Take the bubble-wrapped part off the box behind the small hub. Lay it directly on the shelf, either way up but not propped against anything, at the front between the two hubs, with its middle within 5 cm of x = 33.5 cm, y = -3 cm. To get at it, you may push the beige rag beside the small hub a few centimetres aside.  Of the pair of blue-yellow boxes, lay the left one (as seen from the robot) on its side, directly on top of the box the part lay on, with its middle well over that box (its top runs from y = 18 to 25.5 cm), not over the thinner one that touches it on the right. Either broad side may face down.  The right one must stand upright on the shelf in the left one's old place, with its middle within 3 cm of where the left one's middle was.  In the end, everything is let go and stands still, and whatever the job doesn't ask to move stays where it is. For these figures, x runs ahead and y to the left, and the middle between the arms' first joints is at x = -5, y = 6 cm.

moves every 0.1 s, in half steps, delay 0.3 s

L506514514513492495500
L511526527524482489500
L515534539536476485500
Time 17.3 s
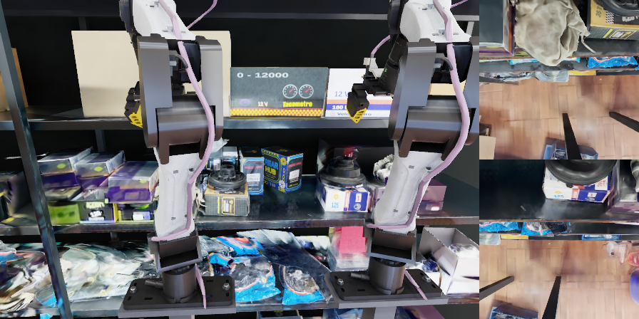C517 R586530421499587549600500503094 L464530413501588547600497504095

L516524553545472482500
L513516565552472480500
L512512569554472477500
L511510570554472474500
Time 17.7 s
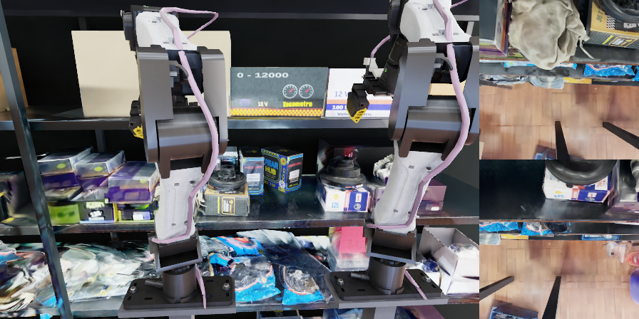C517 R586530421499587549600500503094 L466537414500585553599493511095

L512506572556472473500
L512504572557474471500
L512500569557474471500
L508494568557474471500
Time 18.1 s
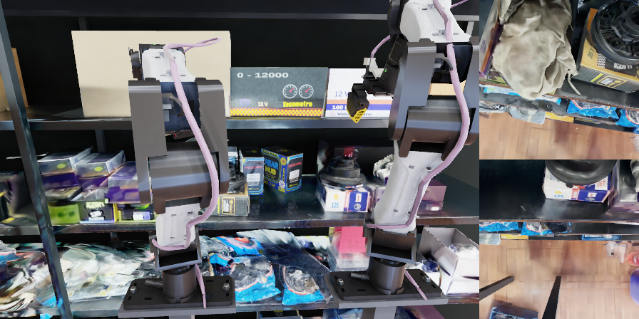C517 R586530421499587549600500503094 L469545420500572569596480521095

L506490569560476471500
L505488568560476468500
L505486565560478468500
L506478566561480467500
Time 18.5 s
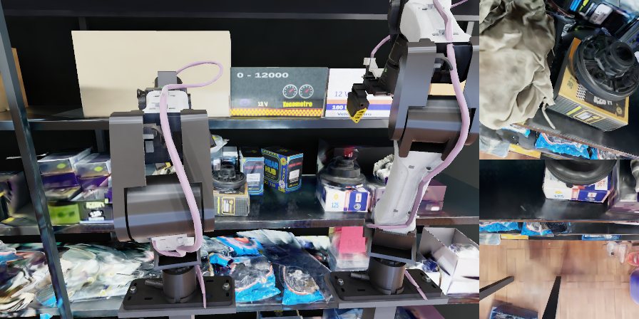C517 R586530421499587549600500503094 L472553427502557582589462525095

L506474566563480465500
L505468568564482464500
L505464568562482463500
L504454572562484463500
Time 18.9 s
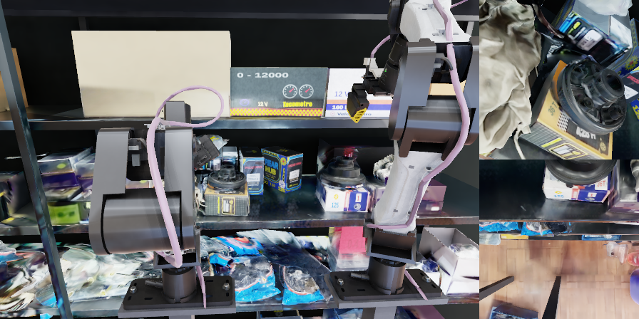C517 R586530421499587549600500503094 L474560435501540591580445523095

L504440575565486460500
L500426582565490460500
L496414586565494460500
L491414585560498463500
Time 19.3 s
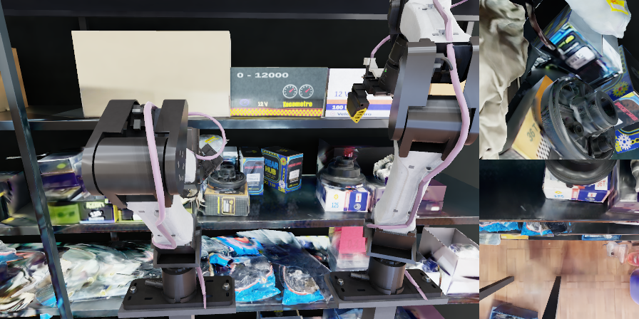C517 R586530421499587549600500503094 L476568444500527596568429520095

L493418581548502466500
L491422568542502473500
L490432548533502479500
L493444540528504485500
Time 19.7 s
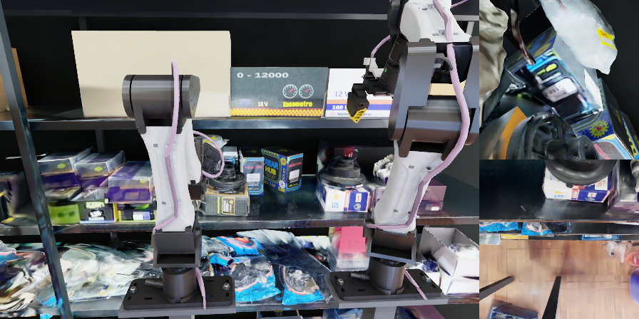C517 R586530421499587549600500503094 L476567458499510599553416509095

L494458533521504489500
L494464533517504491500
L495468526514504494500
L495472523513502495500
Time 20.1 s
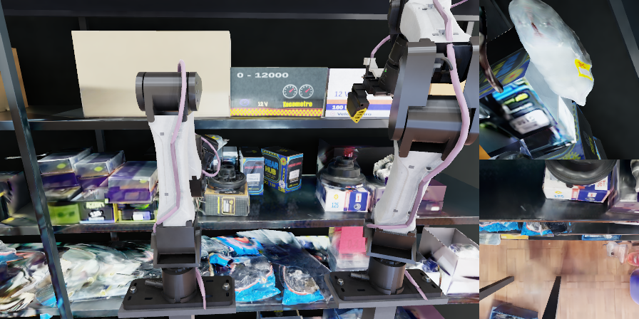C517 R586530421499587549600500503094 L474563466499500600545411500095

L495476523511502494500
L495478523510502495500
L495478523510502495500
L495478517511502497500
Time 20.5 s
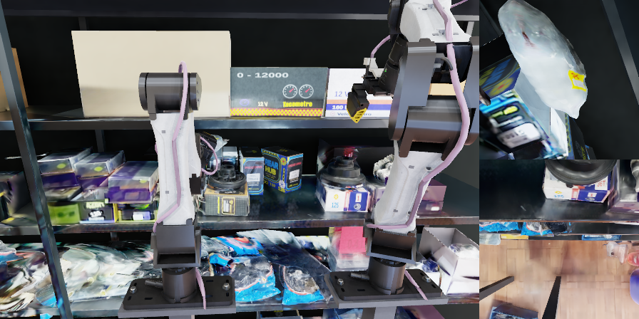C517 R586530421499587549600500503094 L473561470500497600542409497095

L498480511508502497500
L496480507510502498500
L497478506510502498500
L497478506508502500500
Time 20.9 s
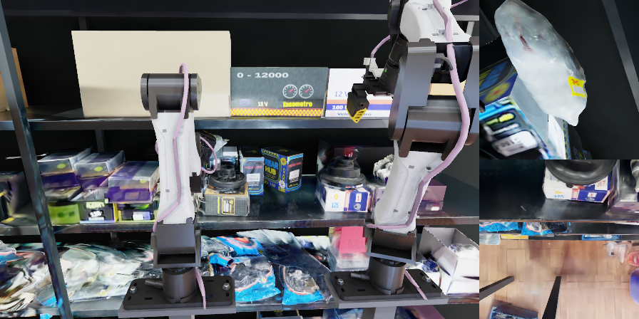C517 R586530421499587549600500503094 L473561472500496600540409497095

L497478506508502500500
L499482504508500500500
L499488501
L500494500
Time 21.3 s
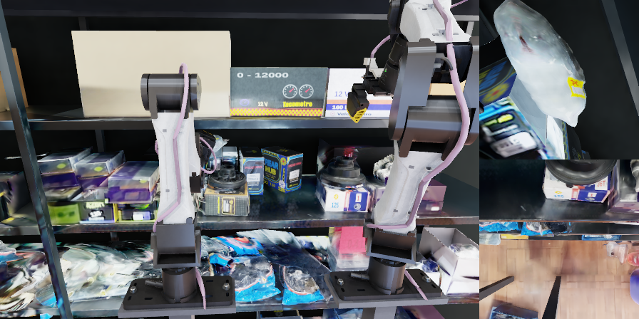C517 R586530421499587549600500503094 L473561473501495600540408495095

hold
hold
hold
hold
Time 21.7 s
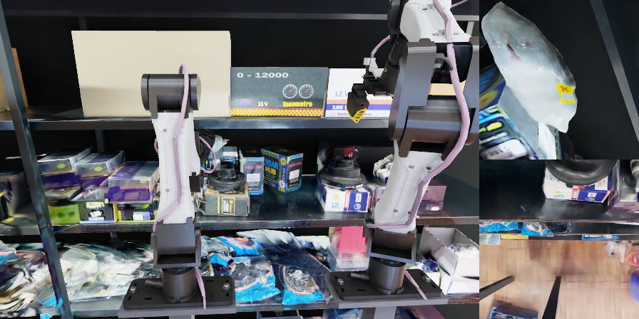C517 R586530421499587549600500503094 L473559473501492600540408492095

L498502517501502499492
L495502534506504497492
L493500548506506497495
L492500550505508494500
L494492547505508494500
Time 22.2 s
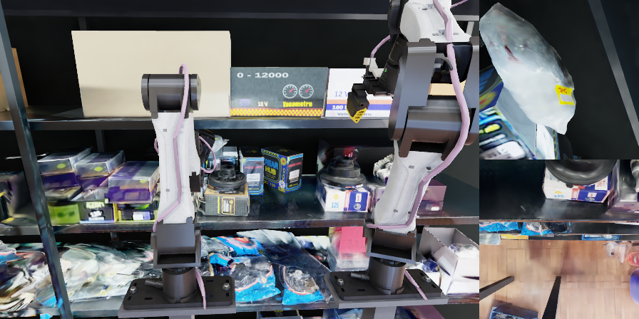C517 R586530421499587549600500503094 L472558474501491600539408492089

L496492548504508493500
L494500547501508490500
L490508548495508487500
L487520546490510488500
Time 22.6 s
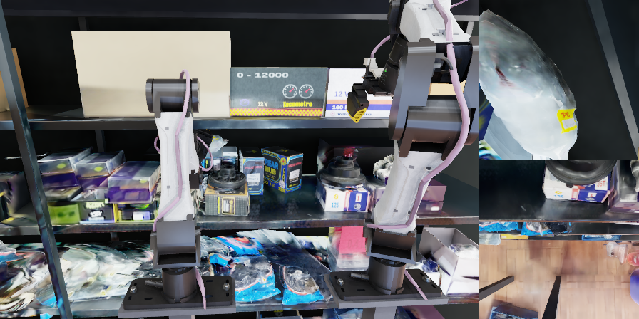C517 R586530421499587549600500503094 L471558483503488599537408487087

L486530544483510486500
L490538546483514486500
L496542545481516488500
L502540532483514489500
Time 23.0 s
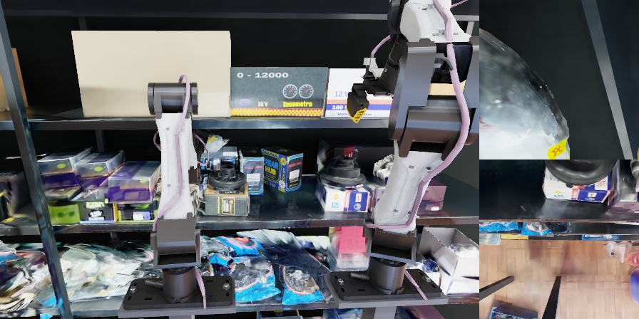C517 R586530421499587549600500503094 L468556491506485599532407484087

L507538528483514492500
L506532525486514495500
L501530528487514496500
L502528521489512498500
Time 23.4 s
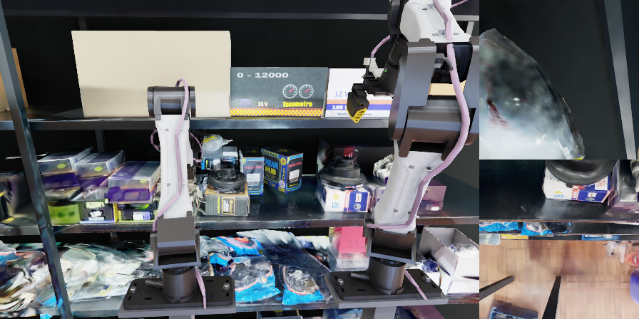C517 R586530421499587549600500503094 L466558497510489599526404486087

L505530515487512496500
L508530515486514498500
L506530517484514499500
L509532517483514498500
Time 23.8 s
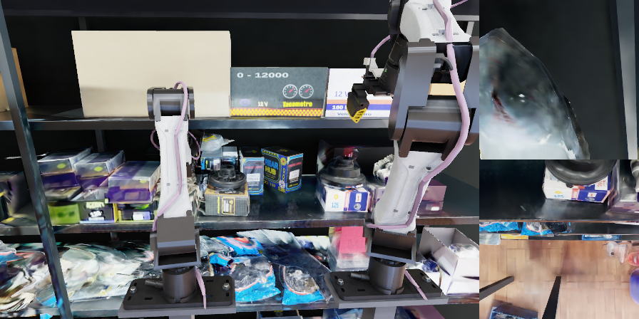C517 R586530421499587549600500503094 L466558501515490598524404486087

L510532518483512498500
L508530515486508498500
L505528510487506499500
L502528507490502499500
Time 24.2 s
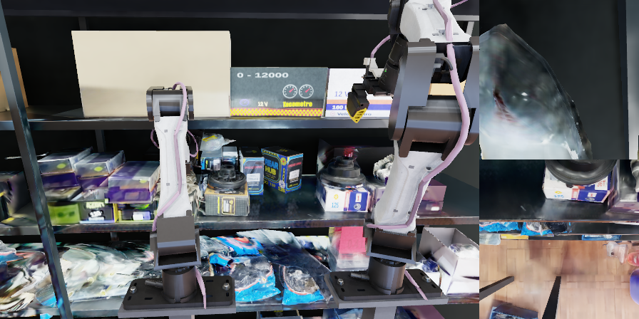C517 R586530421499587549600500503094 L467559503521493598523403488087

L500526506490500499500
L500524503492500500500
L500524503492500500500
L500524503492500500500
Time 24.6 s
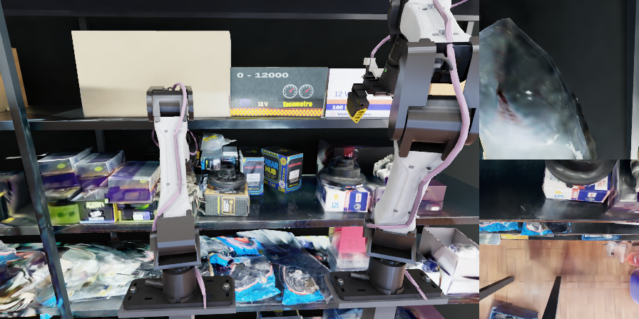C517 R586530421499587549600500503094 L468560504524495597522403489087

L499522501493500499500
L499520501494500500500
L497518500
L499516499
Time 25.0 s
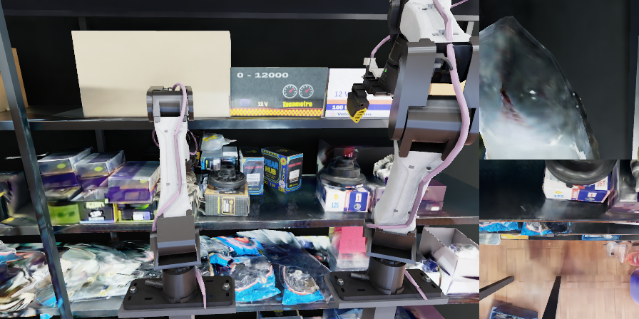C517 R586530421499587549600500503094 L468560505524496597522403490087

L499514499
L499510499
L499508499
L499506499
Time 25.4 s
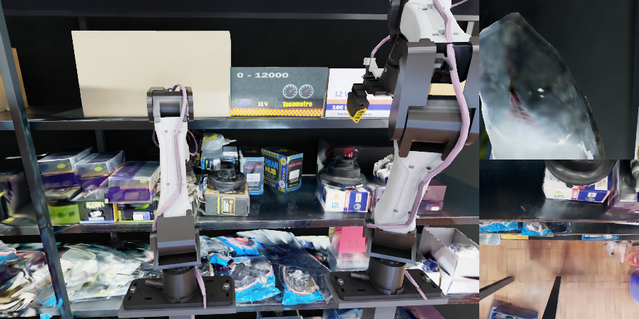C517 R586530421499587549600500503094 L468561505525496597522403491087

L499504499
L499504499
hold
hold
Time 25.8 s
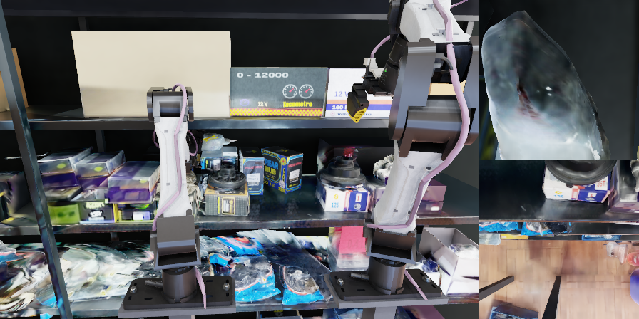C517 R586530421499587549600500503094 L468562505525498597522403492087

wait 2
L500500500499500499485
L502500504500502497485
L502496507501504499492
L503488511504504498500
L503486514506506497500
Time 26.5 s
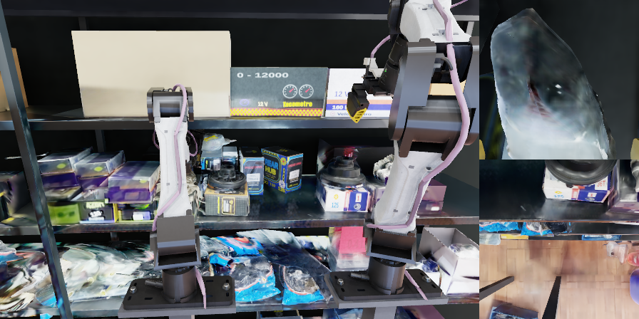C517 R586530421499587549600500503094 L468564505525499597522403494076

L503484514506506497500
L505484510506506497500
L504482507506504497500
L503478506507504498500
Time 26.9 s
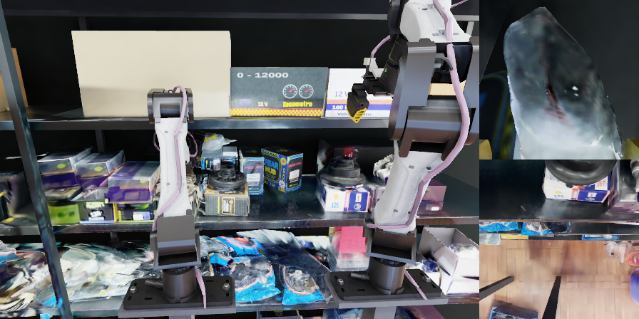C517 R586530421499587549600500503094 L468565506525500597522403494072

L503478506507504498500
L503478506507504498500
L503478506506504500500
L502480504506502500500
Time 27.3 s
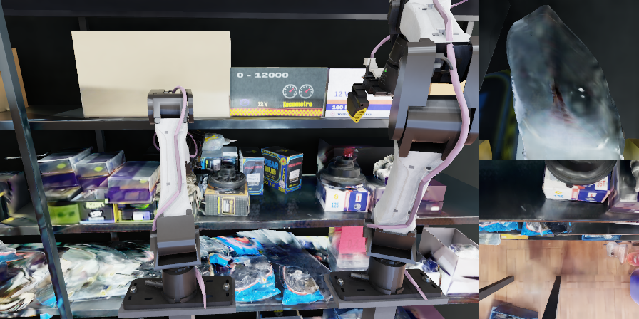C517 R586530421499587549600500503094 L468565506526500597521402494072

L502480504506502500500
L499480504506502500500
L500480506507502501500
L499480504507500501500
L499480504507500501500
L499480504507500501500
L499480504507500501480
L499480504507500501480
L501484499504500501490
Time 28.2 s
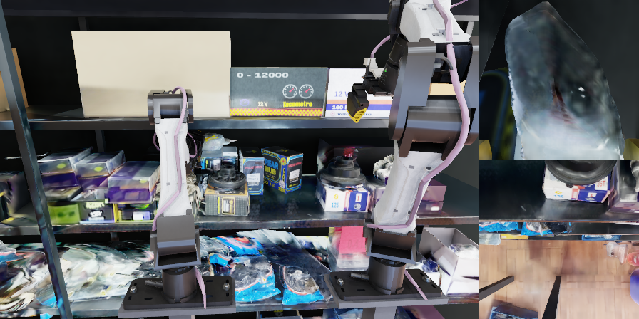C517 R586530421499587549600500503094 L468565506527500596520402494072

L500486500
L501486499
L500486500
L500486500
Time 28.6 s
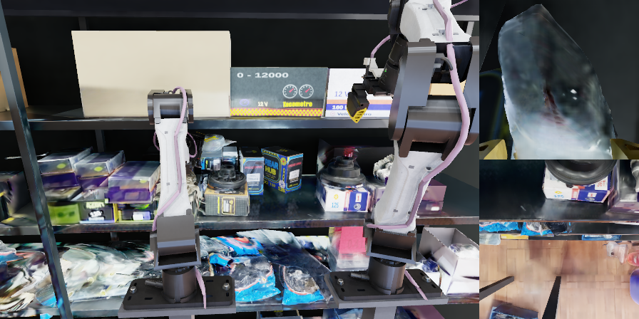C517 R586530421499587549600500503094 L468565506527499596520402493055

L500486500
L500484500
L501486499
L500486500
L500486500
L500486500
L500486500
L500486500
L500486500
L500486500
L500488500
L500488500
L500488500
L500488500
L500488500
L500488500
L501488499
L501488499
L501488499
L501490499
L500490500
L501490499504500501490
L500490500504500501490
L500490500503500500492
L500490500503500500493
L500492500504500501493
L500494500506500500493
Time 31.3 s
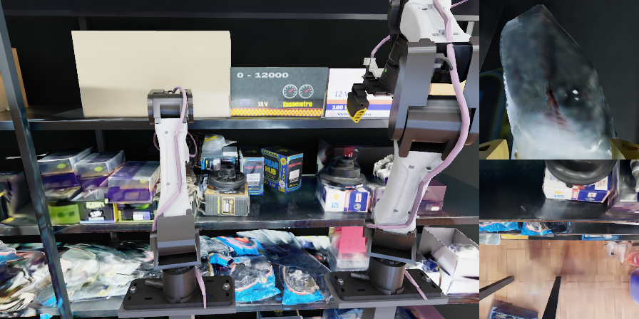C517 R586530421499587549600500503094 L468565506527500596520402494053

L501494501506500500504
L500494500
L500494500
L501496501
hold
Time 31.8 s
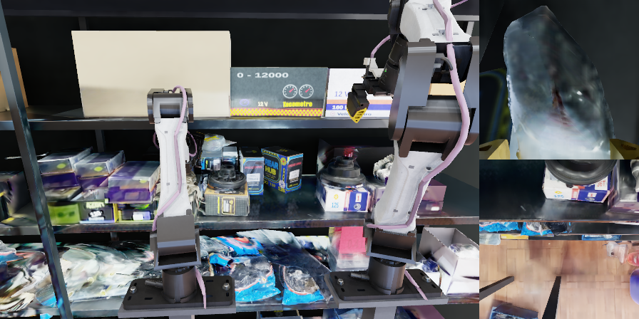C517 R586530421499587549600500503094 L468564506527499596521402494052

hold
hold
L501504501
L501508501
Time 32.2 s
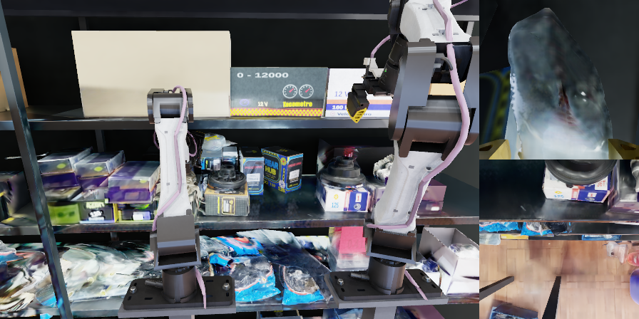C517 R586530421499587549600500503094 L468563506527498596521403492051

L501510501
L501510501
L501510501
L500510500
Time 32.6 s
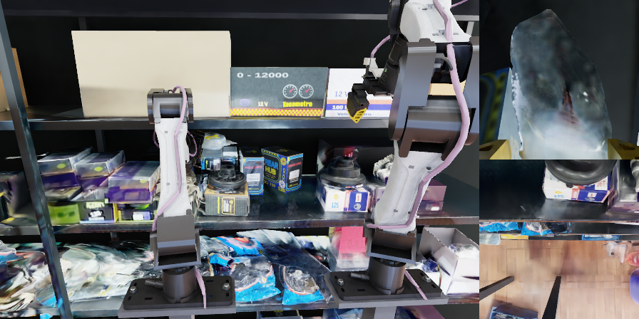C517 R586530421499587549600500503094 L468562506527496596521403491050

L500510500
L500510500
L500512492
L499512483
L499512472
L497514462496498499500
L496508458
L494508456493498499500
L493508466493498499500
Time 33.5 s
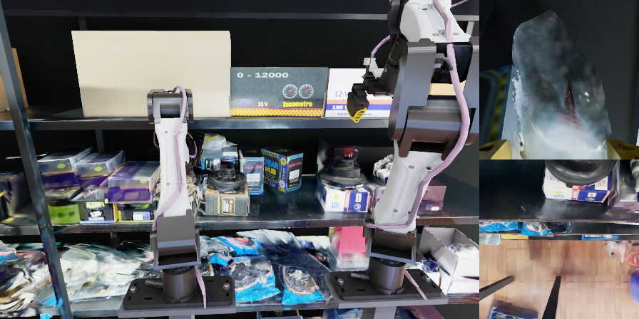C517 R586530421499587549600500503094 L468563505527496596521403490050

L492508468493498499500
L491508469493496499500
L490508466493496499500
L492508473493498499500
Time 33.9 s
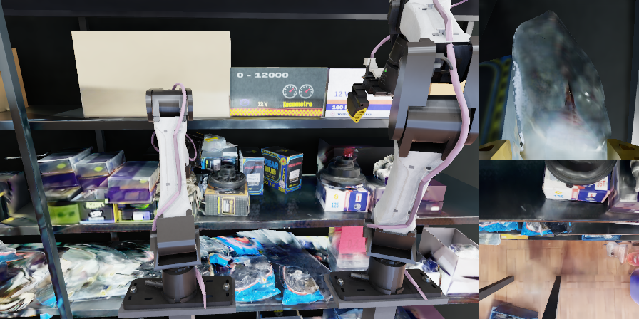C517 R586530421499587549600500503094 L468563501526495596520403490050

L491506475493498499500
L489508473493496499500
L489506468493496499500
L489506471494496500500
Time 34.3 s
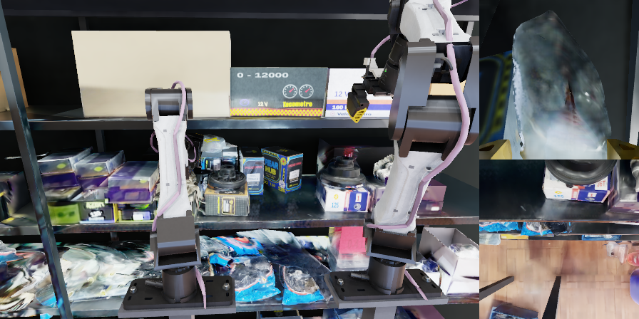C517 R586530421499587549600500503094 L468563498525496597520402490050

L491506478
L492506485
L494506486
L494506486
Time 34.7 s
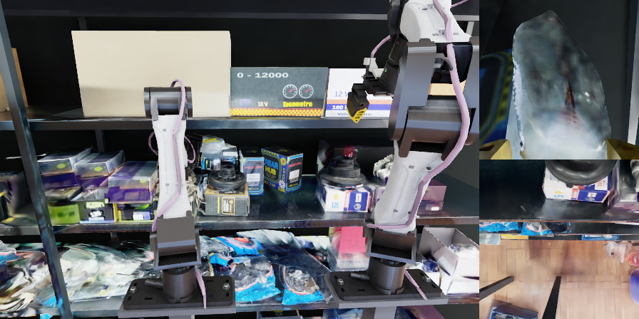C517 R586530421499587549600500503094 L468563495525496597520402491050

L494506489
L496506493
L499506499
L499506499
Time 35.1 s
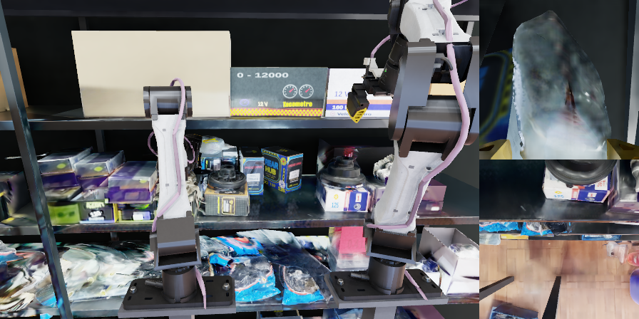C517 R586530421499587549600500503094 L467563494524496597519402491050

L500506500
L500504500
L500504500
L500504500
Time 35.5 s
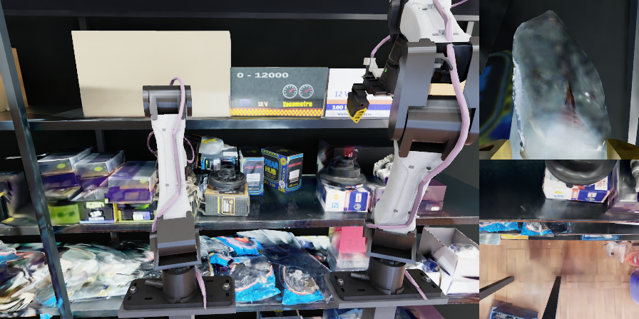C517 R586530421499587549600500503094 L467563493524497597519402492050

L500504500
hold
L500504500
L500504500
L500504500
L500504500499500499540
L500502500499500499540
L501508501497500497524
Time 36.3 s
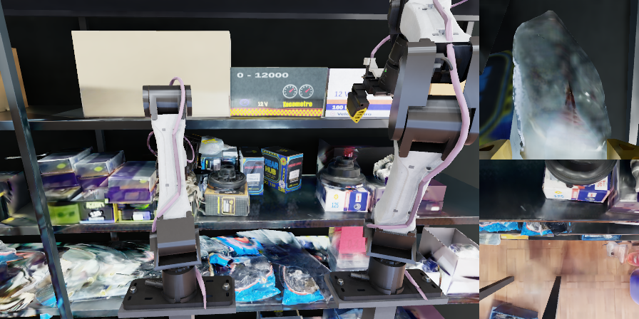C517 R586530421499587549600500503094 L467563493524497597520402493050

L500528506491500497500
L500526506491500497500
L503524506493498499500
L503524506493500499500
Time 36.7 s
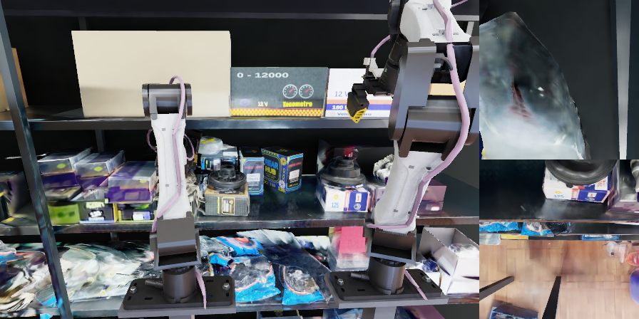C517 R586530421499587549600500503094 L467559493525494597521403488089

L502524507493498499500
L502524507491498497500
L502524507491498497500
L502524507491500497500
L502524507491498497500
L502524507491498497500
L500524506491500497500
L499522504493500499500
L500520503494500497500
L503520503
L500518503
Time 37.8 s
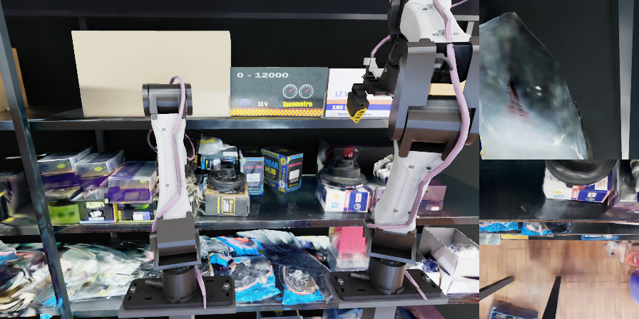C517 R586530421499587549600500503094 L467559493524494597522403489089

L499518501
L500518500494500497500
L501516499494500497500
L501516499494500497500
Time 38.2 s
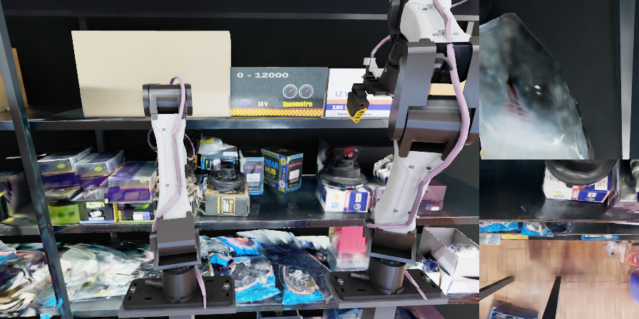C517 R586530421499587549600500503094 L467560494524494597522403489089

L499516499494500497500
L499514499494500497500
L500512497
L501512499
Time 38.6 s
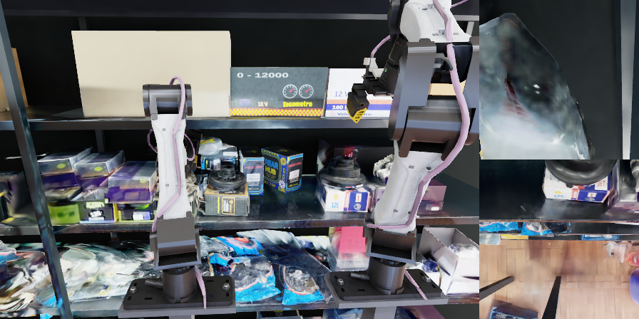C517 R586530421499587549600500503094 L467560494524494597522403489089

L501510499
L501510499
L501510499
L501508499
L501506499
L500506497
L500506497
L501506499
L501504499
L501504499
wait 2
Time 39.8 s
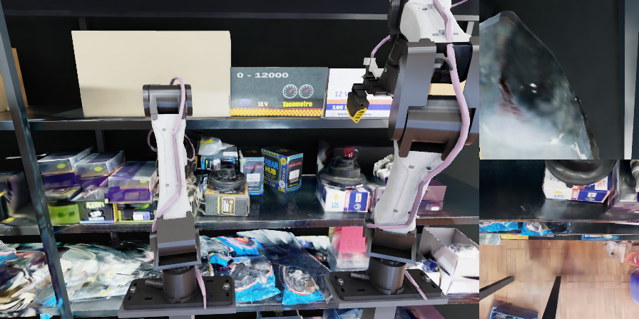C517 R586530421499587549600500503094 L467561494524495597522403490089

hold
L500506503497500500505
L502510507497500500505
L500510514
L501512520
L499512527
L500514530
L499514524494500500500
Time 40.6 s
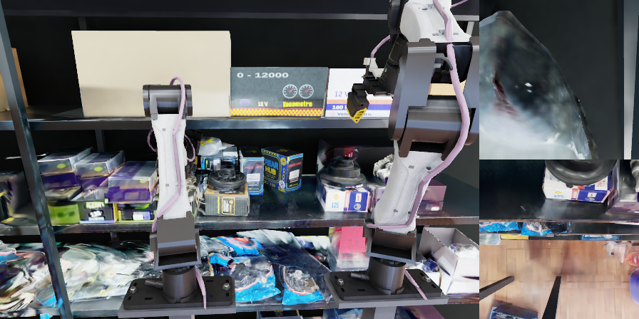C517 R586530421499587549600500503094 L467561494524495597522403489093

L501514523493500502500
L499512521493500502500
L499508518
L496504519
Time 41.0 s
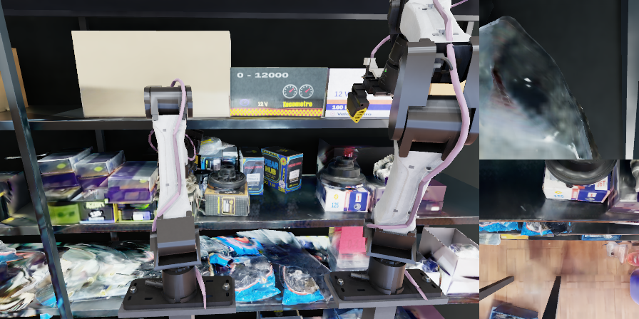C517 R586530421499587549600500503094 L468561497524495597521403489093

L495502520
L494498519
L492496514
L489492509
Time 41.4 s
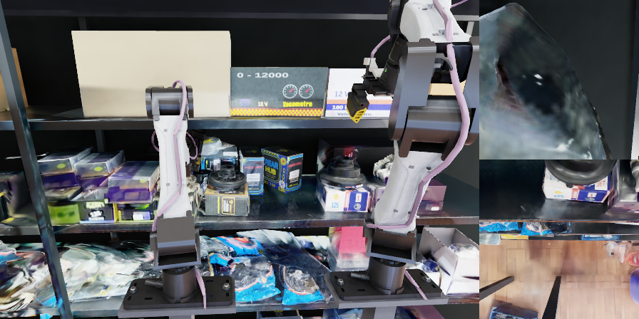C517 R586530421499587549600500503094 L469563499525498597521402492093

L489490506504496504500
L489490506504496504500
L489490506504496504500
L488490507504496504500
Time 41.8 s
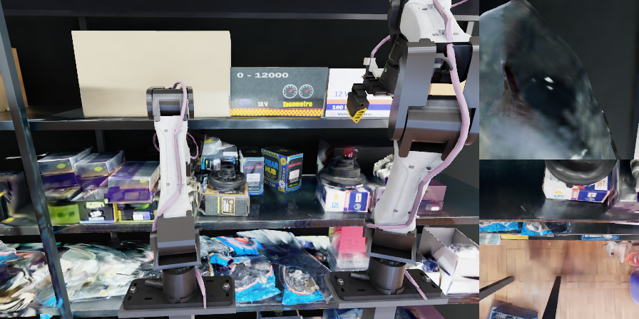C517 R586530421499587549600500503094 L470564500526499597520402493093

L488490507504496504500
L489490506504496504500
L489490503504496504500
L489492503
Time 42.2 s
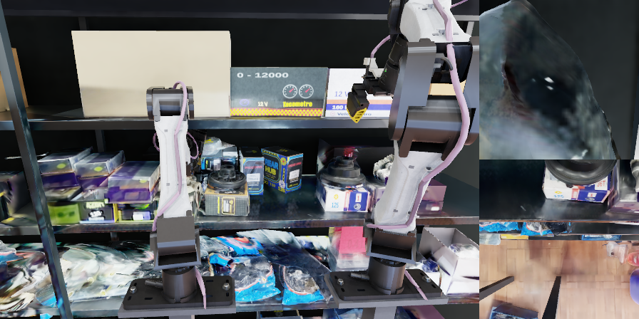C517 R586530421499587549600500503094 L470564501526499597520402494093

L490492502
L490492502
L490492502
L492492500
L492492500
L492492500
L492492500
L492492500
L493492502
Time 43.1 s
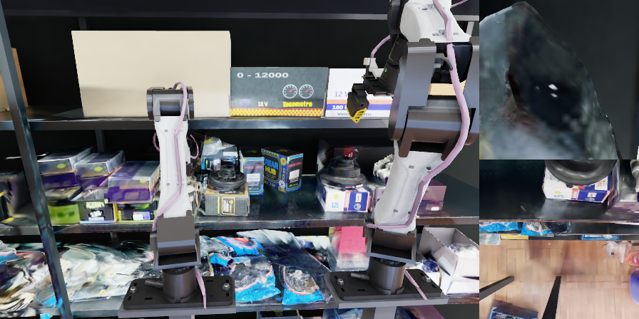C517 R586530421499587549600500503094 L470564501525499597521402494093

L494492500
L494492500
L494492500
L494492500
L494492500
L496492502
L497492500
L497492500
L497492500
L497492500
L497494500
L497494500
L499494501
L500496500
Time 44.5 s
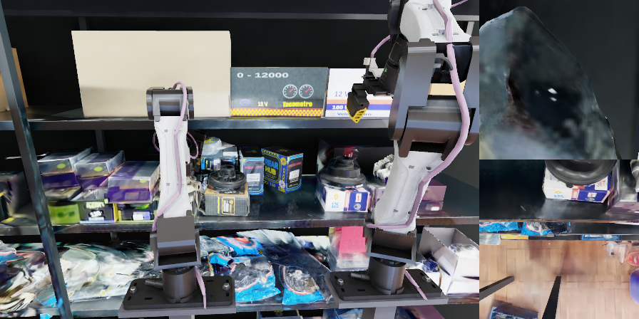C517 R586530421499587549600500503094 L469564501525499597522403494093

L500496500
L501496501
hold
L503496500
hold
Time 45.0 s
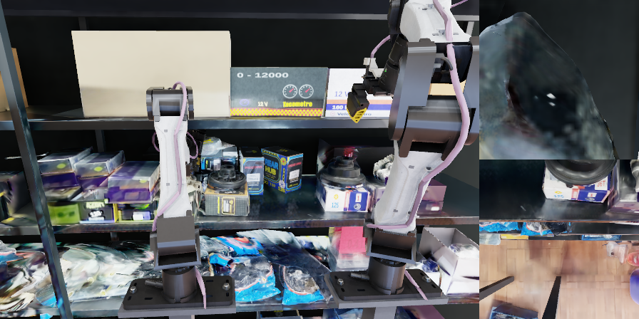C517 R586530421499587549600500503094 L468564501524499597522403494093

L503498500
L503498500
L503496503501502499460
L502496504501502499460
L511492505501506499460
L524496506500508497460
L526496505501508499460
L526494505501508499460
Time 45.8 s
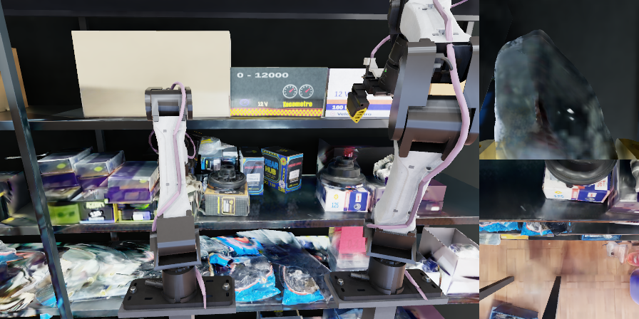C517 R586530421499587549600500503094 L465564501521499598522403494061

L526494505501508499460
L526494505501508499490
L526494505501508499490
L524494503501508499490
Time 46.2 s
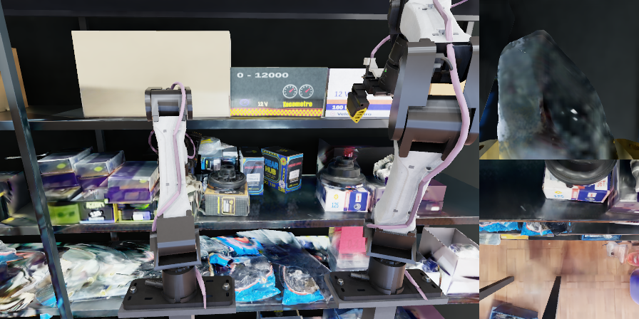C517 R586530421499587549600500503094 L465564502521499598521402495059

L517492499503506497490
L514488497504506493490
L514484494507504490490
L511480491509504487490
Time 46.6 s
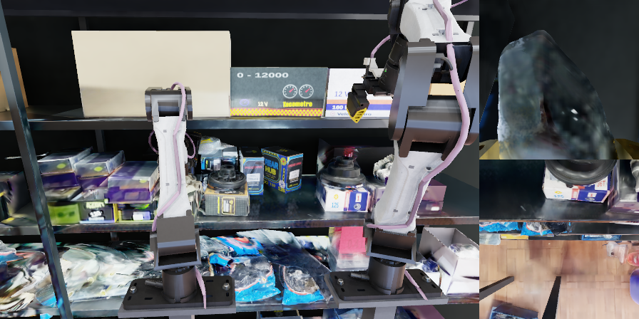C517 R586530421499587549600500503094 L465564502521499598521402495059

L511476488511504486490
L511474486509502484490
L508470483511502483490
L509468481512502484490
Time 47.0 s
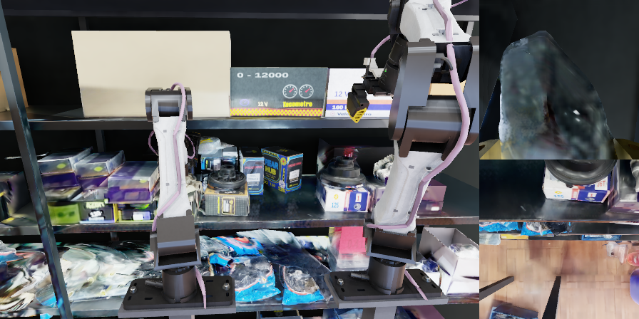C517 R586530421499587549600500503094 L465564502520499598516401495058

L508466477514502483490
L508462474514500483490
L508460474514500483490
L508458474514500483490
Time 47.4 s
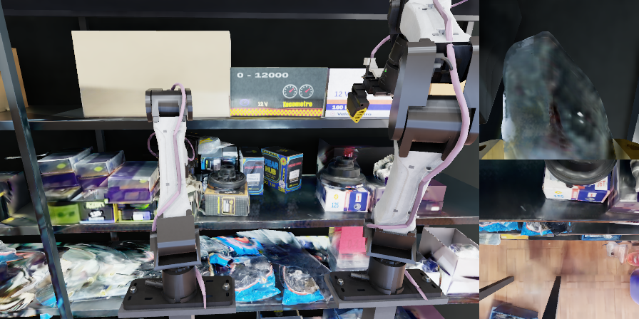C517 R586530421499587549600500503094 L464564501519498598509401496057

L508458477514502485490
L508458480514502488490
L508458483511502491490
L507458484512502493490
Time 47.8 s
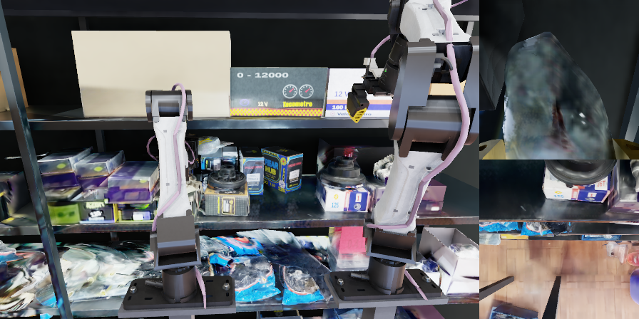C517 R586530421499587549600500503094 L464565500517496598504400495056

L507458484511502494490
L509458484511502494490
L507460487511502494490
L505464491511502497490
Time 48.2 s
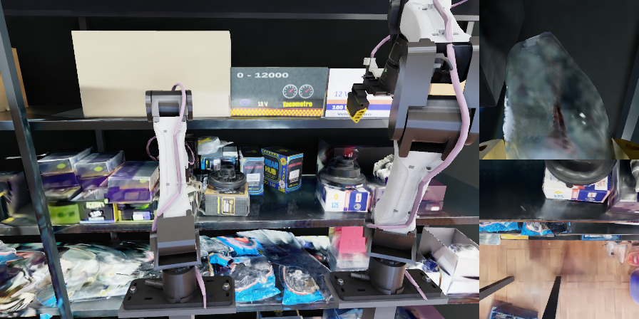C517 R586530421499587549600500503094 L464564499517495598502400495056

L504466496511502500490
L504470498511500502490
L504472498510500504490
L503474500510500504490
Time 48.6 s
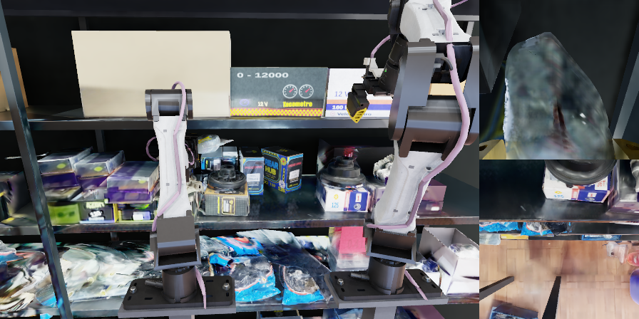C517 R586530421499587549600500503094 L465563498517494598498400494056

L500476500509500505490
L497480500507500504490
L499484501506500503490
L499488501
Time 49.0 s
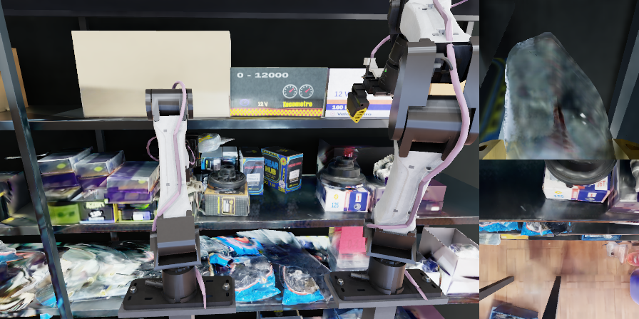C517 R586530421499587549600500503094 L465562497517492598497400493056

L499492501
L499494501
L499496501
L499496501
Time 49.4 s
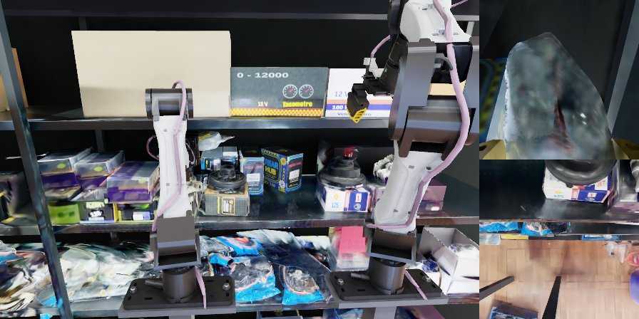C517 R586530421499587549600500503094 L465560497517490598498400491056

L499496501
hold
hold
hold
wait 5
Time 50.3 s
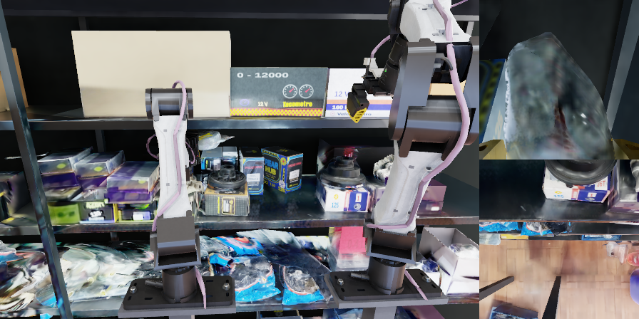C517 R586530421499587549600500503094 L465560497517490598498401490056

hold
L501500482503500500490
L500498462506500500490
L504498438507500498490
L506500421507498498490
L513498413507498498490
L517496409506496497490
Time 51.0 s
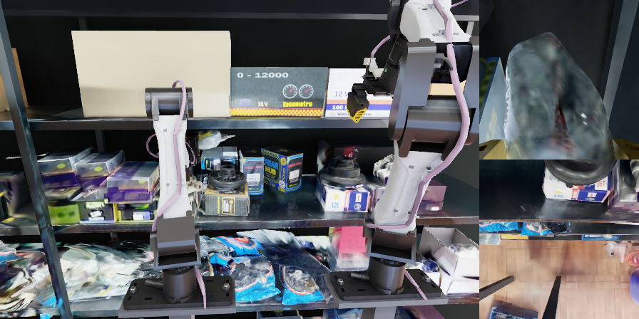C517 R586530421499587549600500503094 L466558495517488598499401488056

L517494420
L529494426499496499490
L539496429493494499490
L546504433487494499490
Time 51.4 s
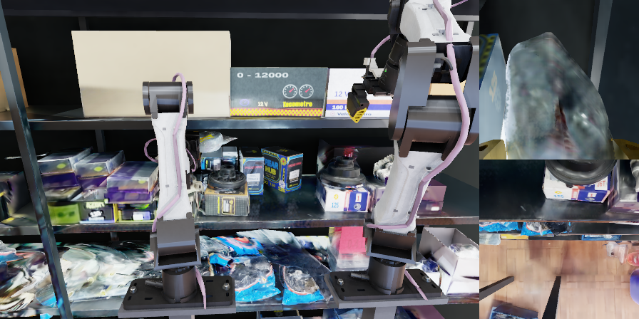C517 R586530421499587549600500503094 L468557482517485597499401485056

L553516440479492502490
L552536447469488501490
L548548452465488503490
L552552459466486504490
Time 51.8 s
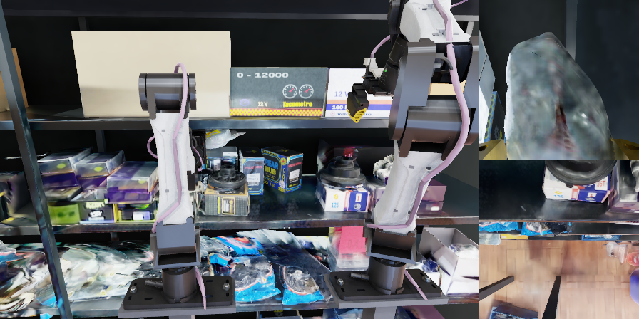C517 R586530421499587549600500503094 L476550470516482597500402482056

L557552466468484505490
L556554470470484505490
L557560474472484507490
L553566478472482509490
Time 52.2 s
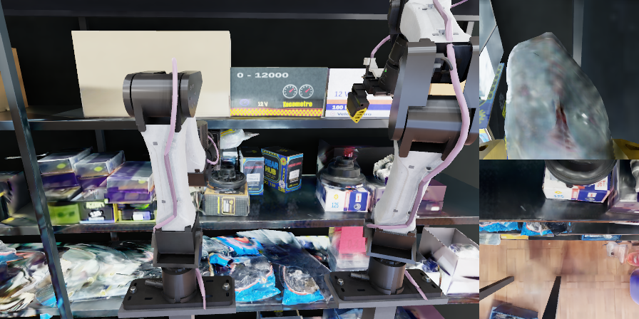C517 R586530421499587549600500503094 L487550462514492599501400492055

L549568483472480509490
L549570489471480511490
L551568496473478511490
L548566501475478509490
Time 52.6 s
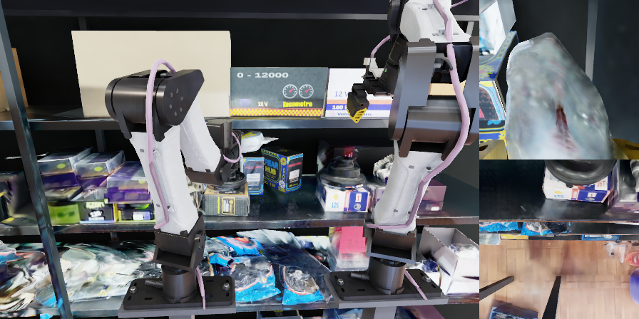C517 R586530421499587549600500503094 L501552458513500599503400500055

L550576503473478511490
L548582504473476511490
L546580507475478509490
L546586510475478509490
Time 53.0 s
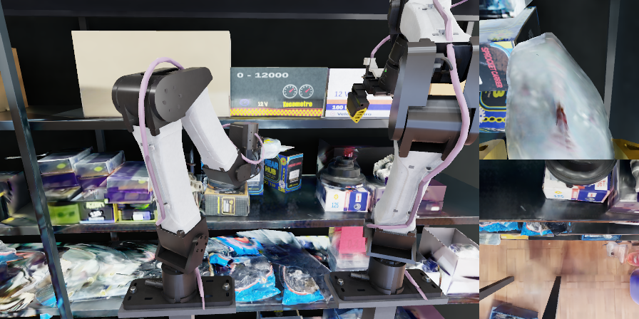C517 R586530421499587549600500503094 L513557456509508599507400508055

L543590513475476509490
L540590513475476512490
L533602512472476512490
L520610511472476512490
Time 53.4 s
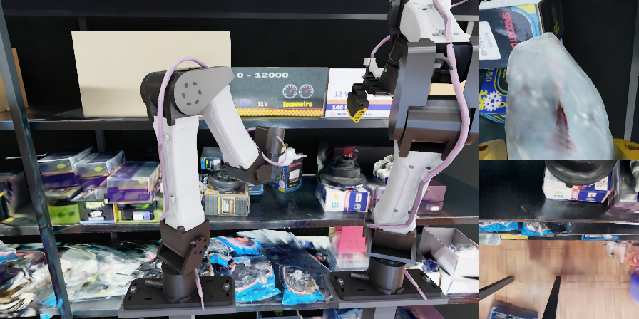C517 R586530421499587549600500503094 L524563458503516599508402516055

L510614510474476514490
L499600501476480513490
L490592496479484513490
L489582495483486512490
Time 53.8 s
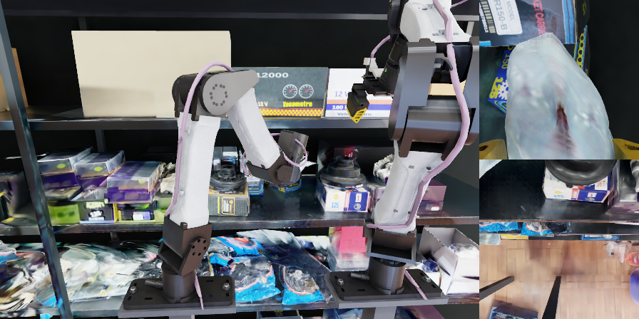C517 R586530421499587549600500503094 L534571461496523597507403524055

L487582496485486513490
L489582495485488513490
L487576493485488513490
L484564491486490515490
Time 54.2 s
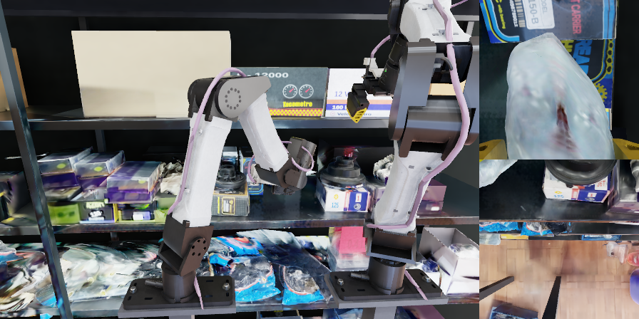C517 R586530421499587549600500503094 L536578463492528596506404529055

L484562491488490513490
L483564489489490514490
L483568489488490516490
L483570489488490516490
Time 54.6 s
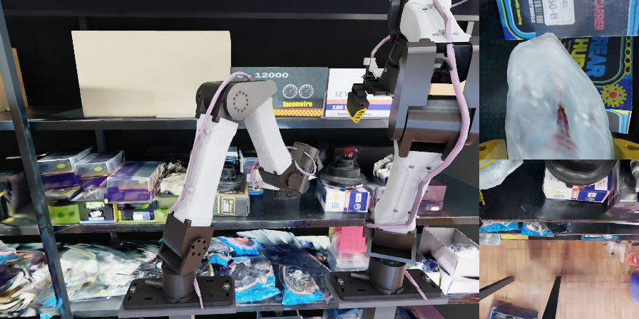C517 R586530421499587549600500503094 L537582464490531595505405531055

L483560489489492514490
L483552489491492513490
L481548488491492513490
L481548488491492513490
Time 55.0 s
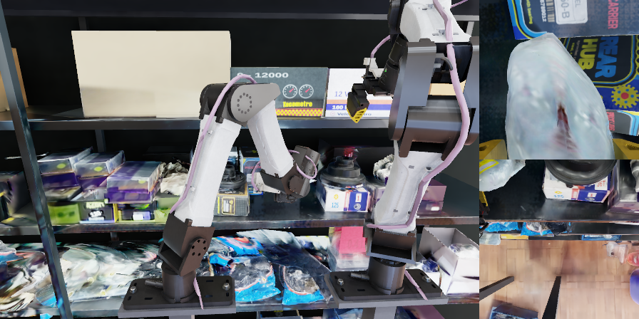C517 R586530421499587549600500503094 L537585464489532594505406533055

L481548488491492513490
L481548488491492513490
L481544488491494513490
L484530491493494510490
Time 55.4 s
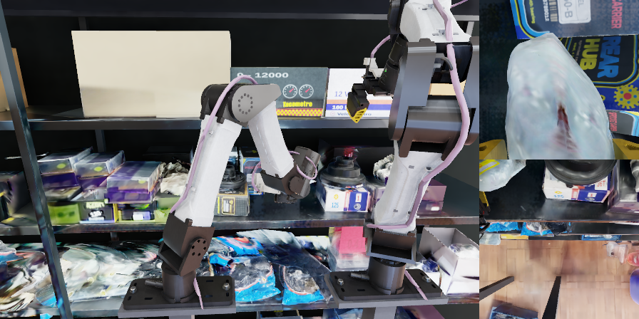C517 R586530421499587549600500503094 L537586464489532594505406533055

L489514495497496506490
L493506496
L496504499
L497504497
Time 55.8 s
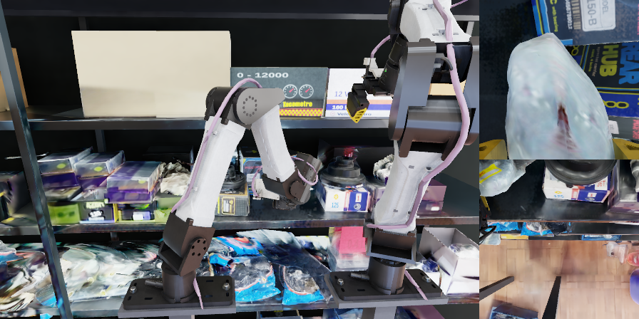C517 R586530421499587549600500503094 L536591463485535593508407536055

L499504499
L499504499
L499504499
L499504499
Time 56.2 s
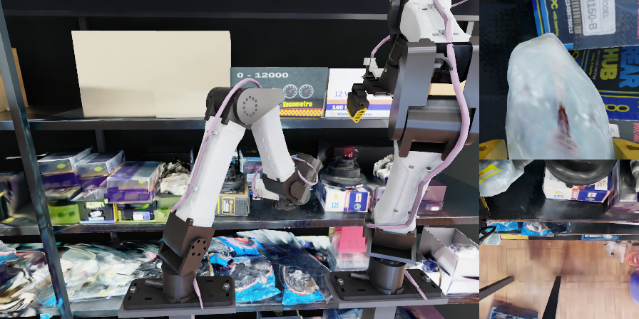C517 R586530421499587549600500503094 L535591463484535592509407536055

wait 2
L499502499499500501514
L499500499500500500514
L500498500500500500512
hold
L498502487
L498502476
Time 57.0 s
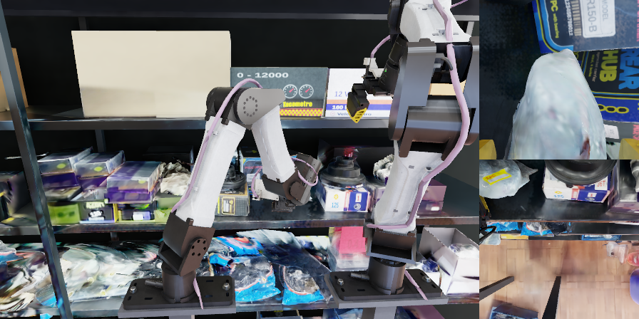C517 R586530421499587549600500503094 L535591463483534593508407535067

L494500456497504503500
L493492444499506501500
L491480434500508500500
L492474430501508499500
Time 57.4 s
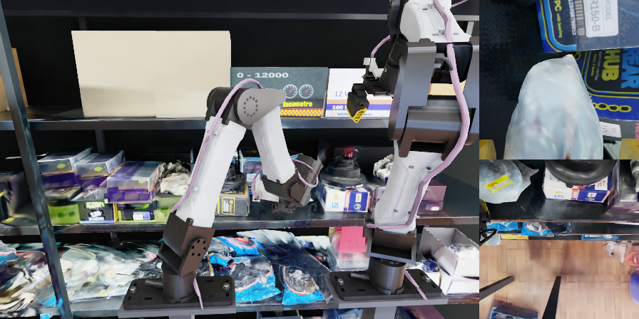C517 R586530421499587549600500503094 L535592461484534592509407536067

L492472427501510501500
L492474427500512506500
L486474448501514520500
L479474470501516531500
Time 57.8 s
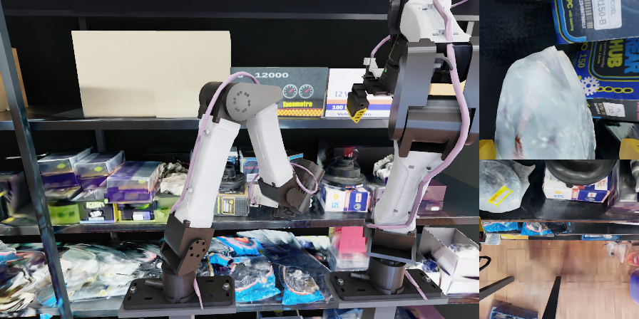C517 R586530421499587549600500503094 L534591450489535593512407536067

L474474498501516545500
L476472513503518552500
L480468528505516556500
L481466535506518558500
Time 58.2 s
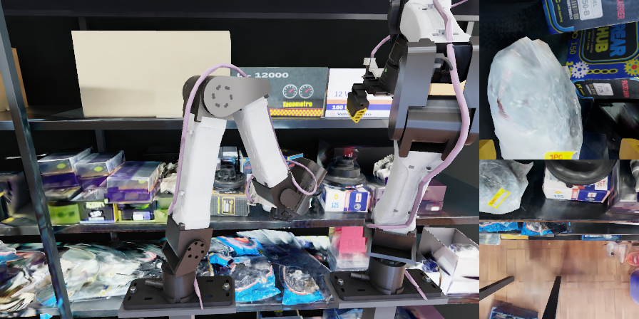C517 R586530421499587549600500503094 L534586442494532594520408533067

L486466539505518559500
L491464541506520558500
L494464544506520558500
L500462547506520558500
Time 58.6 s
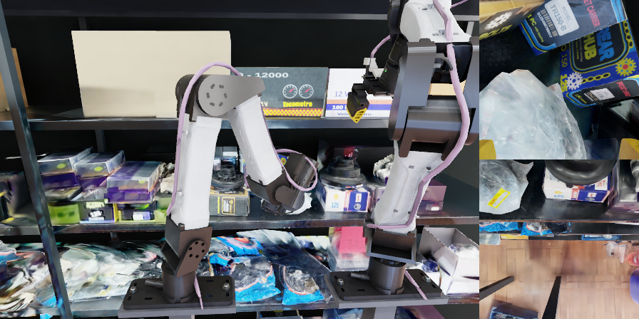C517 R586530421499587549600500503094 L531582445492528596543414528067

L504464551508520559500
L507464554509520558500
L507470554508520559500
L506472555508518559500
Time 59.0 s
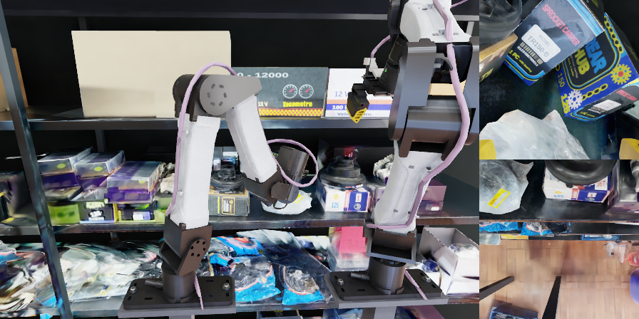C517 R586530421499587549600500503094 L528577451491522597566428523067

L506470555508518559500
L507470556508516559500
L505470556508516559500
L503472558509516558500
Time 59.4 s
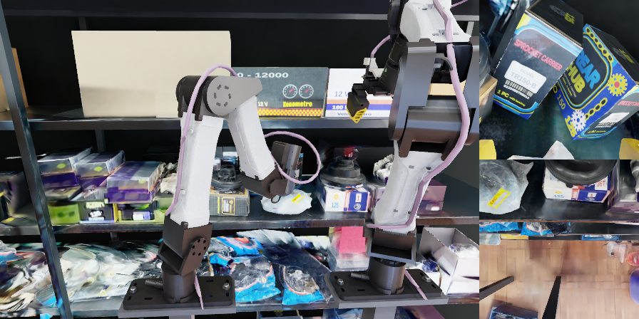C517 R586530421499587549600500503094 L527573459491516598583447516067

L499474559509516558500
L499478557507514554500
L503480547507514545500
L506484541505514532500
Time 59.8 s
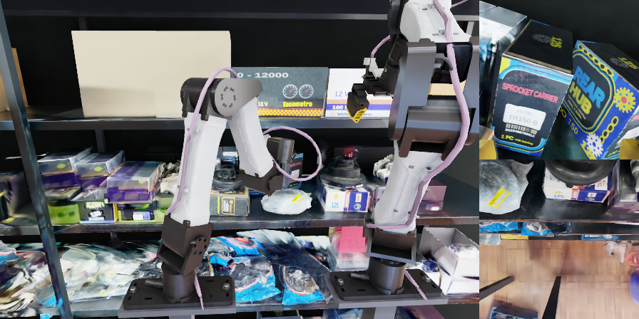C517 R586530421499587549600500503094 L525570467491510599595471512067

L507486537505512524500
L505490535503510520500
L507492531502510516500
L507494528502510513500
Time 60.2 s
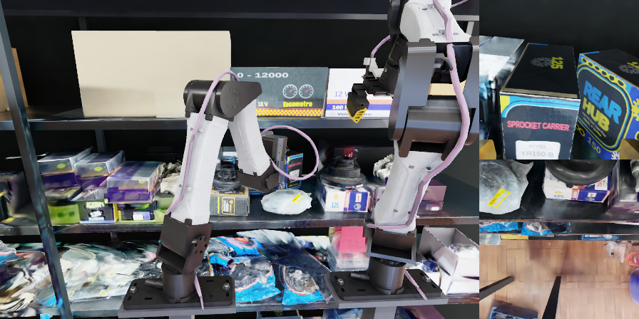C517 R586530421499587549600500503094 L523568473491506599599489509067

L505494527502510513500
L504496528502510513500
L505496527502510510500
L508496521502508507500
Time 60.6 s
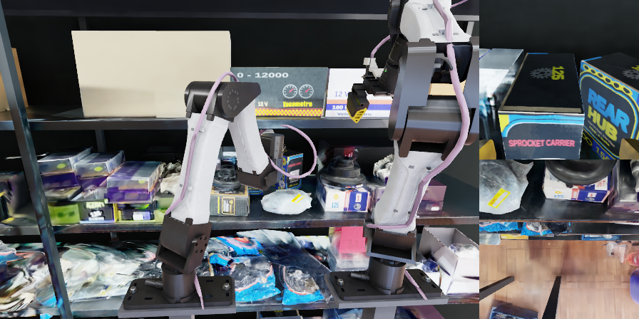C517 R586530421499587549600500503094 L523567476492504600600496508067

L509494517502508504500
L510496512502508504500
L509498511502508504500
L509498511500508503500
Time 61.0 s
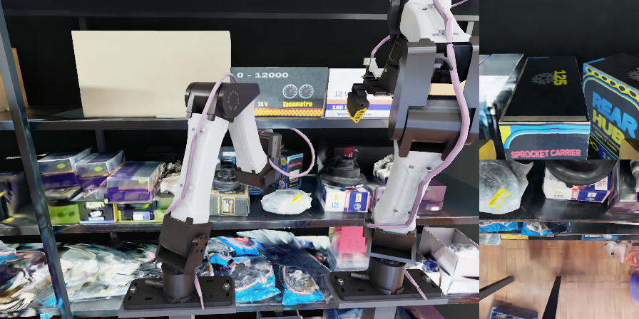C517 R586530421499587549600500503094 L522567479493504600600499508067

L509498511500508503500
L507498510501506501500
L506500505
L503502503
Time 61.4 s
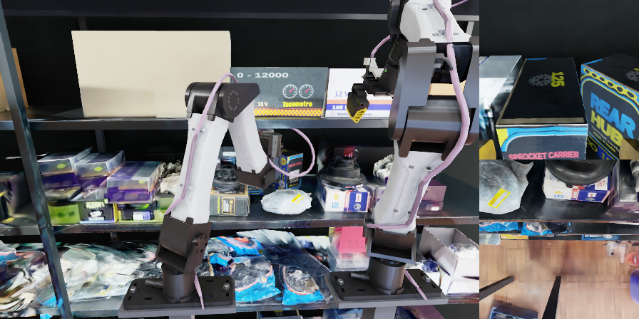C517 R586530421499587549600500503094 L522567479494504600600500506067

hold
hold
hold
hold
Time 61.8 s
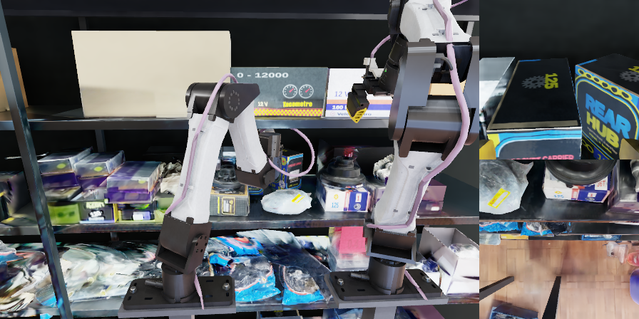C517 R586530421499587549600500503094 L523567480496504600600501504067

L488504519497496497520
L476510538494494497520
L469520551489494498510
L472534545483494498500
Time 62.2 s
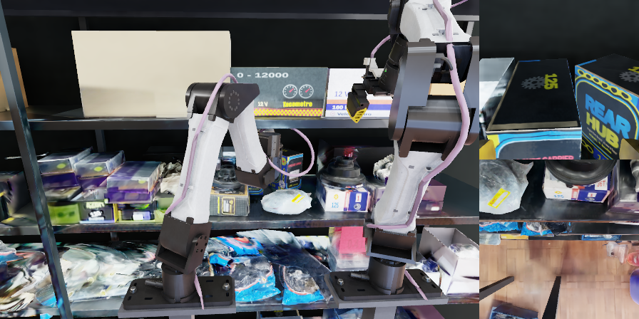C517 R586530421499587549600500503094 L523567480496503600600501504072

L485536527482498499500
L498540520482500499500
L501542517482502499500
L499542518482502499500
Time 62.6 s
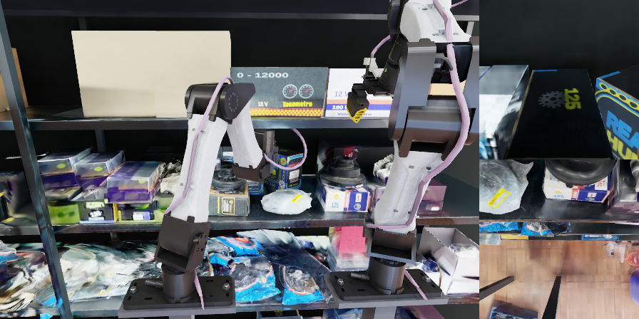C517 R586530421499587549600500503094 L518566488492505600600499508087

L498540514482500499500
L499532507487500499500
L502528504487500499500
L500530506487500499500
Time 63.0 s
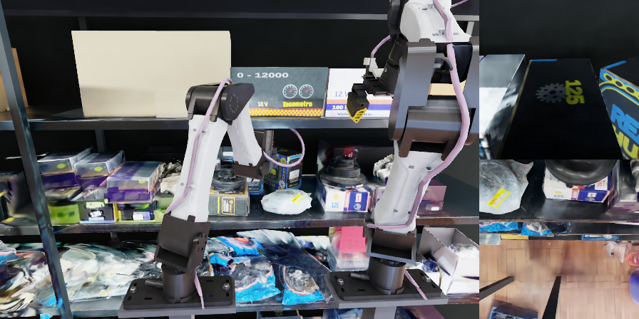C517 R586530421499587549600500503094 L517570491492511599600500508087

L500530508487500499500
L499532510489500498500
L499528504489500498500
L499524501491500497500
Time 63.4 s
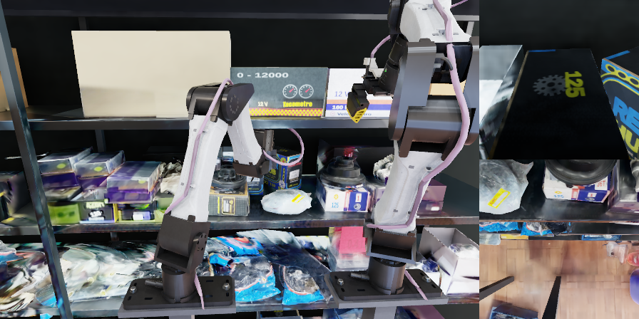C517 R586530421499587549600500503094 L518572493492514599600500508087

L499518499493500499500
L499514499494498497500
L499514499494498497500
L499514499
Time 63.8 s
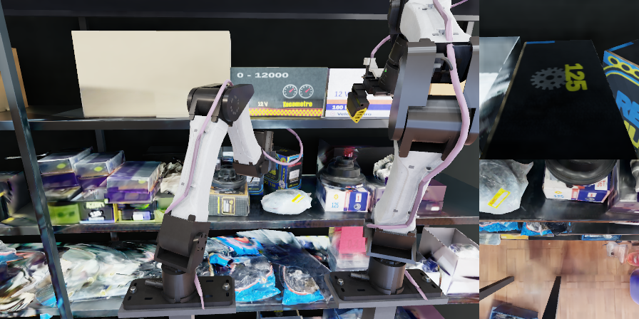C517 R586530421499587549600500503094 L517574494493517598600500507087

L499512499
L499508499
L500504500
hold
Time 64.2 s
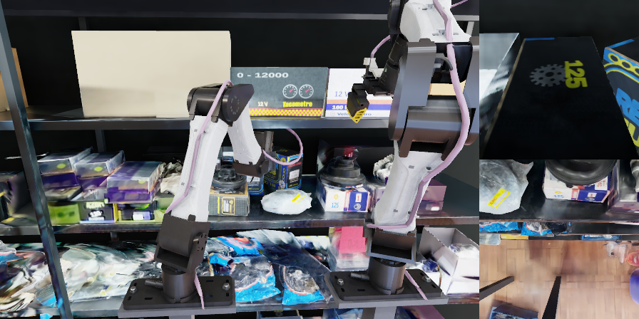C517 R586530421499587549600500503094 L517575494493518598600499507087

hold
L501500499501500501460
L501500499501500501460
L499500499501500501460
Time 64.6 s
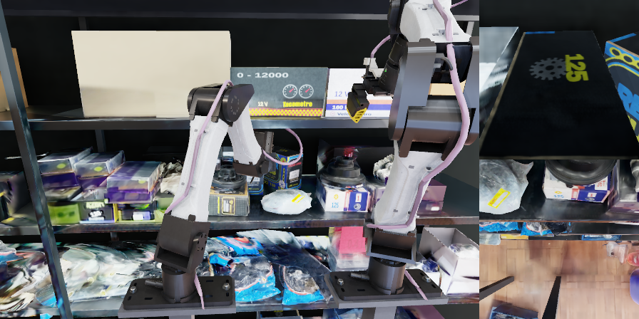C517 R586530421499587549600500503094 L517575494493520598600499508087

L499500499501500501460
L499500499501500501460
L499500499500500500460
L499500499500500500460
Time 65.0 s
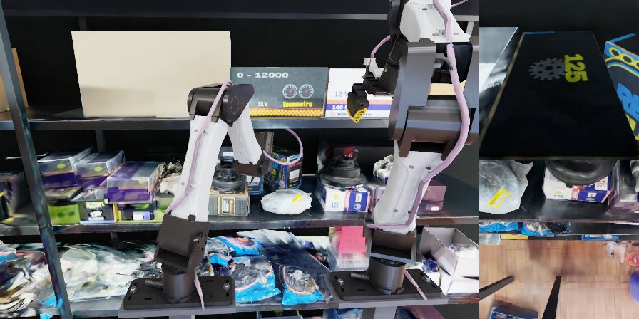C517 R586530421499587549600500503094 L517575494493520598600499508069

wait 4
L503492500507498501490
L508482500513494501490
L516470501520488502490
L519456504528480502490
L524446503534476502490
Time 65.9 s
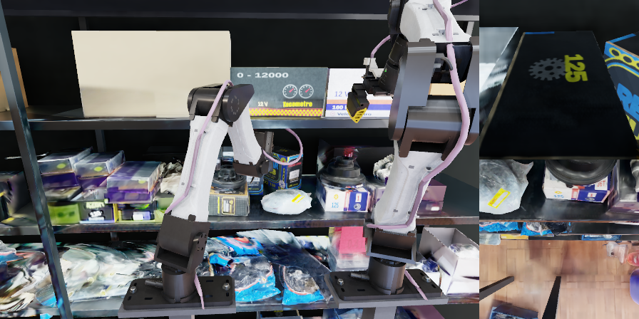C517 R586530421499587549600500503094 L517575494493519598600499508068

L528438502537472499490
L531432488538472495490
L532428475536472490490
L530424451539478482490
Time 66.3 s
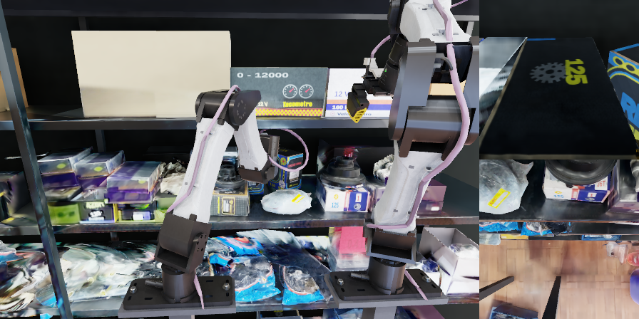C517 R586530421499587549600500503094 L519575494483510598598502517068

L523422434542480473490
L509420429544488465490
L492418430548494457490
L480414443548498452490
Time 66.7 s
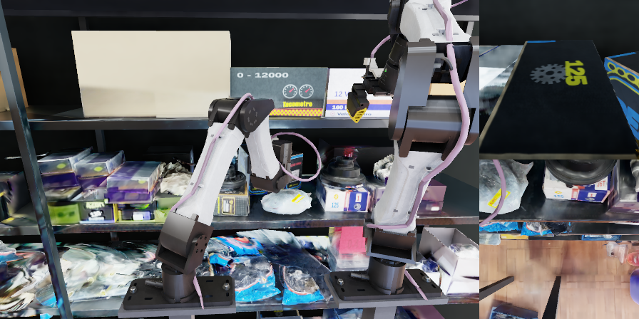C517 R586530421499587549600500503094 L524575490472501596596502528068

L474412451548502446490
L475412460546506442490
L475412463543510439490
R488522516514498500500 L478410465542512438490
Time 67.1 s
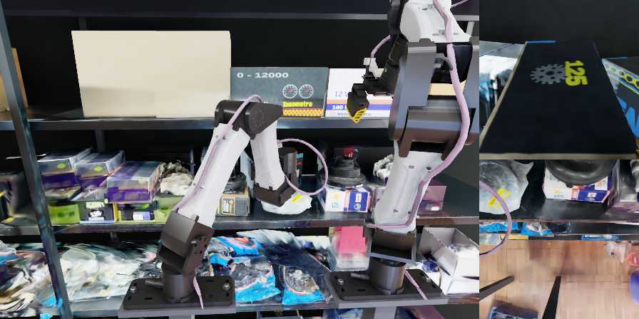C517 R586530421499587549600500503094 L524574480470494595595492529068

R473544532530496500500 L476408467543512436490
R475538529527496501500 L479412478535506445490
R490506529524500501500 L484416488532504454490
R505480532520504499500 L487418493530500462490
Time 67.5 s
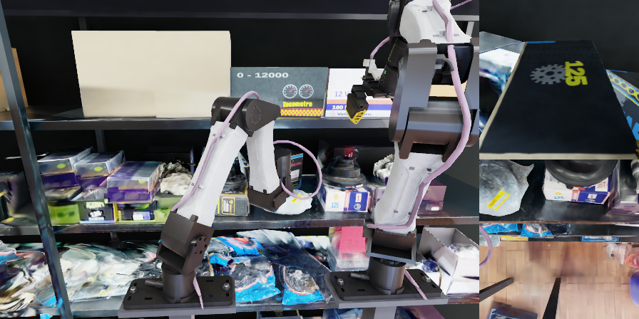C517 R585533421498586550600500504094 L521573475473493596594474524068

R504488525511502500500 L489420495529500467490
R501496517 L489422495527500471490
R500498511 L489422495527498474490
R499500507 L490424496526498475490
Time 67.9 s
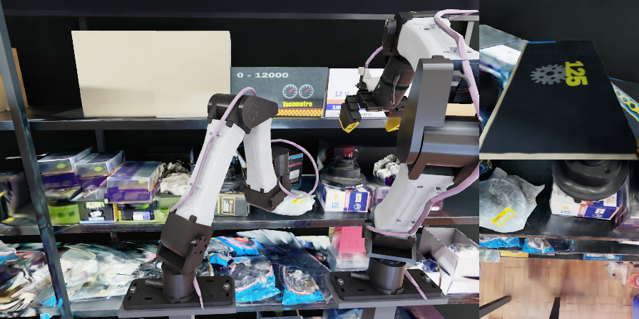C517 R582536423498581559600499506094 L520572473474493596591464521069

R499502504 L491430497526498478490
L493442496522500482490
L497456497519500485490
L500464497517500488490
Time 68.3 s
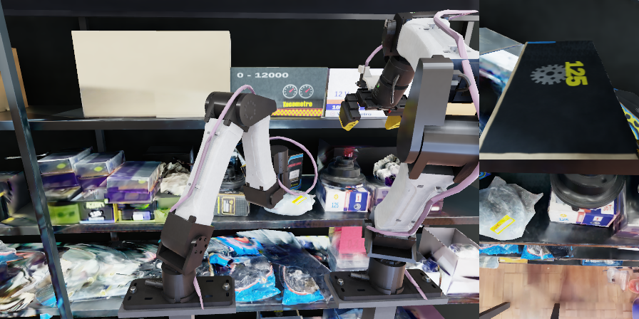C517 R582535425498580561600499505094 L520568473474491596589459521069

L501466496517500488490
L501466496517502488490
L501466496517502488490
L501466496517502488490
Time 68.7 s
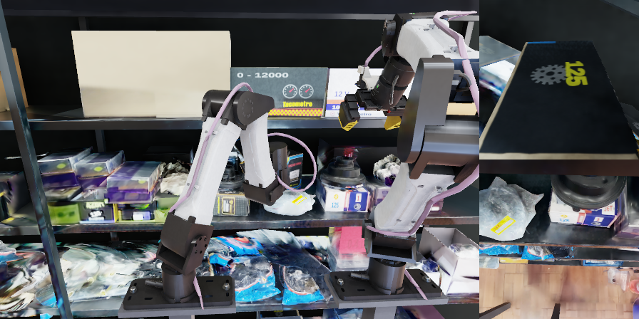C517 R582535425498579561600499505094 L519566473472490596588457521069

L500466497517500488490
L501468496517502488490
L501468496517502488490
L500472494515502490490
L500472494515502490490
L500472494517502488490
L500472494517502488490
L500472494517502488490
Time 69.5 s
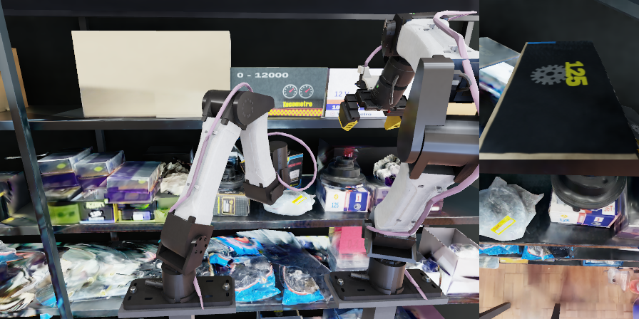C517 R582535425498579561600499505094 L519565473472490595588457521069

L498472496517502488490
L498470496517502488490
L498472496517502488490
L498472496515502487490
L497472494515500487490
L497472494515500487490
L497472494515500487490
L494472495515500487490
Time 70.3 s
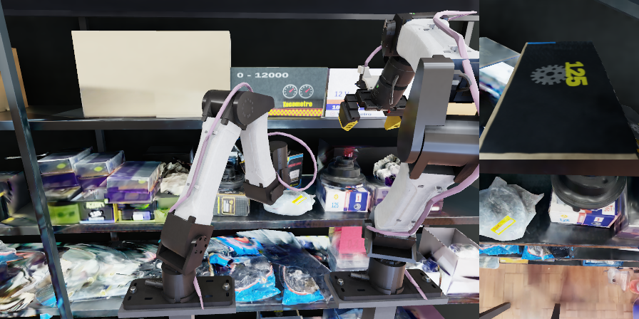C517 R582535425498579561600499505094 L519565473472490596588457521069

L494472495515500487490
L494472495515500487490
L497472494515500487490
L497472494515500487490
L496472493517500488490
L494472495515500487490
L494472495517500488490
L496472493517500488490
L497472494517500488490
L497472494517500488490
L494472495517500488490
L494472495517500488490
L491466492516500480490
L491462489517502470490
R488522516513498501500 L488458486520502461490
R474544531528496502500 L484456482520502458490
R478536532527496501500 L485460483516502466490
R480516547541500500500 L485464481516502466490
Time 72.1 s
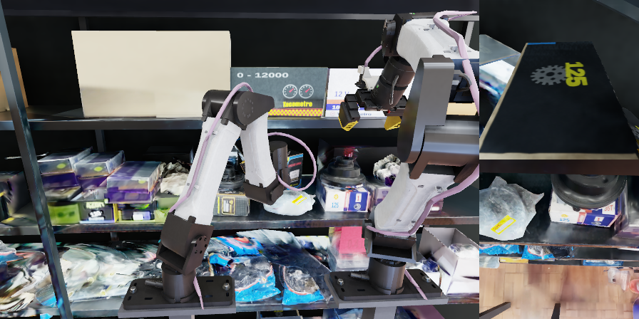C517 R582536425497580560600499505094 L519565473472490596586452519069

R481506564554502501500 L485470478514504464490
R485512557544502500500 L485478481510502471490
R483512559547502503500 L485476475510502469490
R481500570555502502500 L485476472512504464490
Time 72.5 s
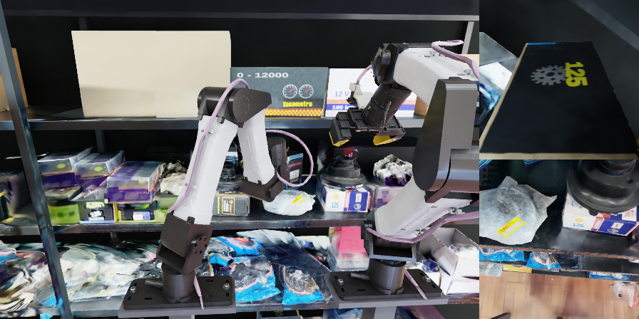C517 R577546427493574567599499511094 L518561472472488595577438515069

R474514572560500504500 L477476454512506461490
R473514570561502505500 L471476443511508456490
R477498571562504506500 L458480439510510454490
R478484573564504508500 L449486444510512452490
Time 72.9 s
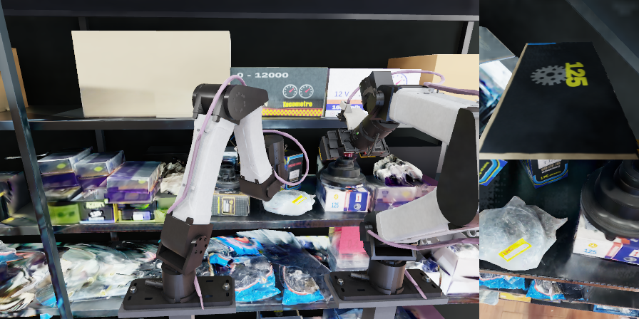C517 R571557432489563577599499515094 L516559469472488595568427511069

R481472570564504508500 L452494460510512454490
R481468567561504508500 L463502479508514456490
R482462563555502508500 L470506491508514456490
R483456559554502510500 L471506492508514456490
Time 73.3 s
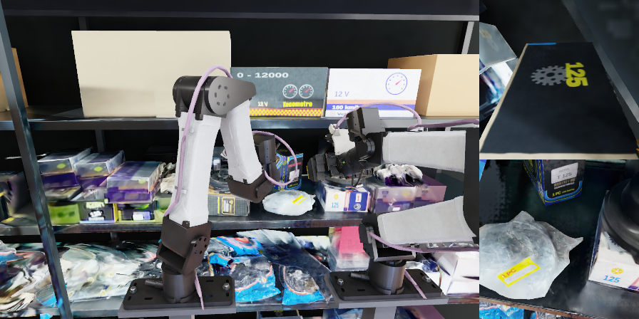C517 R566568439486548587598498518094 L509555459474488596551414503069

R485448557553502508500 L470504491511514456490
R483446556551500510500 L466500490511514456490
R481440561550500508500 L445496492510514457490
R479434566550498508500 L423488494510516460490
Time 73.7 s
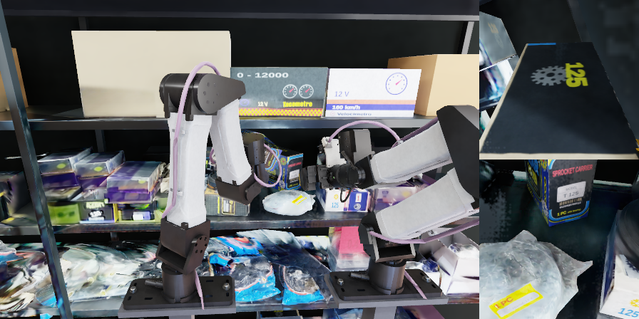C517 R562575446484536592598496519094 L504556457477488597532405496069

R485428549546500507500 L440484496510512469490
R481420561547498506500 L447494510505514480490
R474418577548496504500 L454508526500518489490
R477432571538496503500 L470514524497520494490
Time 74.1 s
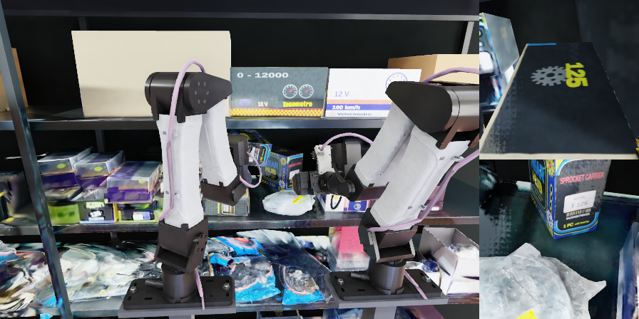C517 R559579454481529594598496521094 L493555456479488597515401491069

R474428574538494503500 L468514522494514495490
R473422579541492503500 L477516525493514496490
R467434587537490502500 L478516529491516497490
R469446589533490500500 L485516525491512497490
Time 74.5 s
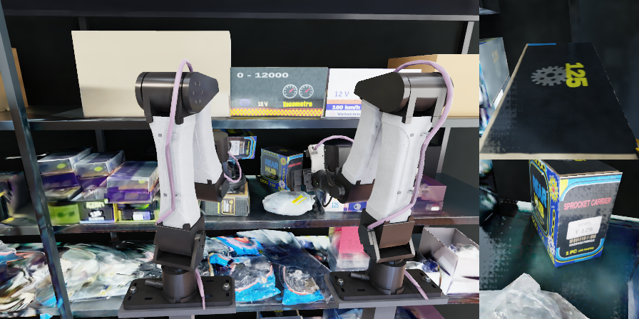C517 R556577463480520596597494522094 L483553459481486597508401487069

R473446587531488502500 L494516519491506497490
R477450588528488502500 L505518515491504497490
R490458584520488508500 L505520513490504499490
R505464573513488509500 L500520511490500499490
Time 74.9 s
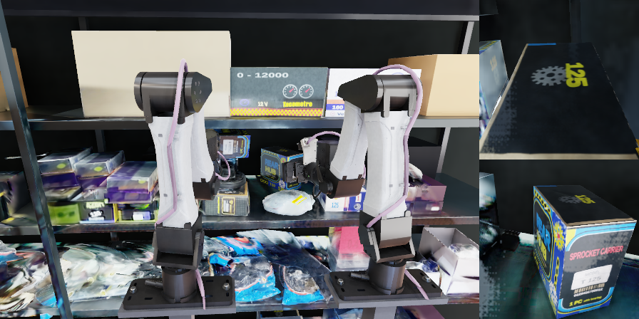C517 R551573476475509596596492526094 L479553461487485598506401486069

R510472562509488511500 L498518511491498497490
R509484552503488511500 L496516510491498497490
R504494542499488510500 L496514507493498499490
R501498528499492507500 L494510503
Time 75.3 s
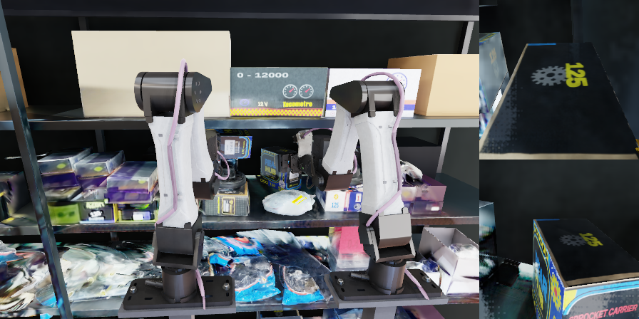C517 R549568489469500595595492531094 L480554462490486599506401487069

R508496524496494507500 L494504500
R509496522495494506500 L494498500
R515496525495496506500 L496496499
R516494526495496506500 L496496499
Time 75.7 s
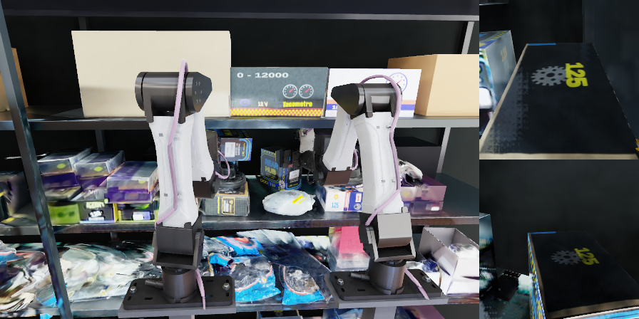C517 R549567494465499594593495535094 L480556463490490599505401491069

R515494525493496504500 L497494500
R515496525493494504500 L499496499
R512496519496496504500 L499496499
R509494514 L500496500
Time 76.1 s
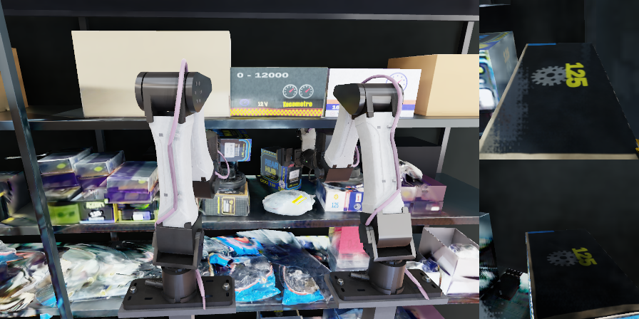C517 R550567496462502593593498538094 L480556463489491599505401491069

R506494511 L500496500
R506492511 L500496500
R506490511 L500496500
R507490510 L500496500
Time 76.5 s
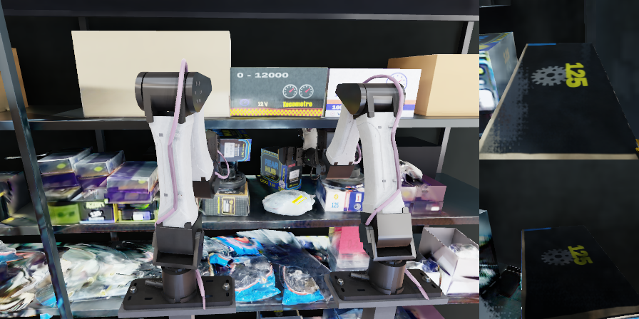C517 R551568498460505592592500540094 L480556463489491599505401491069

R506496505 L500496500
R503498503 L500496500
L500496500
L500496500
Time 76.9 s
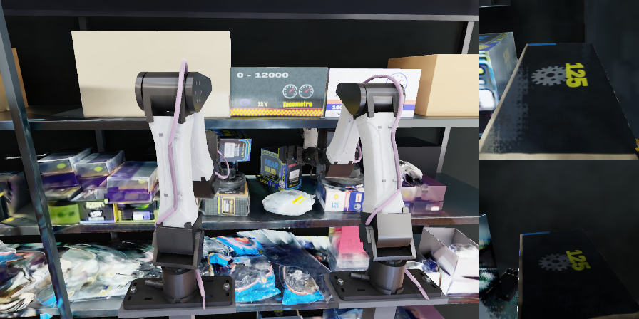C517 R551567499460504592592501540094 L480556463489491599505401491069

R500496500 L500496500
R500494500
R500496500
R500496500
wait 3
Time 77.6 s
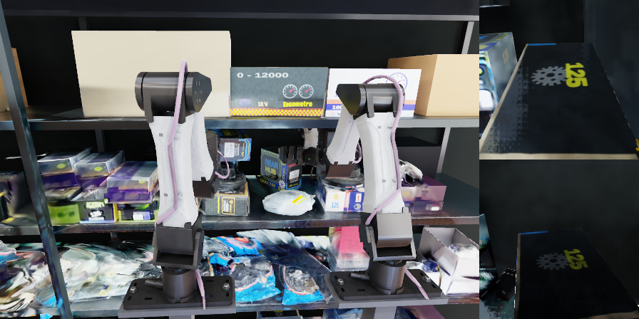C517 R552567499460504592592501540094 L480556463489490599505401491069

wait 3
L491504519
L481510537501500499490
R502506504496498499500 L472516556503500497490
R503512508493496496500 L469520562
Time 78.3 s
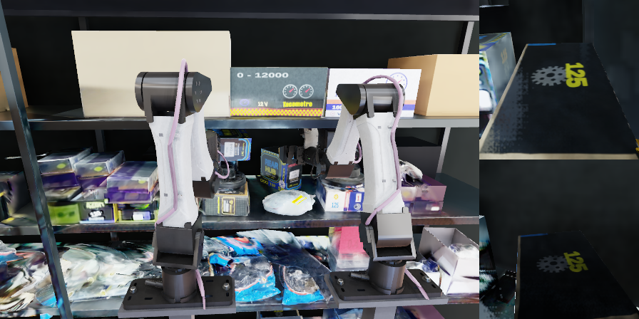C517 R552566499460503592592501540094 L480556463489490599505401490069

R506518511489496495500 L475512562504506496490
R507528512484494493500 L479498560510506495490
R503530506486494495500 L493488540513508495490
R500534506484494493500 L497490535508508494490
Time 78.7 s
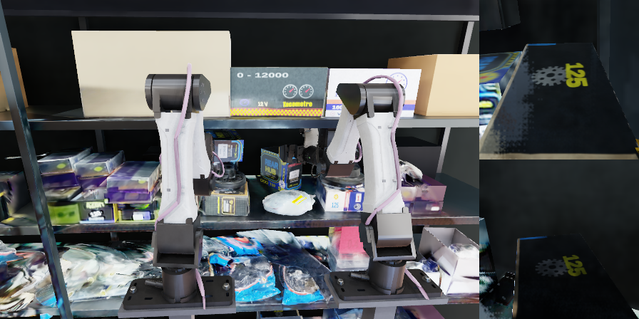C517 R552566500460503591592501540094 L473560472485493599505400493069

R499534504486494492500 L498492531504508496490
R497530506487494493500 L497492533504506496490
R499528507487494493500 L495502531498506496490
R497530506487494493500 L498520526490504496490
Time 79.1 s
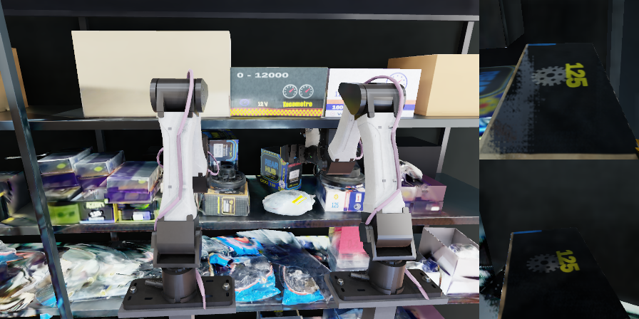C517 R553567502458508591591501542094 L470561480486492599504400492069

R496528504487494493500 L501532523486504495490
R496530504487494493500 L502538518481504496490
R493532504486494492500 L502544516479504496490
R496530504487494493500 L502546513479504496490
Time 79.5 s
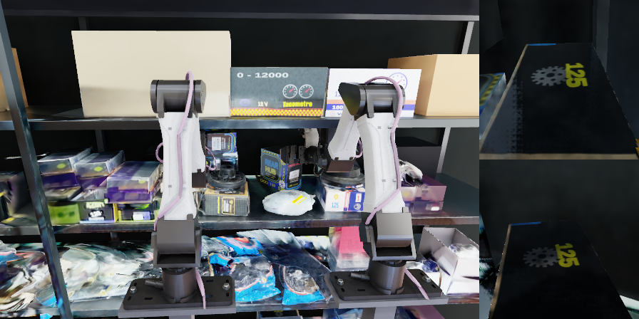C517 R553569504456511589590501544094 L468557485486487598503401487069

R495530506487494493500 L502542510481504496490
R495530506487494493500 L504538507484504496490
R495526506489496495500 L506534505486504498490
R496522502490496496500 L506530505489504498490
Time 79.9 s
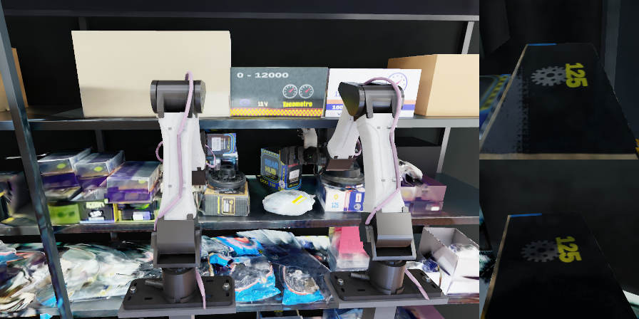C517 R552571505455516588589501546094 L468558487486491599502400491069

R497518497491496497500 L506530505489504498490
R496516496494498497500 L504528504489504498490
R498516496494498497500 L503526503490504499490
R498514496494498497500 L503520500493502499490
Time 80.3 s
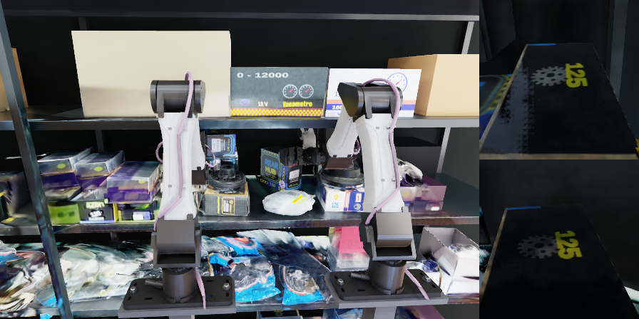C517 R552573506454519587588501547094 L468559487486492599501400493069

R498512496 L501510501
R499510499
R499504499
hold
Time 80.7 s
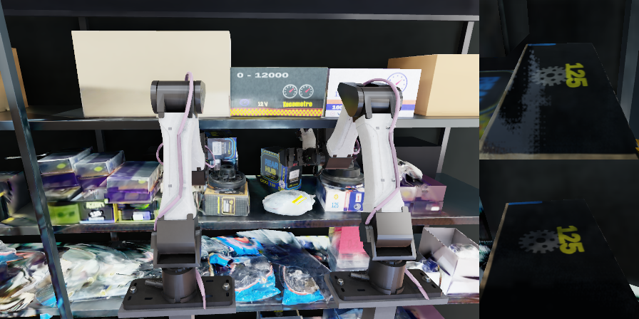C517 R552574506454520586588501547094 L468562488488496599500400496069

hold
hold
hold
hold
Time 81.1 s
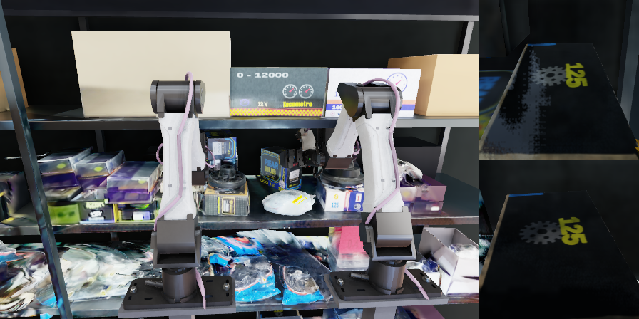C517 R552576506453522586588501548094 L468562488488497599500400496069

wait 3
R500496500501500501460 L500510500499500501520
R500496500501500501460 L500516500499500501520
R500498500501500501460 L501520499499500501517
R500498500501500501460 L501540496490500502500
R500498500501500501460 L501546496487500502500
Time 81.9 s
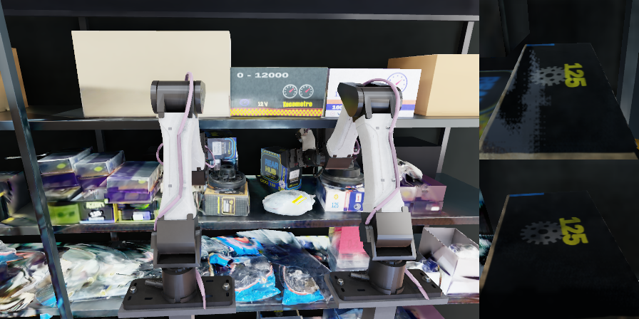C517 R551576505453522586588501548081 L468561488488495599500400495079

R500498500503500500460 L500540494487500502500
L501538496487500502500
L501534496486500500500
L500532494486500500500
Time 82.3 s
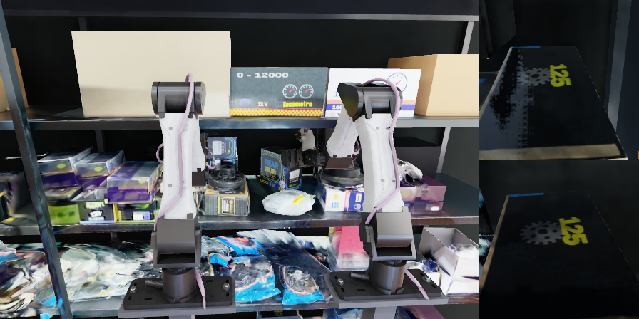C517 R551576505453522586588501548079 L468560488488491599500400491088

L501528496486500500500
L501526496487500502500
L501526496486500503500
L501526496486500503500
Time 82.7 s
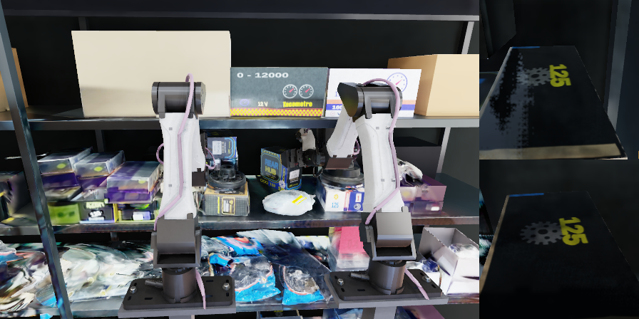C517 R551576506453522586588501548079 L468560488488491599499400491088

L501526496486500503500
L501526496486500503500
L501526496486500503500
L501524496487500502500
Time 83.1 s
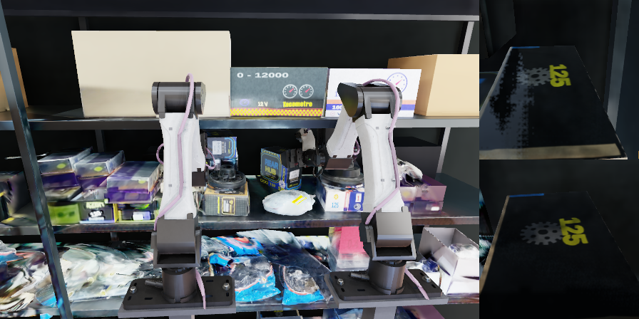C517 R551576506453522586588501548079 L468560488488491599499400491088

L500522494487500502500
L500522494489500503500
L501522496492500503500
L501522496493500502500
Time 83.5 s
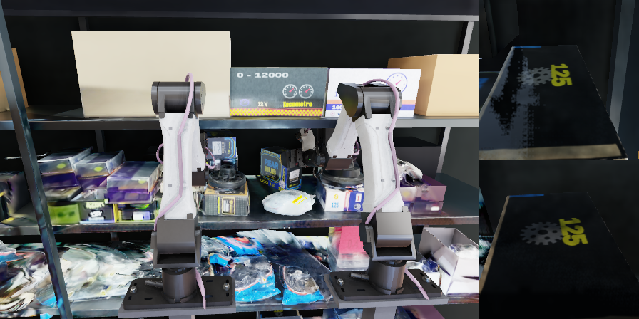C517 R551576506453521586588501548079 L468561488488493599499400493088

L500520494493500502500
L498520496494500500500
L500516497
L500516497
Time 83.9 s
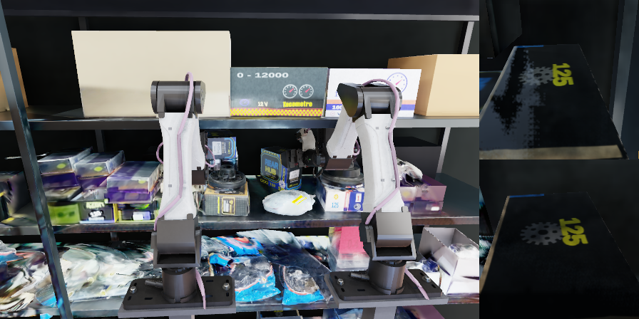C517 R551576506453521586588501548079 L468561488488494599500400494088

L499514499
L500512500
L500510500
L500510500
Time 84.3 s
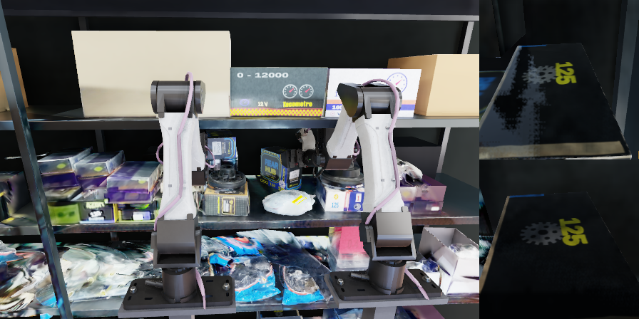C517 R551576505453521586588501548079 L468562488488495599500400495088

L500510500
L500508500
L500508500
L499508501
L499508501
L500508500
L499508501
L499508501
L500506500
L499506501
L499506501
L499506501
L500504500
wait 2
R494486500504502504490 L500502492
R489474500510504507490 L499502483
R469466498514512508490 L498502468
R449458493520518511490 L496502455
R425458490519524509490 L495500444500498500500
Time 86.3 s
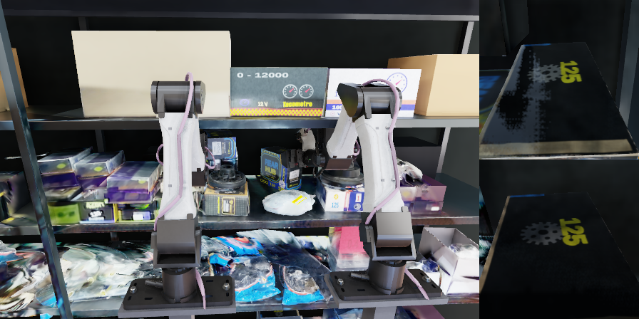C517 R551576505453521586588501548079 L468563487488496599500400496088

R408458485516524507490 L494496439
R422458487513520507490 L490496452
R430460487511524505490 L491490445500496500500
R439462489511532505490 L495476438504498501500
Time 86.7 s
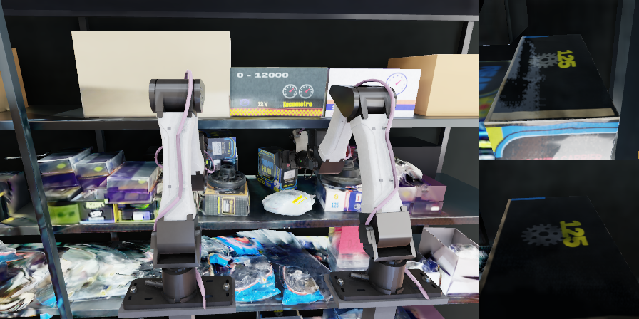C517 R545575504462518591592500538079 L469562481490494599500400494088

R454462493511530505490 L495474444507498501500
R450468495507528504490 L501466438507498501500
R452472499503528506490 L505456436510500501500
R461474504503524506490 L507454443511500502500
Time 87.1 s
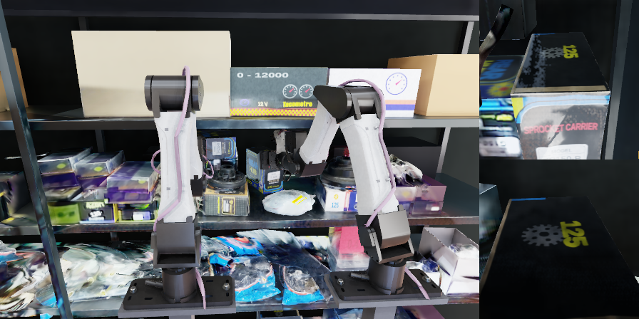C517 R532575501472517594596499529079 L469564472490497599500400497088

R465480505502518504490 L508456450511500502500
R475488506500514506490 L510468457507502501500
R478490509500512506490 L511474456507502501500
R480494509502508504490 L509472467507500501500
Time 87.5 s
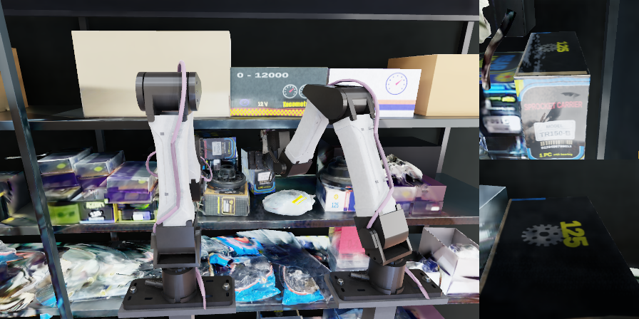C517 R525575499483519597598498517079 L469561462489496599500400496088

R480496509500506503490 L508478474507502501500
R483498509 L508480477506502503500
R485500508 L509480476507502501500
R485502508499502501490 L509476478507502501500
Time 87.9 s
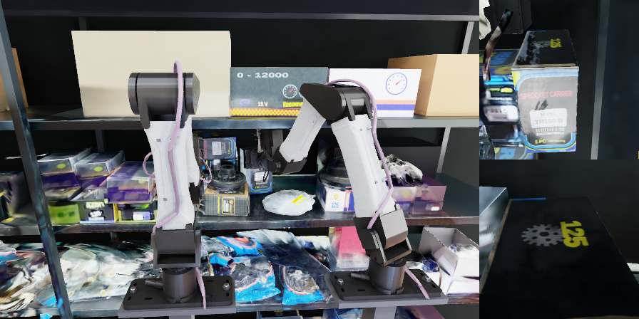C517 R523574499488521597599499512079 L470560456490495599500400495088

R483504506 L511476480507502501500
R483506506 L511478480507502501500
R485506508 L511482480507502501500
R486508506 L508482486
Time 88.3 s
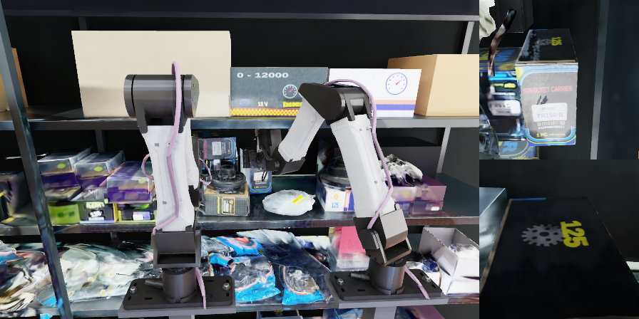C517 R522574499490521597599499511079 L470560453490496599500400496088

R486508506 L508480491507500501500
R486508506 L507478496507500501500
R486508506 L506478497507500501500
R486506506 L504478496507500501500
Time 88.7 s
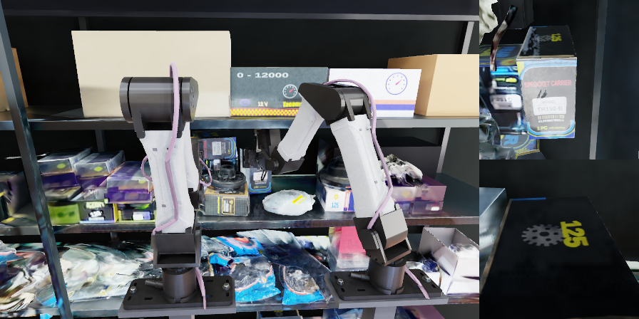C517 R522574499490521597599499510079 L471560450490496599500400496088

R487506505 L504476496507500501500
R492506503 L503480497507500501500
R494506500 L501490499
R496504499
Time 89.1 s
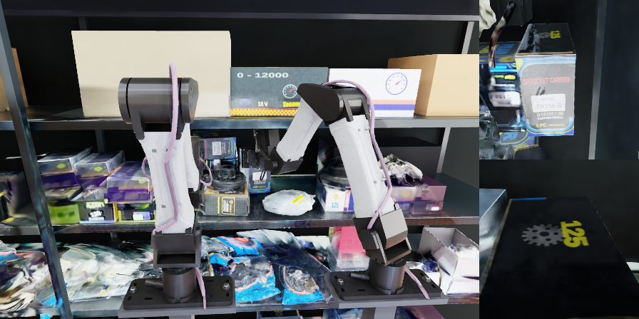C517 R521575500491521597600500510079 L471559450491495599500400495088

R499504499
R499504499
R499504499
R499504499
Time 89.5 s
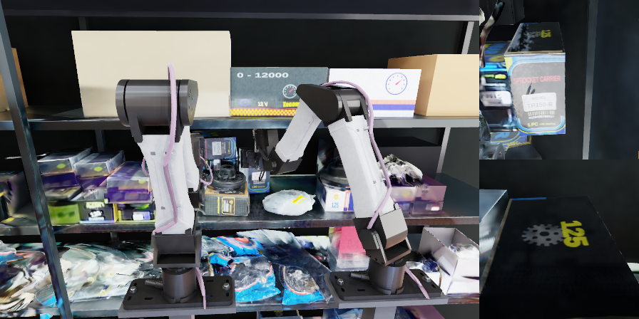C517 R521575500491521597600500509079 L472558450491493599500400493088

R499504499
R499504499
R499504499
R499504499
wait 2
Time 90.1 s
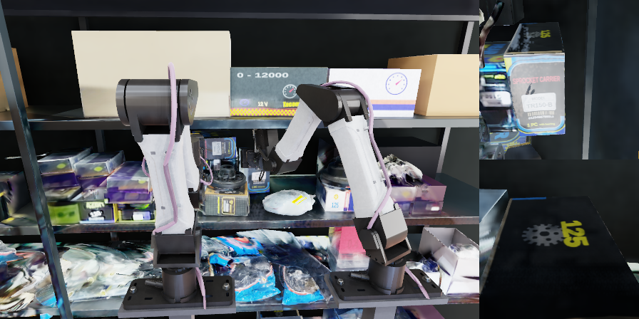C517 R521575500491521597600500509079 L472557450491493599500400493088

hold
R499504499497498500515
R499504499497498500515
R499504499497500500513
hold
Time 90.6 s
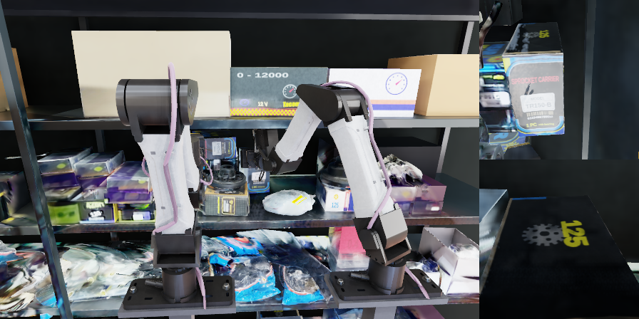C517 R521575500491521597600500509079 L472557450491492599500400492088

hold
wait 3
R504498493501502499500
R504498484
R506496470506500500500
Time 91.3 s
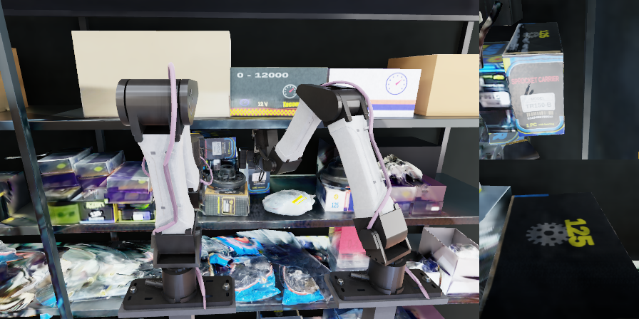C517 R520575500490522597599500511092 L472557450491492599500400492088

R511492456508500500500
R521478443513498501500
R531460438517496502500
R545454432520496502500
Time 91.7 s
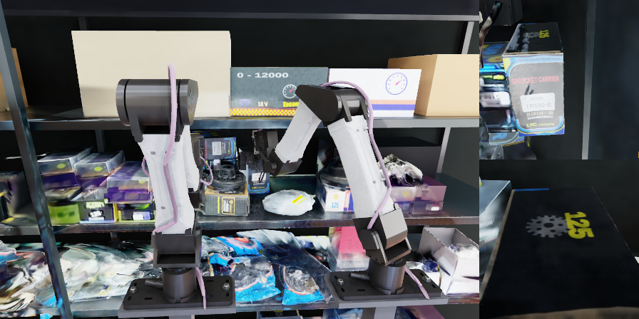C517 R520577498490522597599500511092 L472557450491492599500400492088

R554448430523496502500
R546446445521498504500
R546444445521498504500
R549442442521498504500
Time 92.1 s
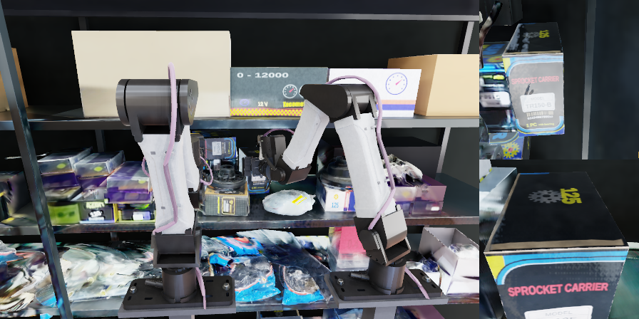C517 R524578487487520597599500513092 L472557450491492599500400492088

R552448439519498504500
R553448440517498502500
R549452447517498502500
R547460450514498502500
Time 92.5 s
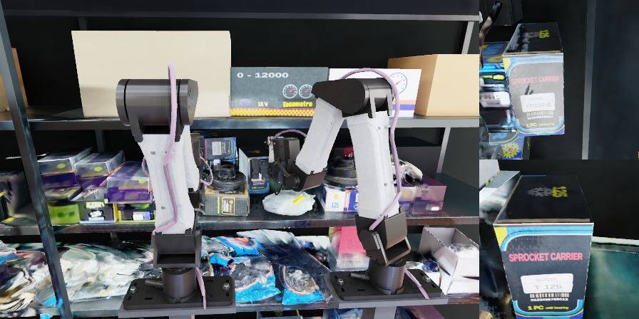C517 R530575477484517597599500516092 L472557450491492599500400492088

R536466465513498501500
R532470469510500501500
R529472472510500501500
R529476472508502500500
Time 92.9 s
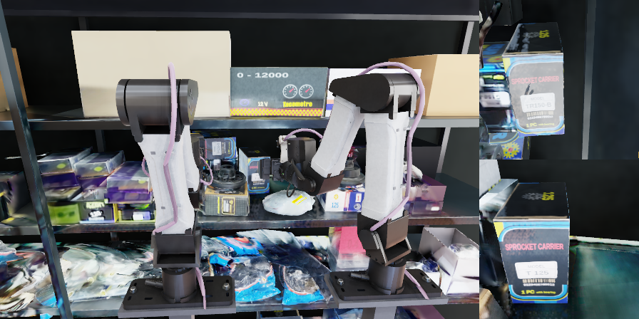C517 R536571468483513598598501518092 L472557450491492599500400492088

R529480478508502500500
R526484481507504498500
R525486482507504498500
R525486482507504498500
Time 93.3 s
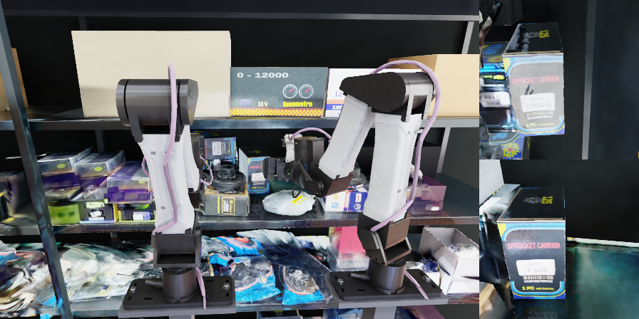C517 R538569464481511598598502519092 L472557450491492599500400492088

R525486482507502498500
R524486484507502498500
R521486487507504498500
R517486491507504498500
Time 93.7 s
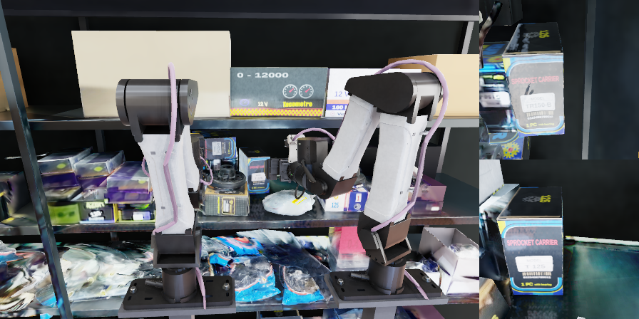C517 R539569462481511598598502519092 L472557450491492599500400492088

R517486494507504498500
R517486494507504498500
R517486494507502498500
R517486494507502498500
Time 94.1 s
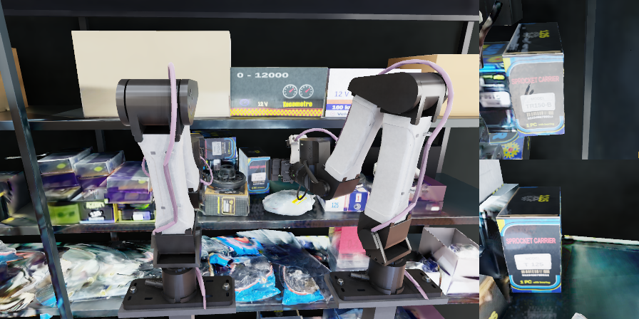C517 R540569461481511598598502519092 L472557450491492599500400492088

R513486495506502500500
R508488500
R503492500
hold
hold
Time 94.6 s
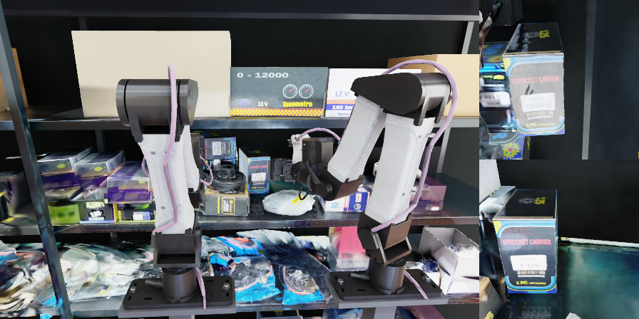C517 R542568460482509598598501518092 L472557450491492599500400492088

hold
hold
hold
hold
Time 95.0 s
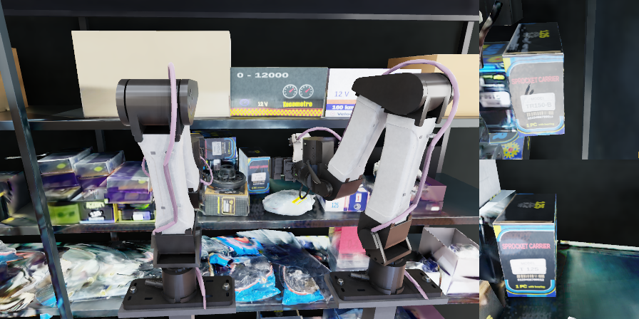C517 R542567460482509598598500518092 L472557450491492599500400492088

hold
hold
hold
hold
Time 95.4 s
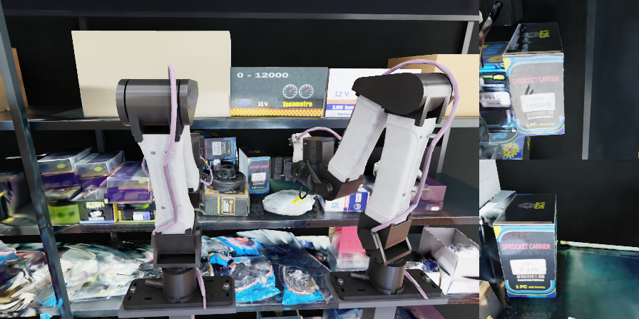C517 R542567460482508598598501518092 L472557450491493599500400492088

hold
hold
hold
hold
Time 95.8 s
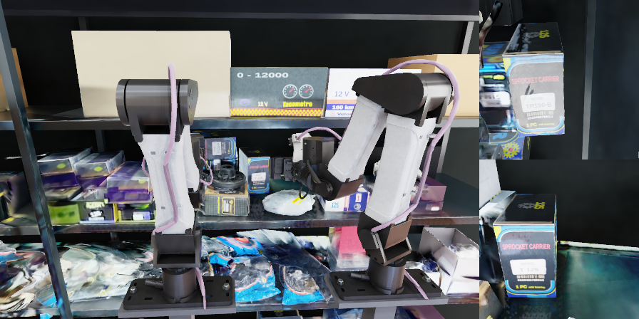C517 R542567460482508598598501518092 L472557450491493599500400492088

done
